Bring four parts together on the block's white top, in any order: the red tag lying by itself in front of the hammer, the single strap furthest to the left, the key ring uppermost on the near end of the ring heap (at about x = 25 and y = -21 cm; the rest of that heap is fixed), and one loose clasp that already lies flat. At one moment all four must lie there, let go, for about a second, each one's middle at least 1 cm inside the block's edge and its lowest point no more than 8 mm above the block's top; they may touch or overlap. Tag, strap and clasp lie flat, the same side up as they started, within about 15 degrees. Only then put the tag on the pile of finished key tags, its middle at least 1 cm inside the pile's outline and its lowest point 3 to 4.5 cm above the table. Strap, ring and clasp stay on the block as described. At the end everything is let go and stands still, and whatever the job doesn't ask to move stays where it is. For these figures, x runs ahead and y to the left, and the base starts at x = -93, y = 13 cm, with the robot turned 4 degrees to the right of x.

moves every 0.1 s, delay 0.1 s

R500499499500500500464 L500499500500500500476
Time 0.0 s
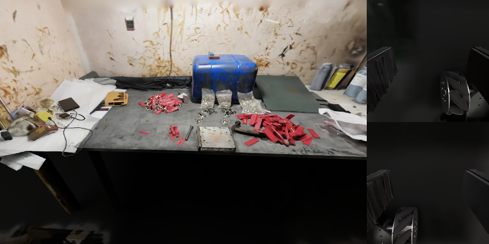C534 R601732258500599516600500500072e605621184 L392732242504599517600497499072e385614173

R499498499500501501464 L501497498500501500476
R499499499500501500489 L501498497500501500493
L501499497e494498500
L502500498e494499501
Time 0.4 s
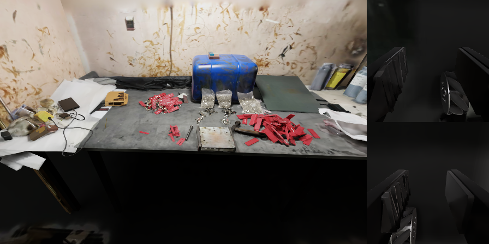C534 R601731258501599516600499500037e605621184 L392732242503599517600497500049e385614173

L501500498
L501500498
hold
hold
hold
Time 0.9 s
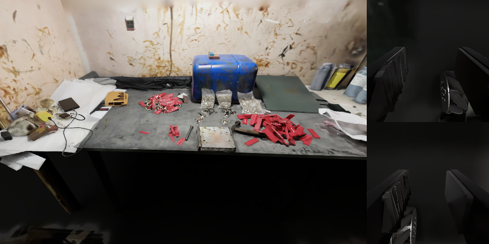C534 R601731258501599516600499500037e605621184 L392732242503599517600497500049e383613173

hold
R504499501e504500501
R516497502500500499500e509500501
R532494505500500497500e516499502
R548490508500500495500e525498503
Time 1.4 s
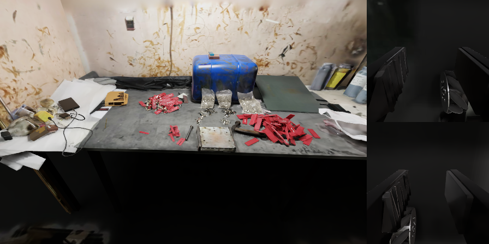C534 R605730259502599516600498499037e608620184 L392732241504599516600496499049e383613173

R561484513501500494500e532495504
R571476517502500493500e539492505
R578468521503499492500e545488506
R582458526503497491500e550484509
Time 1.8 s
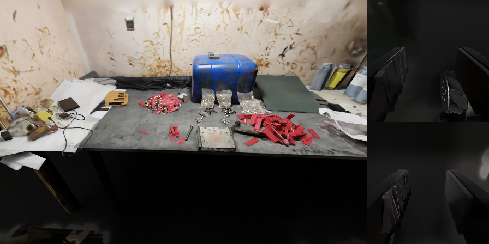C534 R633722265511598518599489499037e622618186 L392732241504599516600496499049e383613173

R580448532504495491500e553479512
R576438540505493491500e555473516
R568429546504491491500e556468522
R554420553504488491500e555463527
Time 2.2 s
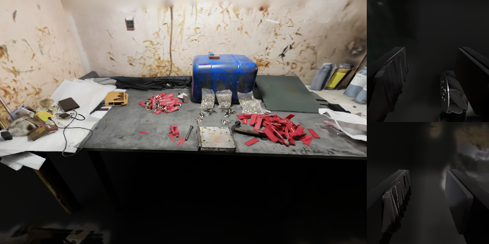C534 R666698280521594525597477506037e645607192 L392732241504599516600496499049e383613173

R537415557505485491500e552457531
R519413560504481492500e547452536
R498414559502479493500e541450542
R478417558501476493500e534447547
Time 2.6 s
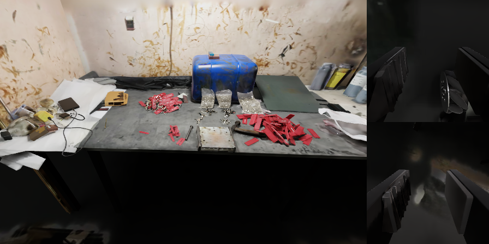C534 R678661305524590536590465527037e666589207 L392732241504599516600496499048e383613173

R458423554500473493500e526446552
R440432545498471494500e516448555
R426442534496469494500e507450559
R415453522494468495500e498453561
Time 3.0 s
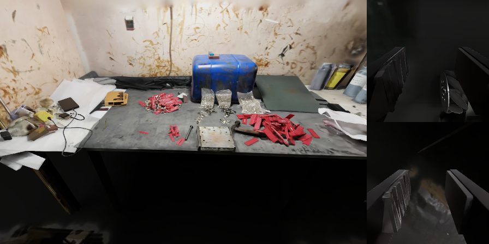C534 R657629326515589543568459561036e676567230 L392732241504599516600496499048e383613173

R410465507492468495500e490458561
R409475494491467494500e482464560
R410483482489467494500e475469559
R416491470488468495500e470475555
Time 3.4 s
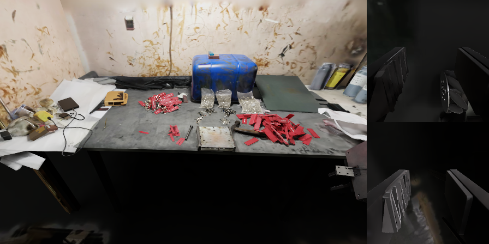C534 R618615327502594535527465590036e671549255 L392732241504599516600496499048e383613173

R425493463489469495500e467480549
R435497458489471495500e465486544
R445499455489472496500e465490539
R455500455489475496500e466494533
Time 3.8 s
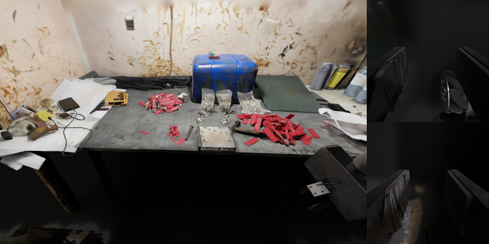C534 R587612310497598518481482597036e657541276 L392732241504599516600496499048e383613173

R465501458491479496500e468497528
R473501463492482497500e472499522
R481500470494485497500e477500517
R488500479496489498500e483500511
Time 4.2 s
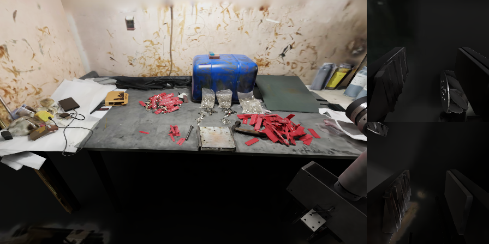C534 R573612293499600503453497588036e645540287 L392732241504599516600496499048e383613173

R493500488497494499500e491500506
R497500496e497500502
hold
hold
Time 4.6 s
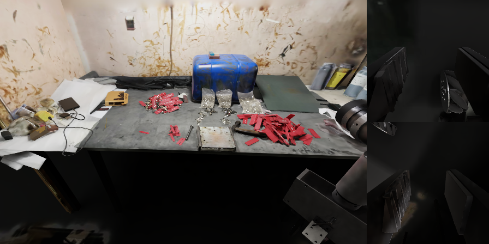C534 R570612288500600500446500584036e641540289 L392732241504599516600496499048e383613173

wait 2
L504499504e500502503
L514498516500501497500e501507509
L529495531501503494500e502514518
L543489547503504492500e502519527
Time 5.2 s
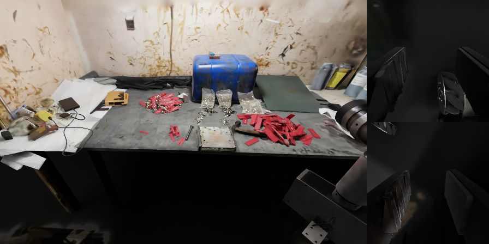C534 R570612288500600500446500584036e640540289 L396731246507598516600493498048e384616176

L556482558503507490500e503523537
L567472566503510488500e505525546
L577460571504513486500e507525555
L580448570505517486500e508522563
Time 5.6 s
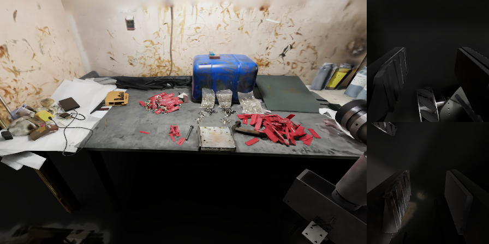C534 R570612288500600500446500584036e640540289 L422721270525595517596477485048e385625193

L580436564505521487500e509517569
L577426556506524488500e510511575
L569419544507527491500e510503577
L557415533508531494500e511495580
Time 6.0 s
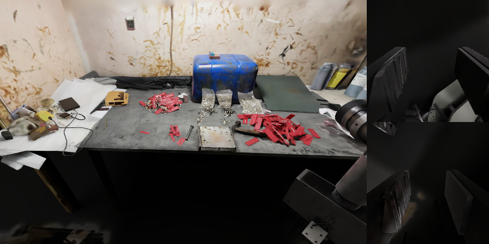C534 R570612288500600500446500584036e640540290 L456693294547588510580462453048e389630223

L543415523509533497500e510486579
L527419513510533501500e508478576
L512425506511533504500e506470572
L496432502512533508500e504464566
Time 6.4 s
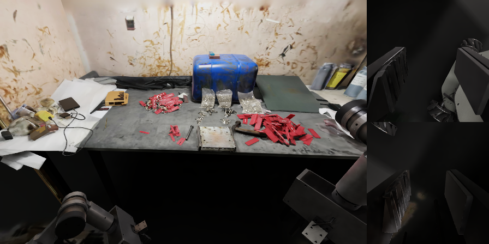C534 R570612288500600500446500584036e640540290 L472657300550586495545469416048e393623256

L483440502512531511500e503460559
L473447503512528513500e501457552
L466453504511525514500e498457544
L463459506510522515500e497458536
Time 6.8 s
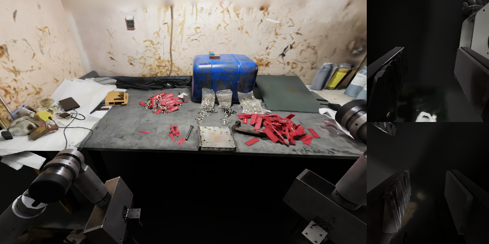C534 R570612288500600500446500584036e640540290 L463633300530595490504489401048e394607280

L462464507509518515500e497461529
L465469507508515513500e496467522
L471475507506511511500e496473516
L478481506504507508500e497480511
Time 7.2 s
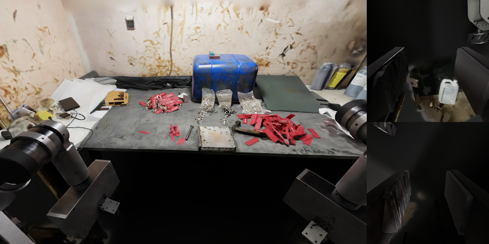C534 R570612288500600500446500584036e640540290 L447618302507600497479499402048e392592292

L488489503502504504500e498489506
L496496501e499496502
hold
hold
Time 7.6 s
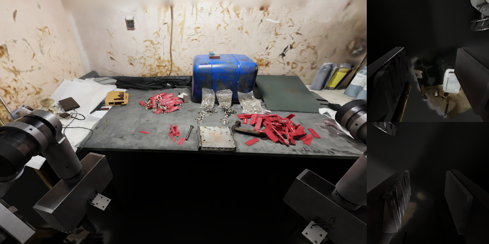C534 R570612288500600500446500584036e640540290 L442614303501600500474500403048e392587294

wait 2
B505500500
B510500499
B515500499
B518500499
B519500500
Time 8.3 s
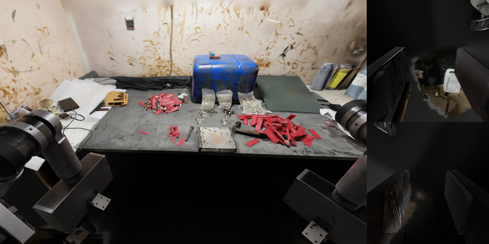C534 R572612290500600500444500583036e643540292 L444614303501600500475500403048e394587293

B519500500
B519499499
B519499499
B519499499
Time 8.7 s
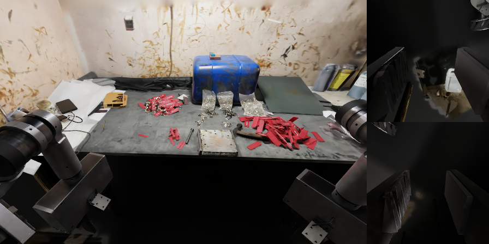C535 R573613290500600500444500583036e643541292 L444615303501600500475500403048e394588294

B519499500
B519499500
B519499499
B519499499
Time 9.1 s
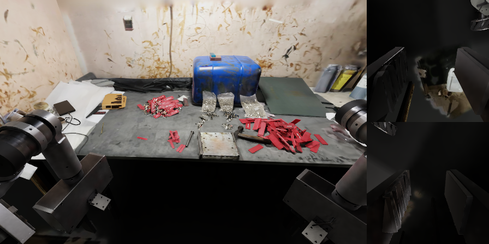C534 R570611290500600500445500584036e641538291 L442613303501600500474500403048e392585295

B519499499
B519499499
B519499499
B519499499
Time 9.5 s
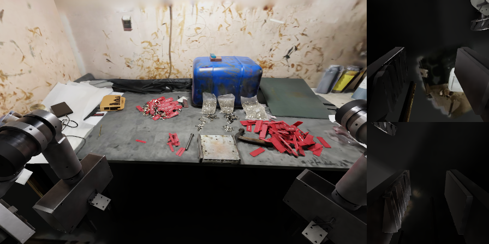C534 R569611290500600500445500583036e640539292 L441614303501600500475500403048e391586294

B519499499
B519499500
B519499500
B519499499
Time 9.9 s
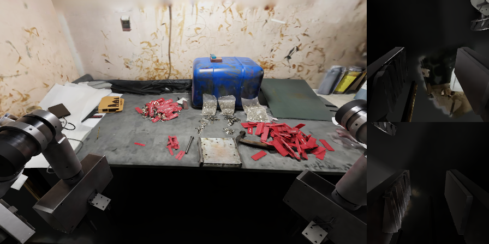C533 R572612290500600500445500584036e642540292 L443614304501600500474500403048e393586295

B519499499
B519498499
B519498499
B519498499
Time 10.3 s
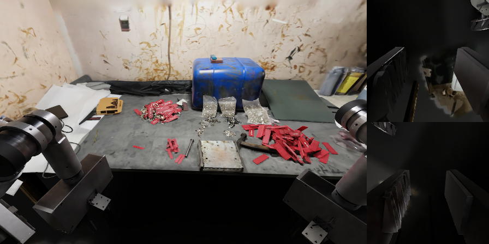C533 R571610292500600500445500583036e642537294 L443612305501600500475500403048e393584296

B519499499
B519499499
B519499499
B519499500
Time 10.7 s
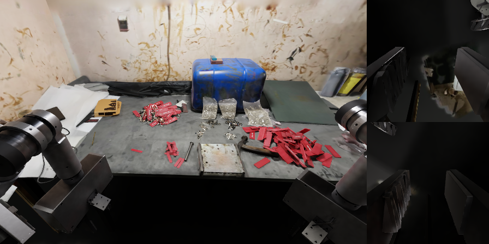C534 R569612288500600500445500584036e640540290 L441614302501600500474500403048e391587294

B519499500
B519499499
B519499499
B519499499
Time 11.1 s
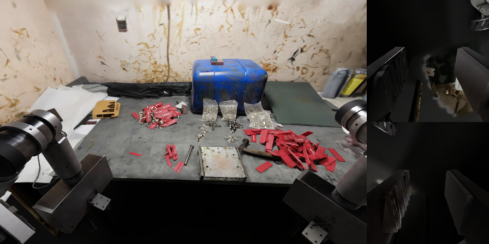C535 R572612289500600500445500584036e643540290 L444614303501600500474500403048e394587295

B518499499
B518499499
B519499499
B519498499
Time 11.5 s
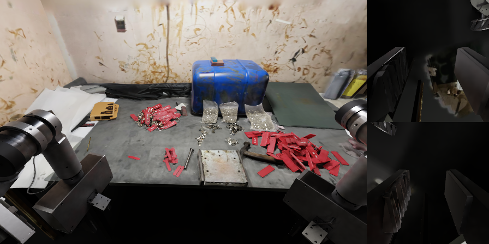C534 R575616292500600500445500583036e645544294 L447618305501600500475500403048e396591296

B519498499
B519498500
B519499499
B519499499
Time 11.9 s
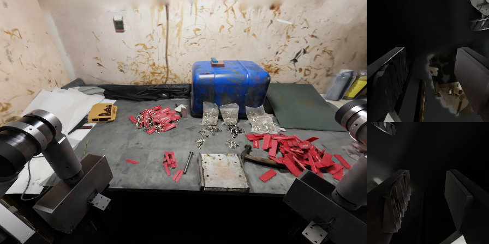C534 R570609289500600500446500584036e641537290 L442611304501600500474500403048e392584295

B519499499
B519499499
B519499499
B519499500
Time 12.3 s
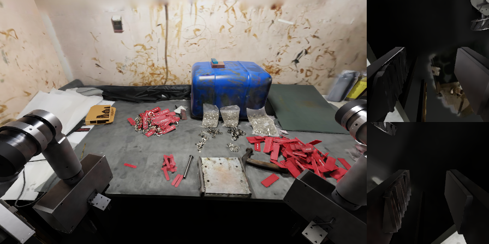C534 R570612289500600500445500584036e641539291 L442614303501600500474500403048e392586295

B519499500
B519499499
B519499499
B519499499
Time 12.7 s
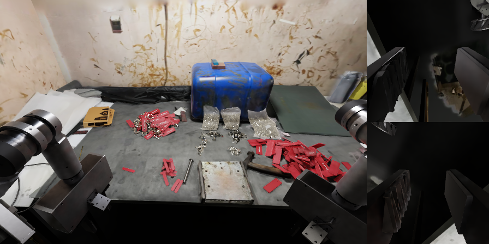C534 R571612288500600500445500584036e641540290 L442614302501600500474500403048e392587294

B519499499
B519499499
B519499500
B519498500
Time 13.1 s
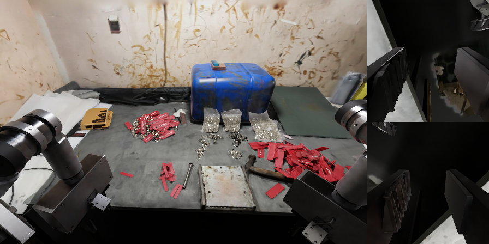C534 R571611291500600500446500584036e642538293 L443613306501600500474500403048e393585297

B519498499
B519498499
B519499499
B519499499
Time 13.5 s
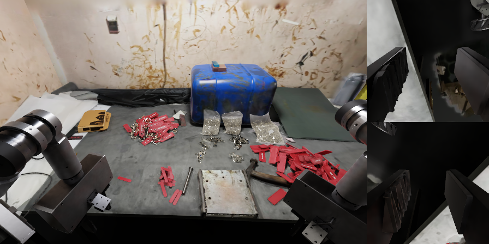C534 R569615290500600500445500583036e639543292 L441617303501600500475500403048e390589294

B519499499
B519499499
B519499499
B519499499
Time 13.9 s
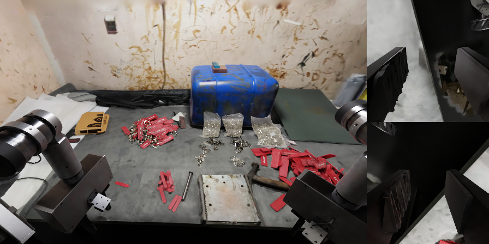C535 R572612289500600500444500583036e642539292 L444614302501600500475500403048e393586292

B519499500
B519499499
B519499499
B519499499
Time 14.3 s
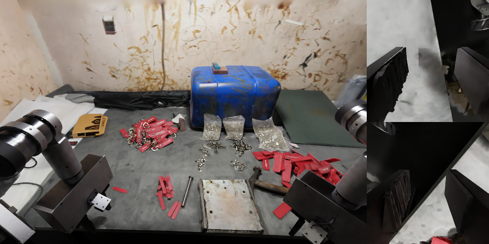C534 R571609291500600500444500583036e641537294 L443611304501600500475500403048e392584295

B518499499
B518499499
B518498500
B519498499
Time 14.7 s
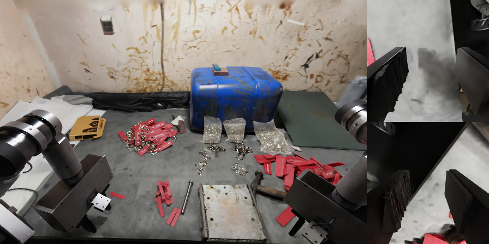C534 R572612290500600500445500584036e642540292 L444614304501600500474500403048e393587295

B519498499
B519499499
B519499499
B519499499
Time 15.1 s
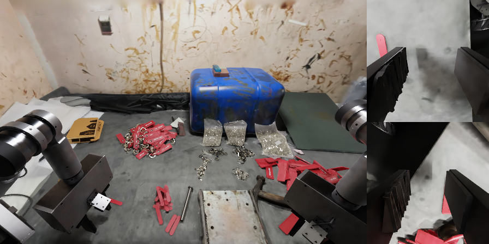C534 R570610290500600500445500583036e640538292 L442612303501600500475500403048e391585294

B519499500
B519499500
B519499499
B519499499
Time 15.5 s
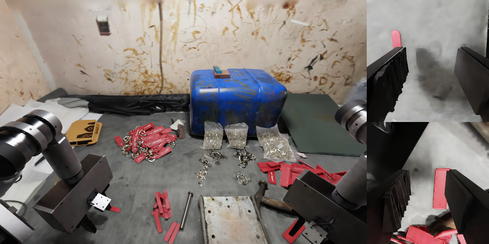C533 R568613294500600500444500583036e638541296 L440615306501600500475500403048e389588297

B519499499
B519499499
B519499499
B519499499
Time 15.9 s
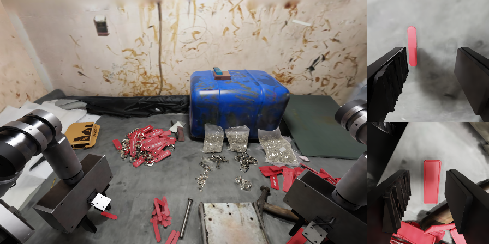C534 R572612288500600500445500583036e642540290 L444614302501600500475500403048e393587293

B519499499
B519498500
B514499500
B509499500
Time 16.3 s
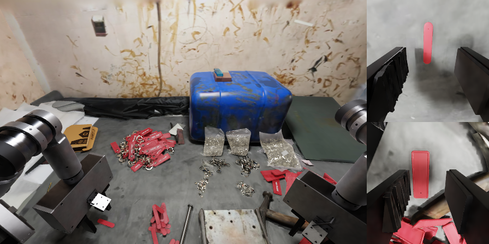C533 R572608290500600500445500584036e642536292 L443610304501600500474500403048e393583295

hold
hold
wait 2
R503510497500501500500e504503498
R508527491500503500500e509507496
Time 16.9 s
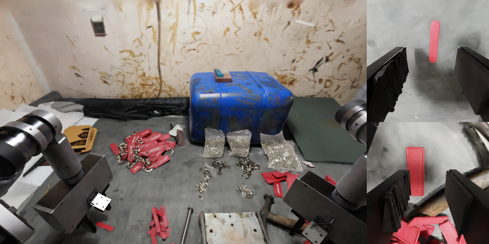C534 R572613294500600500445500583036e642541296 L444615308501600500475500403048e393587299

R509529488e509508495
R505514493e504504498
R502503499
hold
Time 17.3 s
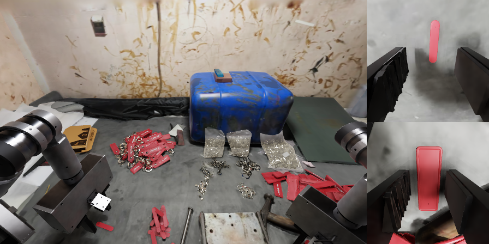C534 R575621290501600499446501584036e645543295 L444615308501600500475500403048e393587299

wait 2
R500501500
R501501501
hold
R500502501
R500503501
R500503500e501491499
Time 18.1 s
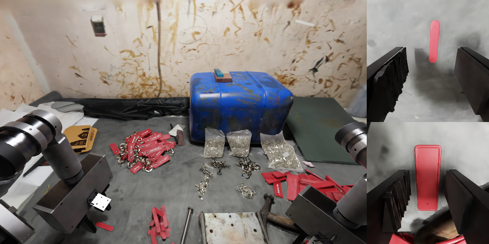C534 R575622290501600500447501585036e645542294 L444615308501600500475500403048e393587299

R500503500e500490498
R501502501
R501502500
R500502500
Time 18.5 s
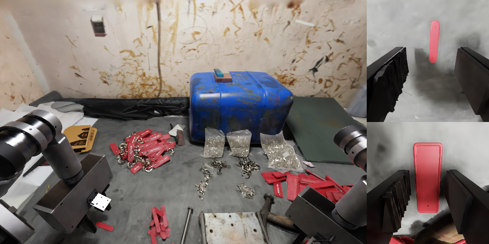C534 R575623291501600500447501585036e645540294 L444615308501600500475500403048e393587299

R500503500
R500500500
R500500500
hold
R500500500
R500499500
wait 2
R500501500
R500502500500500500484
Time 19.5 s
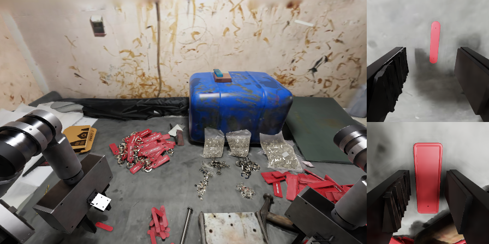C534 R575623291501600500447500585036e645540294 L444615308501600500475500403048e393587299

R500501500500500500484
R501500500500500500495
hold
hold
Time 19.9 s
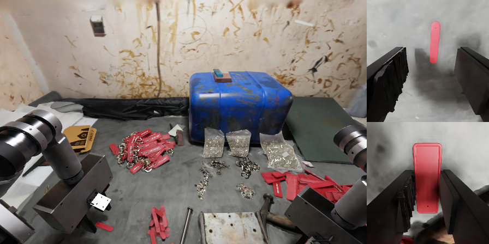C534 R575623291500600500447500585024e645540294 L444615308501600500475500403048e393587299

hold
R500501500500500500506
hold
R500494500
R500488500
R487473501
R475459502e476473509
R483475502e484479505
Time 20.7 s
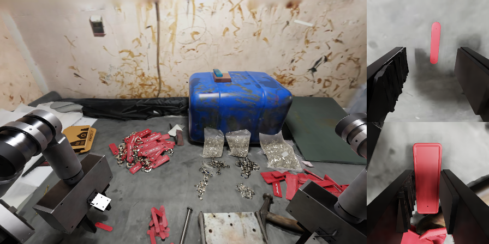C534 R572615291501600499447501585023e642537295 L444615308501600500474500403048e393587299

R496494502
hold
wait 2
R495501501500501500500e494500504
R481501504501504499500e478499511
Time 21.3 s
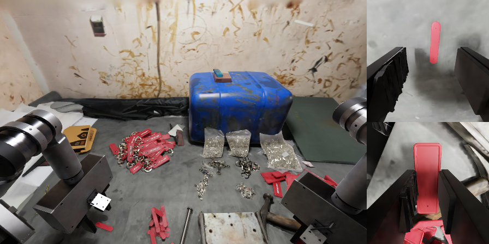C534 R568610291500600500447501585021e637533297 L444615308501600500475500403048e393587299

R464501504502508499500e458499520
R448503499501510499500e442501523
R438506492500510500500e431505521
R435507483500511501500e429509515
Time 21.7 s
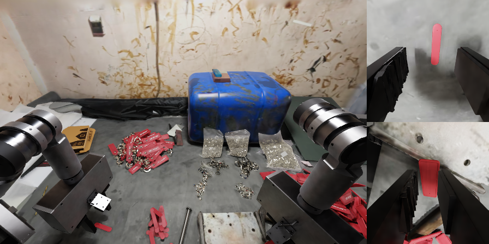C534 R551611292502600502460499591021e620533304 L444615308501600500475500403048e393587299

R439507476499510501500e433512509
R500500500500500500500
R500500500500500500500
R484502494500505500500
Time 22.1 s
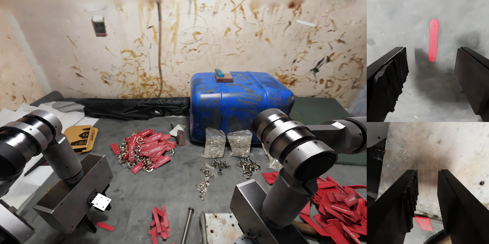C534 R537613288501600502469499595021e604536307 L444615308500600500474500403048e393587299

R493501495
hold
hold
hold
R504492501500500500514
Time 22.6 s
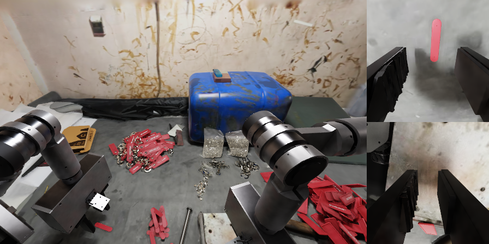C534 R534613286501600501470499595020e600535307 L443615308500600500475500403048e393587299

R509484503500500500512
R505490502
R501498501
hold
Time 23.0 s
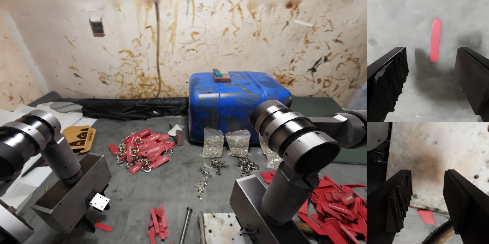C534 R536609287501600502471499596033e603534307 L443615308500600500475500403048e393587299

hold
R503500501500499502500e509501500
R511501505500498505500e528504498
R520501509500498509500e548506495
R525501509500498512500e561508489
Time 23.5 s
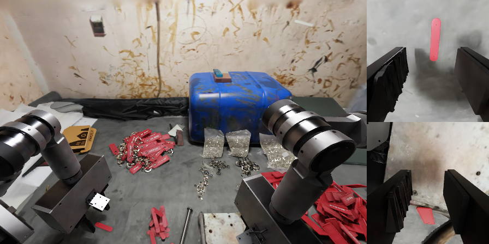C534 R539609288496600501468498595033e611535306 L443615308500600500475500403048e393587299

R526501507501498512500e561509484
R523500503502498509500e550509482
R515499501502499506500e532506487
R505500501e513502494
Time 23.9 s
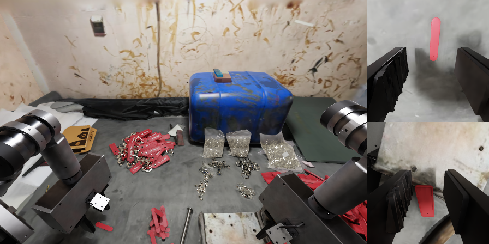C534 R549609290480598502466491594033e633538300 L443615308500600500475500403048e393587299

hold
hold
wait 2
R503501501499500501500e507502497
R511503503499498505500e526508486
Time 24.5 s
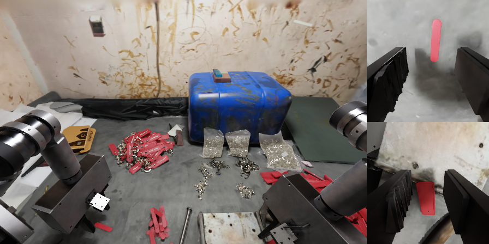C534 R549609291478598503465490593033e638539298 L443615308500600500475500403048e393587299

R520506506499497509500e546514473
R526507507499498512500e555518460
R527506507501499512500e553517453
R524505505502500510500e542514456
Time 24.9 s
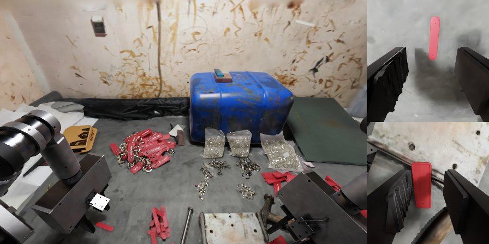C534 R557611294464593502462484591033e654544287 L443615308500600500475500403048e393587299

R516503503502500506500e525509470
R506500502e509507489
Re501506499
Re500506500
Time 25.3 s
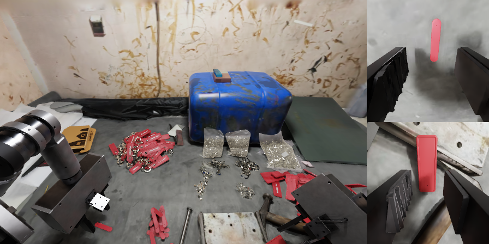C534 R563612295457590503464480591033e664546276 L443615308500600500475500403048e393587299

Re500506500
Re500506500
R500504500499500497500e495498506
R501512502498499491500e483496521
R499519503498497486500e469497535
R494522503498497484500e459500541
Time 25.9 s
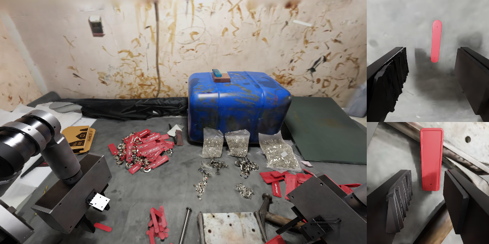C534 R563616295465594501461485591033e659545282 L443615308500600500475500403048e393587299

R491520501498498487500e460504536
R492513499499498492500e472504522
R496505499499499497500e488502509
hold
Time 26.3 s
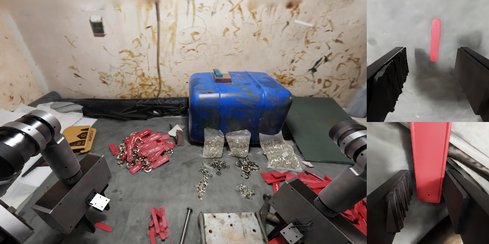C534 R561622295481598498457494590033e646546294 L443615308500600500475500403048e393587299

hold
hold
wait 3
R500500500500500500486
R500500500500500500486
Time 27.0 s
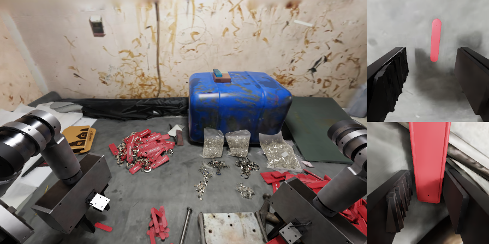C534 R561622296482598498457494590028e646546294 L443615308500600500475500403048e393587299

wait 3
R500500500500500500506
hold
R500494500
R500488500
R488471496
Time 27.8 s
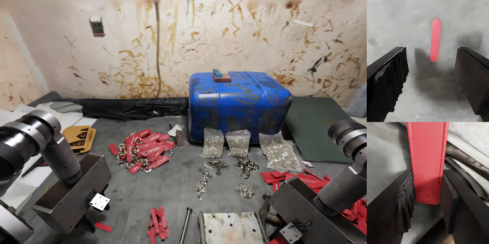C534 R561621296482598498457494590023e645544294 L443615308500600500475500403048e393587299

R476456491e475473512
R483473495e483479507
R495493500
hold
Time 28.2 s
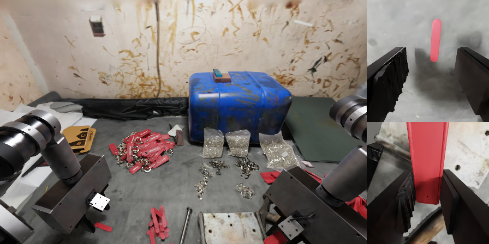C534 R555609293481598498456494590023e639538297 L443615308500600500475500403048e393587299

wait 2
R497501500500501498500e493499504
R489502500499504496500e478498512
R479504497498507493500e460498519
R470506493498509490500e442499522
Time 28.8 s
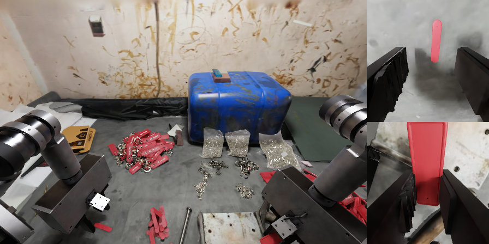C534 R552610293486599498461497592022e632537300 L443615308500600500475500403048e393587299

R463507487498509490500e431502520
R461508481499509490500e429505514
R463507478500509491500e433506507
R470505479500507493500e447506502
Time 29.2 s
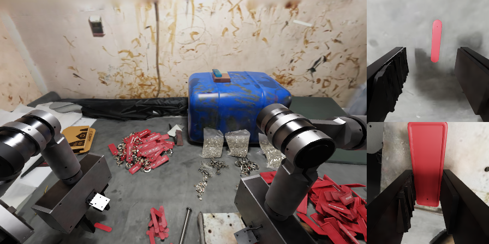C534 R537612287501600497477503597023e606538307 L443615308500600500475500403048e393587299

R482504486500504496500e468504500
R493502494e489502499
hold
hold
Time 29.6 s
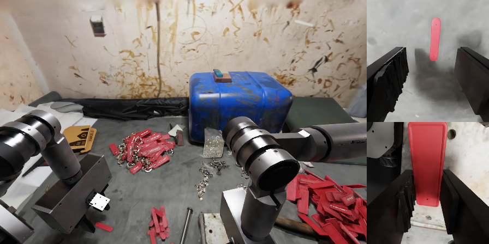C534 R530614282506600497482504598023e592540307 L443615308500600500475500403048e393587299

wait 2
R500504499
R501508500
R501508500
R500504500500499500514
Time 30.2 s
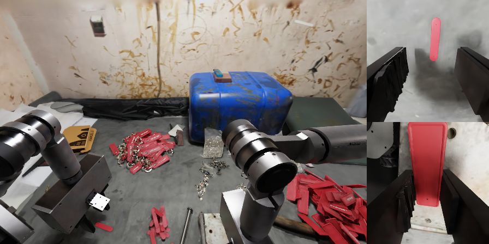C534 R531615282506600497482504598023e592540307 L443615308500600500475500403048e393587299

R500501500500499500509
hold
hold
hold
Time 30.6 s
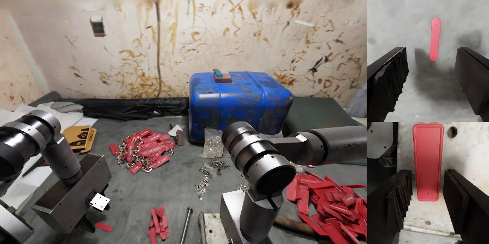C534 R531616283506600497482504598033e593541307 L443615308500600500475500403048e393587299

R499484506500500500527
R498468512500500500527
R498479509500500501505
R499496502
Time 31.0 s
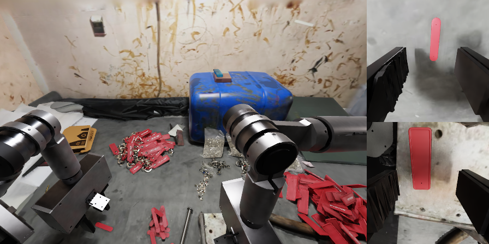C534 R530609285506600498482503598060e593538307 L443615308500600500475500403048e393587299

hold
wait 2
R495499505501502501500e498501500
R482497518502508504500e496504500
R468494535503515508500e493508501
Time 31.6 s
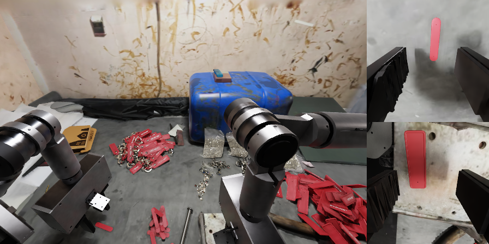C534 R528608288504600498484502599060e593538307 L443615308500600500475500403048e393587299

R460492551504521510500e491511501
R460492564504525511500e489514501
R466494572503529511500e488516500
R478499576502532509500e487517500
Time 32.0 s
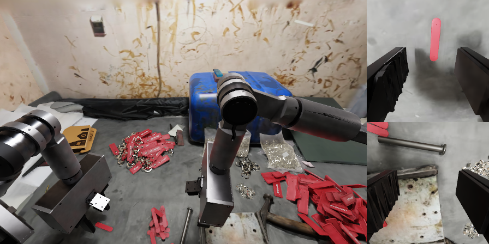C534 R512605313489599506519496598060e589543307 L443615308500600500475500403048e393587299

R492505575501532506500e487517499
R505513568499531504500e488516499
R514520555497528502500e491515499
R520522543497524500500e492512499
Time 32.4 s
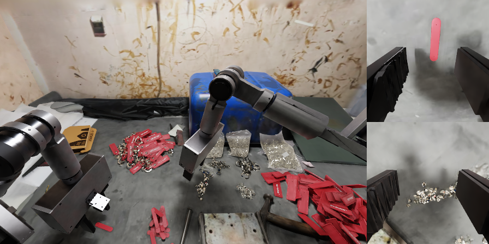C534 R510608345486598514563498578060e584549307 L443615308500600500475500403048e393587299

R518520528497518499500e494509499
R512513514498510499500e496506499
R504504504e499502500
hold
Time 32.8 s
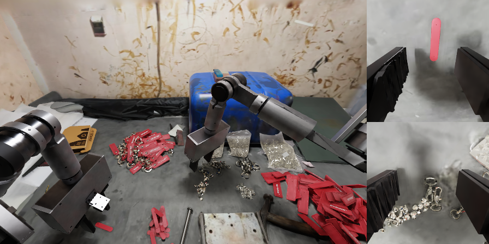C534 R516615355490599513579500562060e582553306 L443615308500600500475500403048e393587299

hold
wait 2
R500501500500500500463
R500502501500500500463
R500501500500500500488
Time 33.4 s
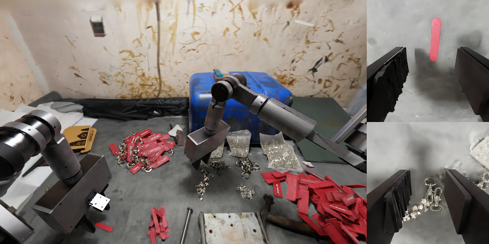C534 R516615355489599513579500562031e582553306 L443615308500600500475500403048e393587299

hold
hold
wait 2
R499504500500496500500e500499500
R498512501500487500500e502497500
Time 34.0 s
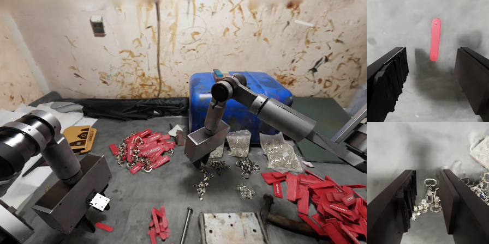C534 R516615355489599513578500562024e582553306 L443615308500600500475500403048e393587299

R499516502500482500500e503496500
R502513503500487499500e502496500
R501505501500495500500e501498500
hold
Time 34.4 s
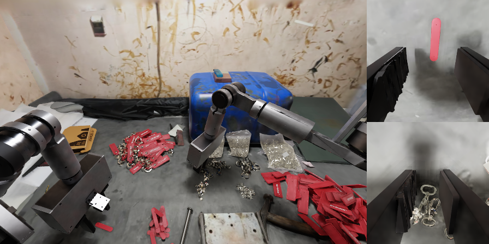C534 R516621356487599511564500577024e582552306 L443615308500600500475500403048e393587299

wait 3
R501500501
R501501501
R501501501
R502501501
R501502500
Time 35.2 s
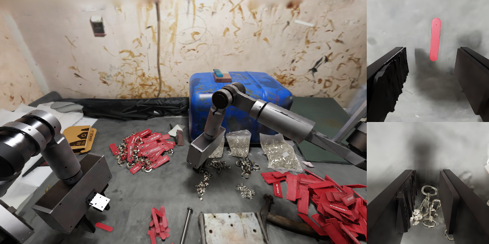C534 R515621356487599511564500577024e583552307 L443615308500600500475500403048e393587299

R500503500
hold
R500501500
R500502500
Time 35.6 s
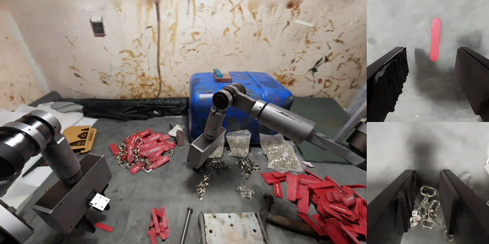C534 R516621356487599511564500577024e583552307 L443615308500600500475500403048e393587299

R501503500
hold
R500501500
R500502500
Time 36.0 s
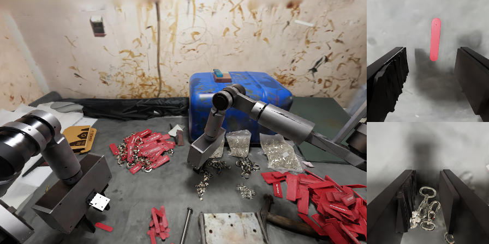C534 R516622356487599511564500577024e583553307 L443615308500600500475500403048e393587299

R500503500
R500500500
R500500500
hold
R500499500
R501498500
hold
R500501500
hold
R500500500500500500489
R500500500500500500489
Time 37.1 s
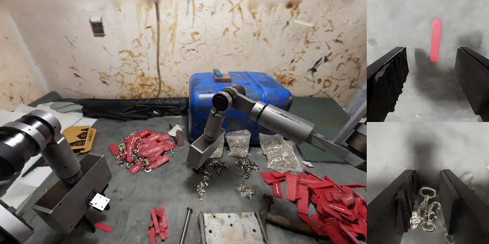C534 R515622356486598511564500577021e583553307 L443615308500600500475500403048e393587299

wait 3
R500500500500500500506
hold
R497498500
R495495500
R496491500
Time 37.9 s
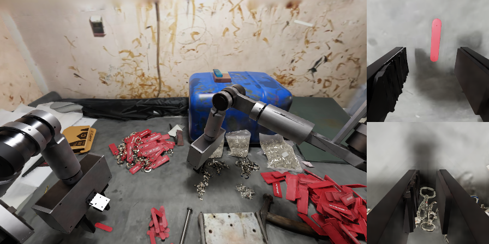C534 R515622356487599511564500577017e583552307 L443615308500600500475500403048e393587299

R497488499
R501474489
R505462480
R503476489
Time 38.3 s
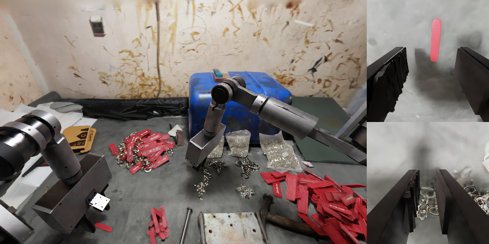C534 R515614352487599510564500577017e583549307 L443615308500600500475500403048e393587299

R501494499
hold
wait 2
R500500499e501500500
R499497497501500501500e504499501
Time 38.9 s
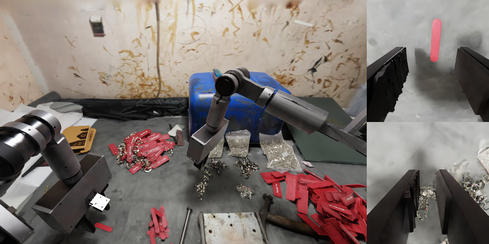C534 R515610351487599511563500577017e586547307 L443615308500600500475500403048e393587299

R498494494503499501500e509497501
R498492489503498501500e512496502
R499491484503498502500e516495502
R501492479504498502500e520494502
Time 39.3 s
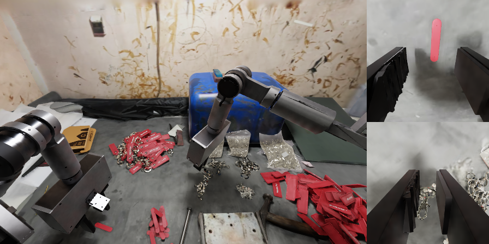C534 R514607347485598514562499578017e590546308 L443615308500600500475500403048e393587299

R504494473503498501500e521494501
R507497467502497501500e522494500
R511501462501497501500e524493500
R516504458500497500500e525493499
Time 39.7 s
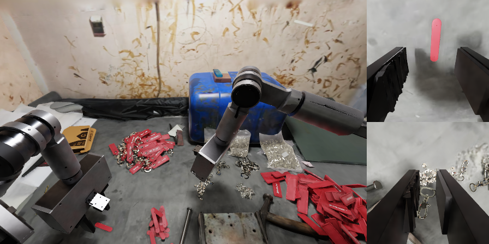C534 R516605334482597517560497580017e599543308 L443615308500600500475500403048e393587299

R520507455499497499500e524494498
R524510453498497498500e523494497
R526511453498497498500e522495497
R527512456498497498500e520496497
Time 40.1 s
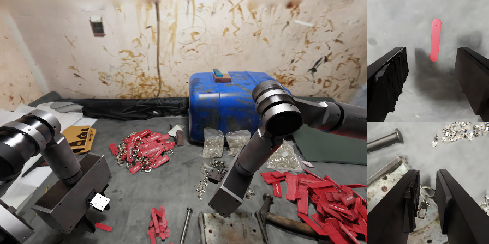C534 R525609313483597514556498583017e609540307 L443615308500600500475500403048e393587299

R526511461497498498500e518496497
R523509468497499498500e514497497
R518507476498499498500e510498498
R511504486e505498499
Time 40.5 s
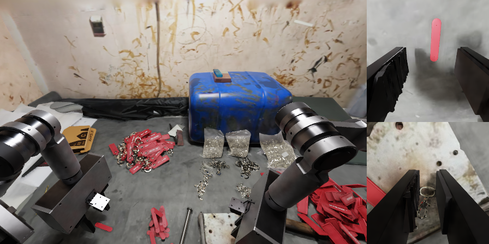C534 R536613298485598510554500584017e616539306 L443615308500600500475500403048e393587299

R504501495e502499499
hold
hold
hold
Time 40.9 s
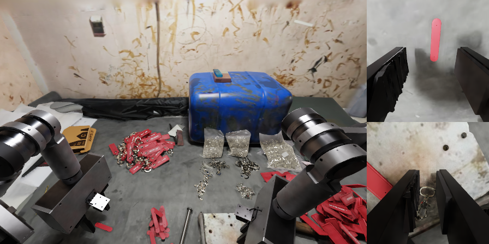C534 R538614296485598510554500584017e617539306 L443615308500600500475500403048e393587299

hold
R501505500
R501509501
R501508500499500499500
R501504500499500499514
R500501500500500500507
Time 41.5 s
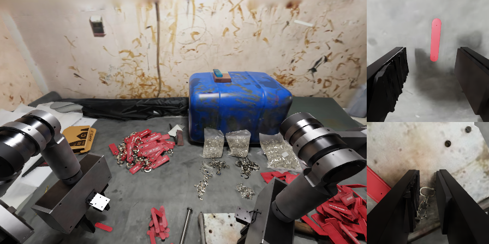C534 R538616295486599509554500584022e617540306 L443615308500600500475500403048e393587299

hold
hold
hold
hold
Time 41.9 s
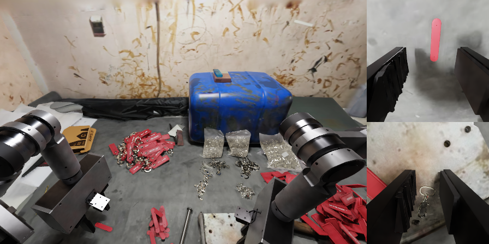C534 R538616295486599509554500584025e617539306 L443615308500600500475500403048e393587299

hold
R502484506500500500518
R504468512500500500518
R502479509
R500495502
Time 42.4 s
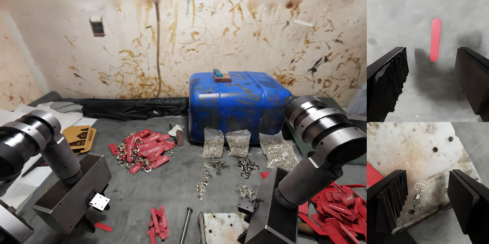C534 R539609298486599509554500584043e618537305 L443615308500600500475500403048e393587299

hold
hold
R499500506499504501500e502502500
R499501521496517503500e505504500
R500502539494532505500e508507499
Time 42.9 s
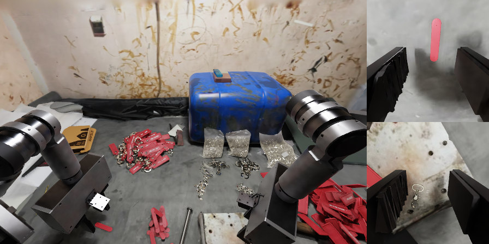C534 R539608301485599508560502580043e620537305 L443615308500600500475500403048e393587299

R505504555492544506500e510509499
R514507565490551506500e512511498
R524510569490554506500e513511497
R532512566491553505500e514510497
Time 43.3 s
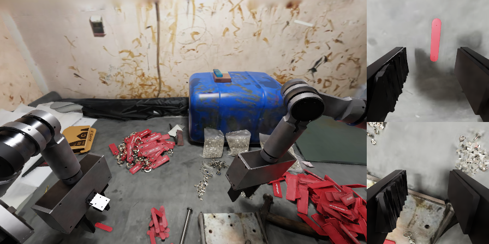C534 R542610326482598507596516521043e624541304 L443615308500600500475500403048e393587299

R537513558492547504500e512509497
R534512544494536503500e511507497
R523508525497521502500e507505498
R509503508499508501500e503502499
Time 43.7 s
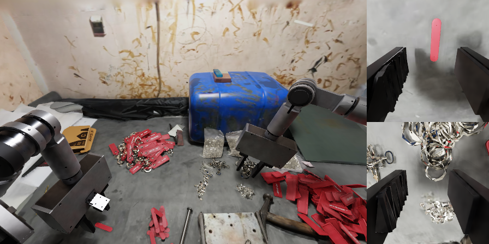C534 R556615348482598509589520459043e629544303 L443615308500600500475500403048e393587299

hold
hold
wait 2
R499505501e498502501
R497514503e496506502
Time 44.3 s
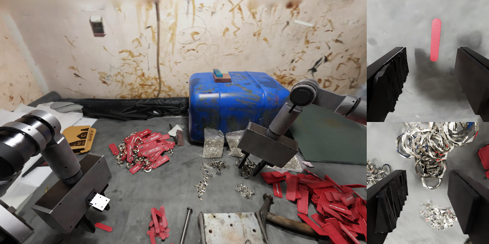C534 R558616350481598510587521455043e630545303 L443615308500600500475500403048e393587299

R498516503e496507502
R499509501e498504501
R500502500
hold
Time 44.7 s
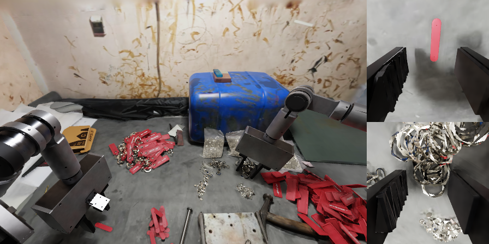C534 R557620350481598509586521454043e629547303 L443615308500600500475500403048e393587299

hold
hold
R500500500500499500476
R500500500500500500476
R500500500500500500492
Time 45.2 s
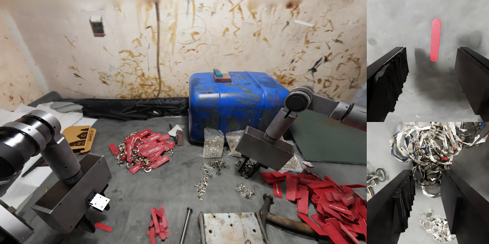C534 R557620351481598509587521455027e629547303 L443615308500600500475500403048e393587299

R500500500500500500492
R500500500500500500492
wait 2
R499498498
R499495496
R499492495
R498488496
R495475490
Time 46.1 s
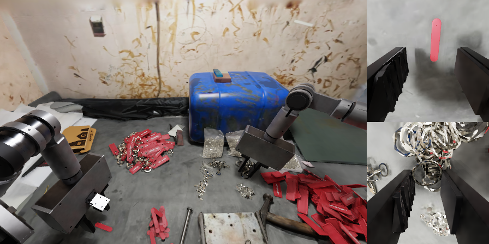C534 R557618349481598510587521455027e629545303 L443615308500600500475500403048e393587299

R493464483
R496478490
R499495499
hold
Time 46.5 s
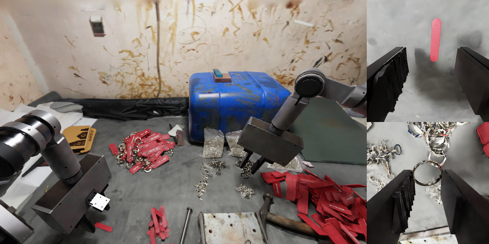C534 R555608344481598509587521455027e629541302 L443615308500600500475500403048e393587299

hold
R491501488500495498490e493499502
R471505457498483494490e479496507
R458508425497471490490e464494511
R464510411498466488490e458493510
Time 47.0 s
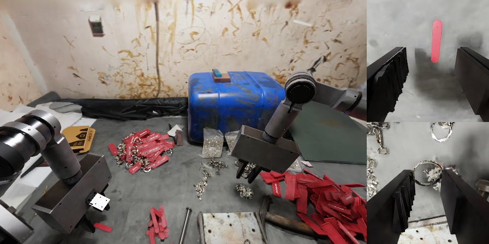C534 R547610331486599505595514471027e623540304 L443615308500600500475500403048e393587299

R478510419498469489490e461493507
R492507448499479492490e473495504
R498502481500492497490e489498501
R499500497
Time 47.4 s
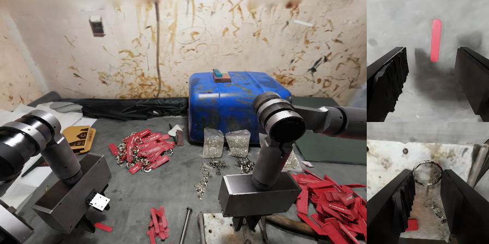C534 R539613303499600499600501508027e610538307 L443615308500600500475500403048e393587299

hold
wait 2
R500506500
R501511500
R501507500500500499514
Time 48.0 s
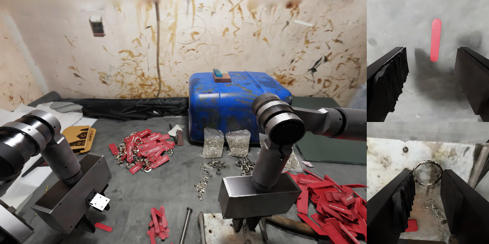C534 R539614303500600500600501508027e609538307 L443615308500600500475500403048e393587299

R501502500500500499508
hold
hold
hold
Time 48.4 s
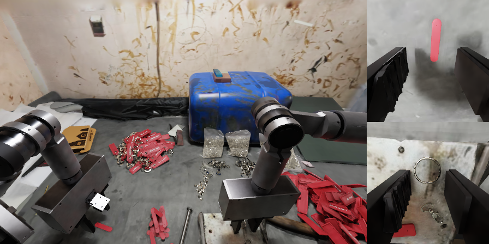C534 R539615303500600500600500508035e610539307 L443615308500600500475500403048e393587299

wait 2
R500494500
R500488500
R512478503
R524469505
R527466507
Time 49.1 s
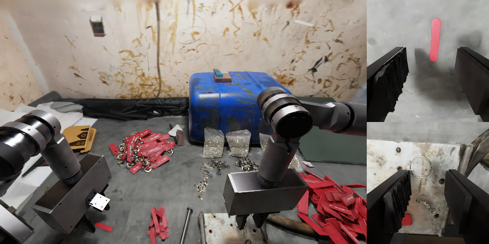C534 R543609304501600499600499508035e612536306 L443615308500600500475500403048e393587299

R527466507
R527466507
R527467507
R527466507
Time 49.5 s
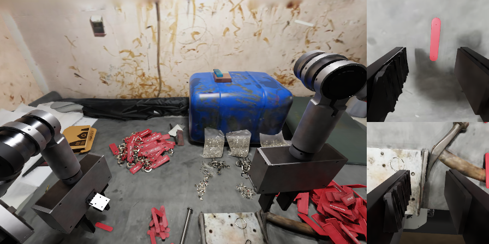C534 R555594306501600500600499508035e623530302 L443615308500600500475500403048e393587299

R527466506
R527467506
R528467507
R527466507
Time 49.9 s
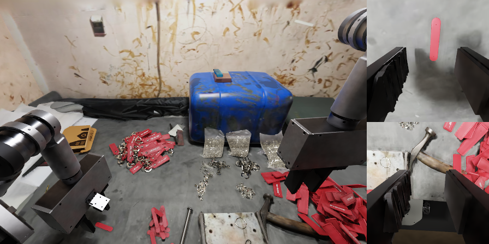C534 R568580309501600500600499508035e632526298 L443615308500600500475500403048e393587299

R527466506
R514481504
R503496501
hold
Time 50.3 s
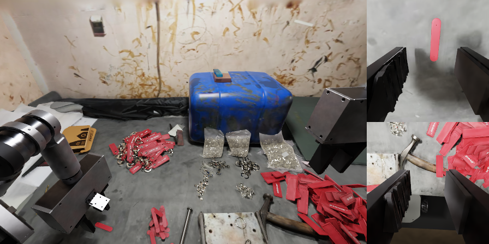C534 R576569311501600500600499507035e636523294 L443615308500600500475500403048e393588299

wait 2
L503507498500502500500e501504498
L508518493500503500500e501510494
L508520492500503501500e500511494
L503510496e500506497
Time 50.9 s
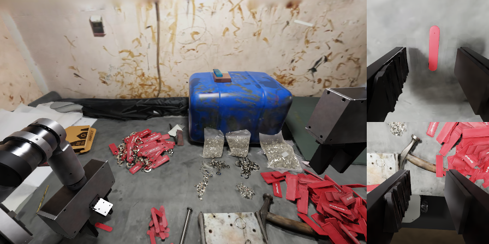C534 R576569311501600500600499507035e636523294 L445619306500600500472500404048e393589298

L500502499
hold
hold
hold
L501501500500500499476
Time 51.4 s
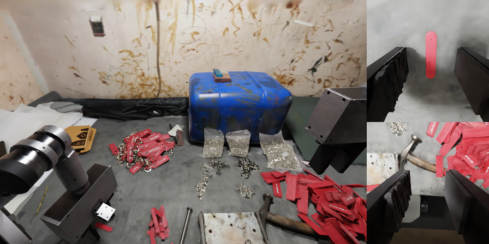C534 R576569311501600500600499507035e636523294 L445621306499600500471500404048e393590297

L501501500500500499476
L501501500500500500493
L501502500
L501502500
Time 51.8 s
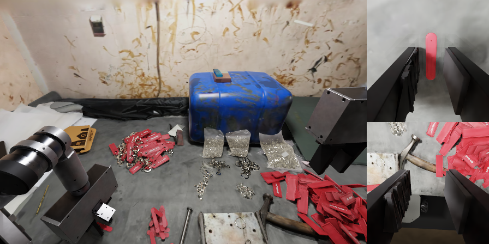C534 R576569311501600500600499507035e636523294 L446621306500600500471500404025e393591297

L500502500
hold
L500502500
L501503500
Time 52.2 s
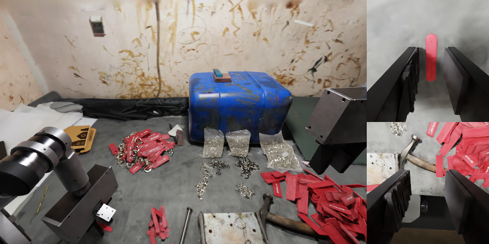C534 R576569311501600500600499507035e636523294 L446622306500600500471500404024e393591297

L501503500e503506497
Le503506497
L501502499
L500502500
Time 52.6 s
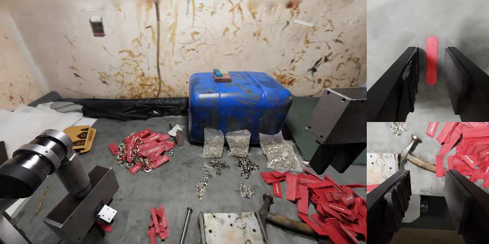C534 R576569311501600500600499507035e636523294 L446623306500600500471500404024e394592296

L500503500
hold
L500500500
hold
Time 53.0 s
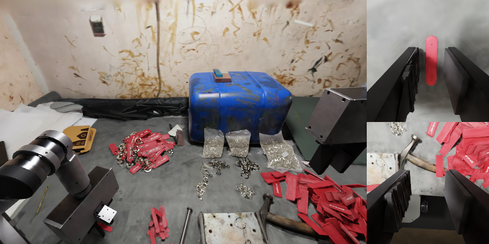C534 R576569311501600500600499507035e636523294 L446623306500600500471500404024e394593296

hold
hold
L500501500
hold
L500500500500500500485
L500500500500500500485
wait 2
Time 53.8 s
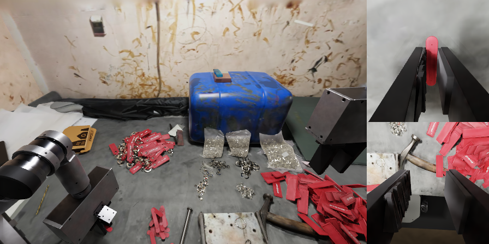C534 R576569311501600500600499507035e636523294 L446623305500600500470500404011e394593296

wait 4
L500494500
L500488500
L512472499
L524458497
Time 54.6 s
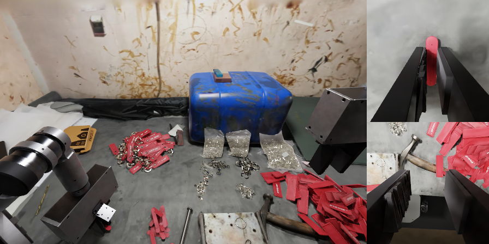C534 R576569311501600500600499507035e636523294 L447619305500600500471500404010e395591297

L518474498
L506493500
hold
hold
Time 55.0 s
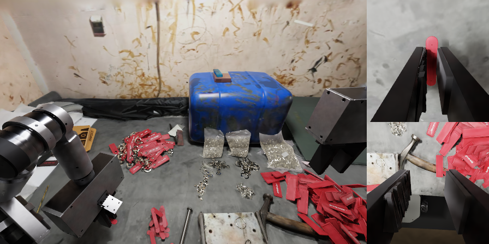C534 R576569311501600500600499507035e636523294 L453610304501600501470501405010e404585300

hold
L512500499499498500500e508496501
L540500496498493500500e525486504
L566499494498488500500e542474504
L575499494500485501500e550467502
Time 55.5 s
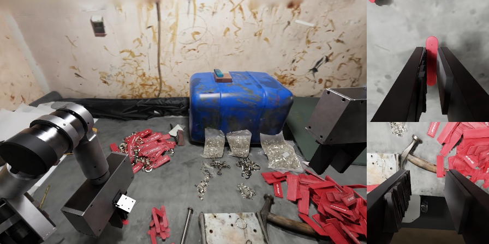C534 R576569311501600500600499507035e637523294 L464611304501600498479498402010e410581301

L566500495502485501500e546468498
L542499498503490501500e530478497
L515499500502497501500e512491498
L502500500
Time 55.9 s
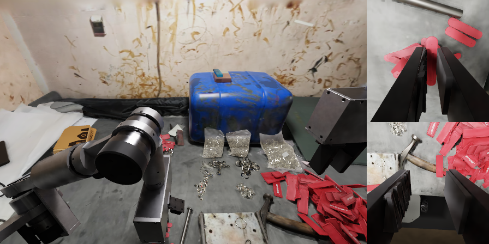C534 R577569311501600500600499507035e637523294 L488610302501600500496500400010e427570301

hold
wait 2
L503501499e502499499
L513502497498498500500e510496497
L524503495497496501500e519491494
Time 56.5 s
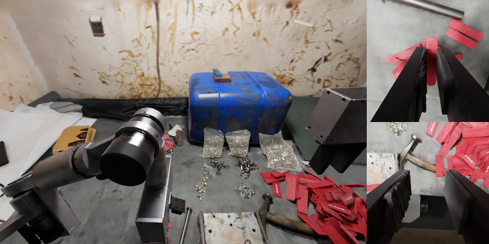C534 R576569311501600500600499507035e636523294 L489611302500600500497500400010e428569300

L532504494498495501500e526487491
L537505494498494501500e531485488
L540505494499493501500e534482484
L540504495500492501500e535481481
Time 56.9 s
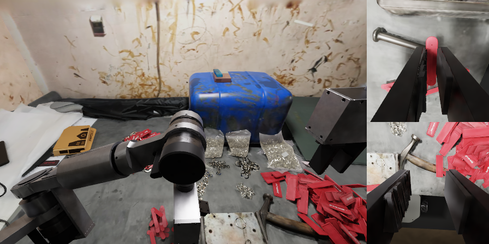C534 R576569311501600500600499507035e636523294 L503613300499600496506496400010e439564296

L537502498501491501500e533482479
L534501500502491500500e529483479
L528500501503493499500e523486481
L520499502503495499500e517490486
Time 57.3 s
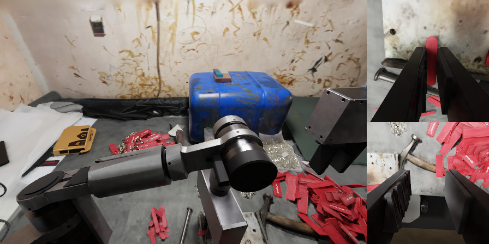C534 R576569311501600500600499507035e636523294 L519614299499600498519498402010e452556288

L511499501502497500500e510494491
L504500500e504498496
hold
hold
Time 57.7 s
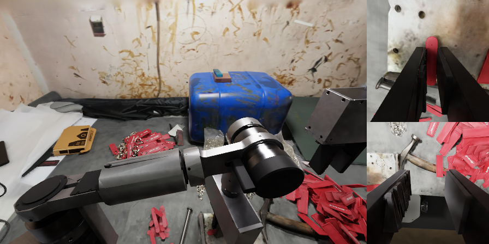C534 R576569311501600500600499507035e636523294 L523614300499600500523500403010e457554284

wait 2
L500505501
L500509501
L500509500500499499500
L500505500500499499507
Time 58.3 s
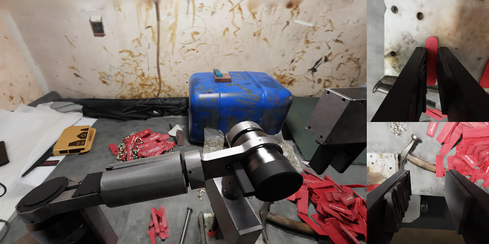C534 R576569311501600500600499507035e636523294 L524616299500600500523500403010e457555284

L500502500500500500507e500497501
Le501495500
hold
hold
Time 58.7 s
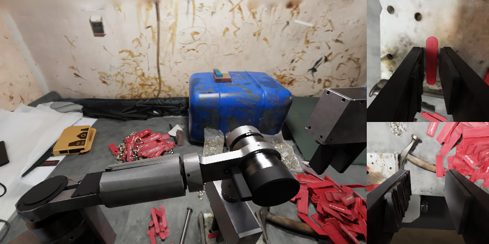C534 R576569311501600500600499507035e636523294 L524617299500600500523500403016e456555285

hold
L501484494500500500519
L502468488500500500519
L503479493
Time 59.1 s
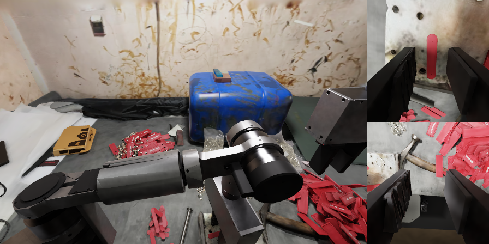C534 R576569311501600500600499507035e636523294 L524612299500600501524501403033e456553285

L502495498
hold
hold
L501502498e499501501
L506506492501501497500e496504504
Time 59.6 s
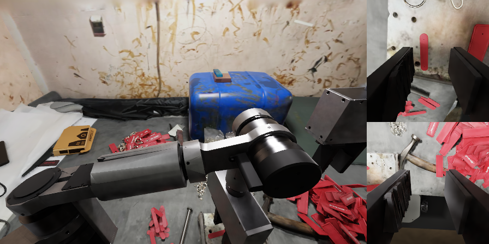C534 R576569311501600500600499507035e636523294 L525608297501600501524500403035e456550284

L509509484502502494500e490509509
L508512476502503494500e488511511
L506513473501503494500e488511510
L503512474500503494500e488510510
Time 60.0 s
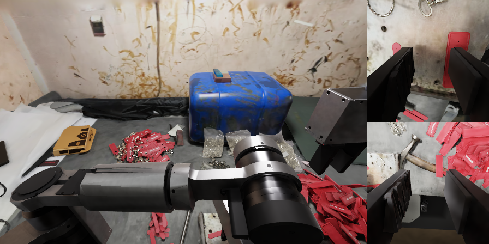C534 R576569311501600500600499507035e636523294 L529612288509600503521501402035e453553287

L500508482500503496500e492507506
L498504493e497503502
L499501498
hold
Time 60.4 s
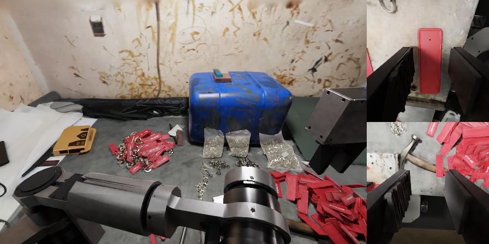C534 R576569311501600500600499507035e636523294 L529615282514599503518500402035e450556290

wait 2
L501501501
L502501501
L502501501
L501501501500500501500
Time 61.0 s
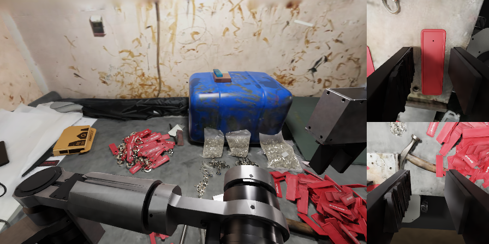C534 R576569311501600500600499507035e636523294 L529615283514599503518500402035e450556290

Le501492500
L501501500e499492501
L500502502
L500502501
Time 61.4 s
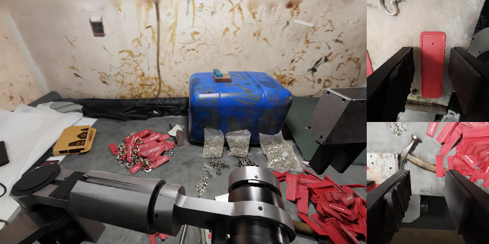C534 R576569311501600500600499507035e636523294 L530616283513599503518500402035e451554289

hold
L500502500
L500503499
L500503499e498494502
Le498492502
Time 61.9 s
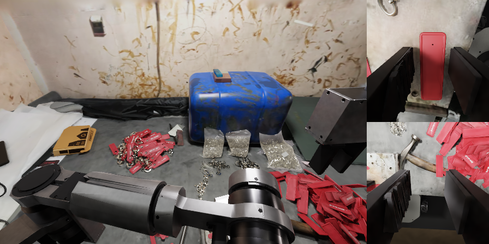C534 R576569311501600500600499507035e636523294 L530616282513599503518500402035e451554289

L500500500
L500500500
L499499501
hold
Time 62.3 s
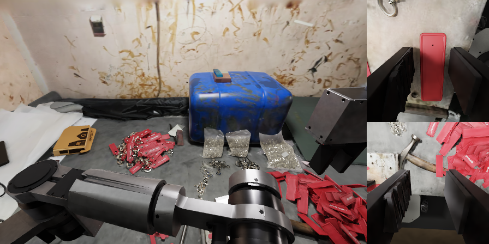C534 R576569311501600500600499507035e636523294 L530617282513599503518500402035e451552290

L500500500
L500501500
L500501500500500500484
L500500500500500500484
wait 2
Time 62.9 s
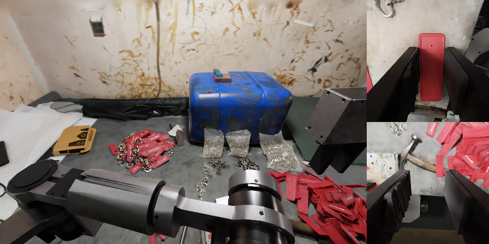C534 R576569311501600500600499507035e636523294 L530616282514599503518500402023e451552290

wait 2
L500501500500500500506
hold
L500494500
L500488500
L494473509
L488460519
L493475513e492481505
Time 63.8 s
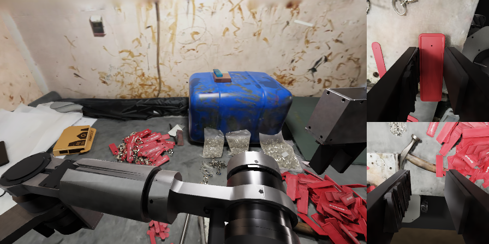C534 R576569311501600500600499507035e636523294 L528609285513599503518501402023e450548290

L499494503e497491502
hold
hold
hold
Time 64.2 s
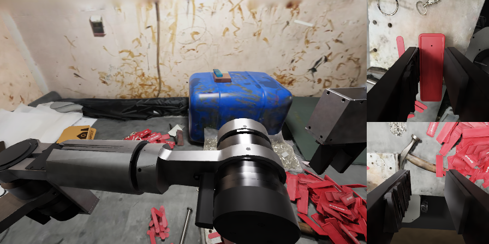C534 R576569311501600500600499507035e637523294 L526604288513599503519500402023e446544292

L496501513501499500500e495501504
L483502550506494500500e481501513
L462502591511489500500e463502523
L437503619513486501500e447503529
L413504628514483504500e438504528
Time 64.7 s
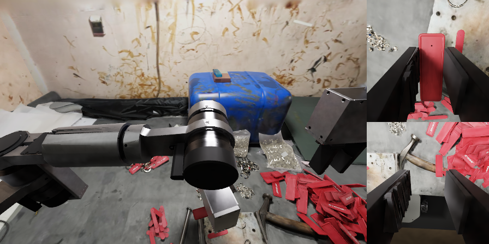C534 R576569311501600500600499507035e636523294 L515605315512598516528512405024e436544298

L396504619514483507500e436505522
L394503598512485508500e439506515
L408503570509488507500e450505509
L440502539505493504500e467503504
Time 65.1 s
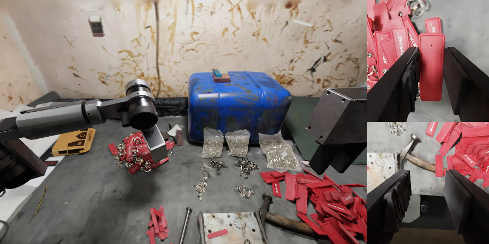C534 R576569311501600500600499507035e636523294 L471606363496593536548534419024e412546306

L477501514502498502500e487502501
L496501502
hold
hold
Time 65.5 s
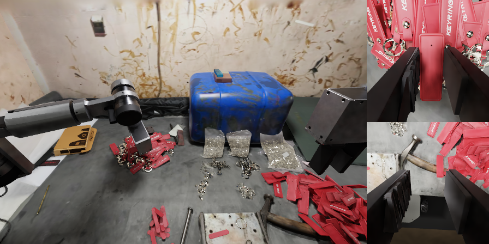C534 R576569311501600500600499507035e636523294 L461606369492592539549538422024e405547307

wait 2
L506504503e508499500
L518511510499501500500e524497498
L525514516e535496495
L520509514e529497495
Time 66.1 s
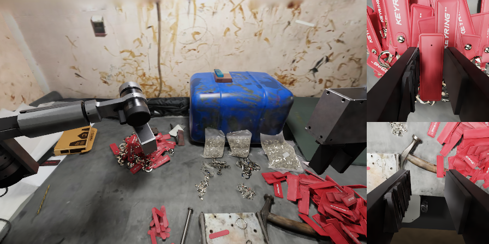C534 R576569311501600500600499507035e636523294 L466610372493592538549537421024e410546307

L509502505e512499498
L502500501
hold
hold
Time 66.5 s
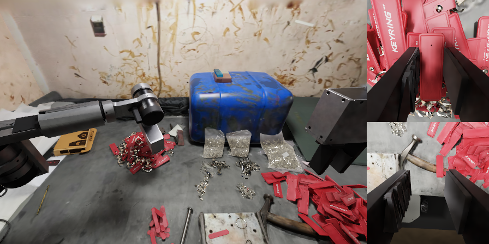C534 R576569311501600500600499507035e636523294 L470611374493592538548537421023e418546305

hold
L500501500
L499502500
L499503501
L500502501
L500502500
L499502500
L499502501
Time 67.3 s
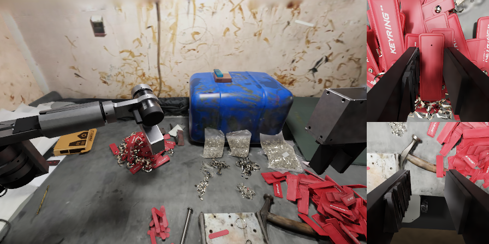C534 R576569311501600500600499507035e636523294 L470611374493592538548537420023e418546305

L500502501
L500500500
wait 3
L500501500500500500514
L500501500500500500509
hold
hold
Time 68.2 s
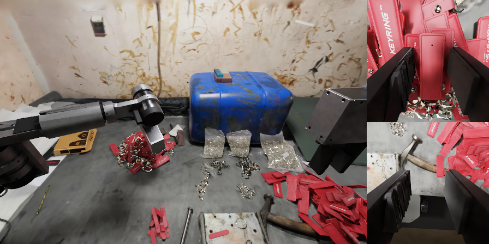C534 R576569311501600500600499507035e636523294 L471612374493592538548537420033e418546305

hold
L501495498
L502489496
L505477493500500500517
L507468489500500500517
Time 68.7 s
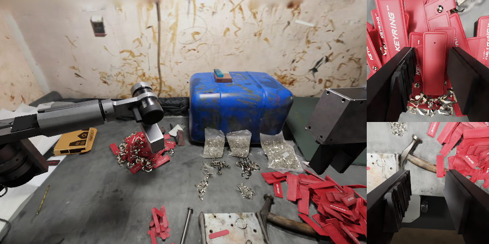C534 R576569311501600500600499507035e636523294 L470608374492592538548537421040e418544305

L508464488501500499525
L508463488501500499522
L505478494
L503494499
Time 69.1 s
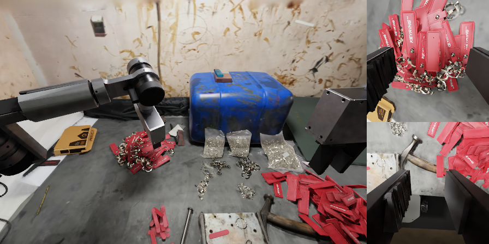C534 R576569311501600500600499507035e636523294 L473594369493592539549537421072e418537304

hold
hold
hold
hold
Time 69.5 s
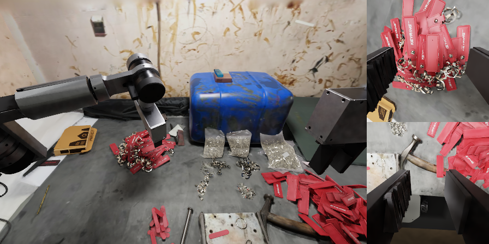C534 R576569311501600500600499507035e636523294 L474593369494592539548537421072e419536304

hold
hold
hold
hold
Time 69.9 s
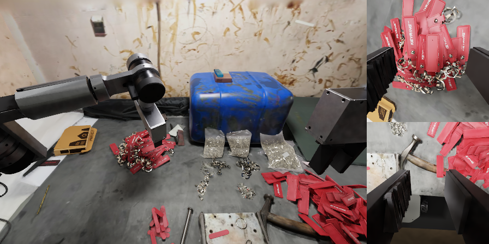C534 R576569311501600500600499507035e636523294 L474593369494592539548537421072e419536304

hold
hold
hold
hold
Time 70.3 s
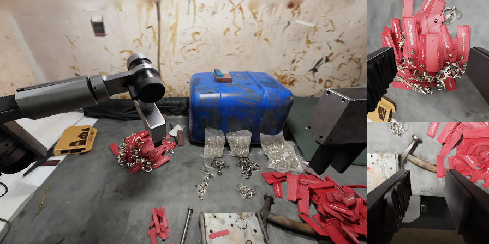C534 R576569311501600500600499507035e636523294 L474593369494592539548537421072e419536304

done
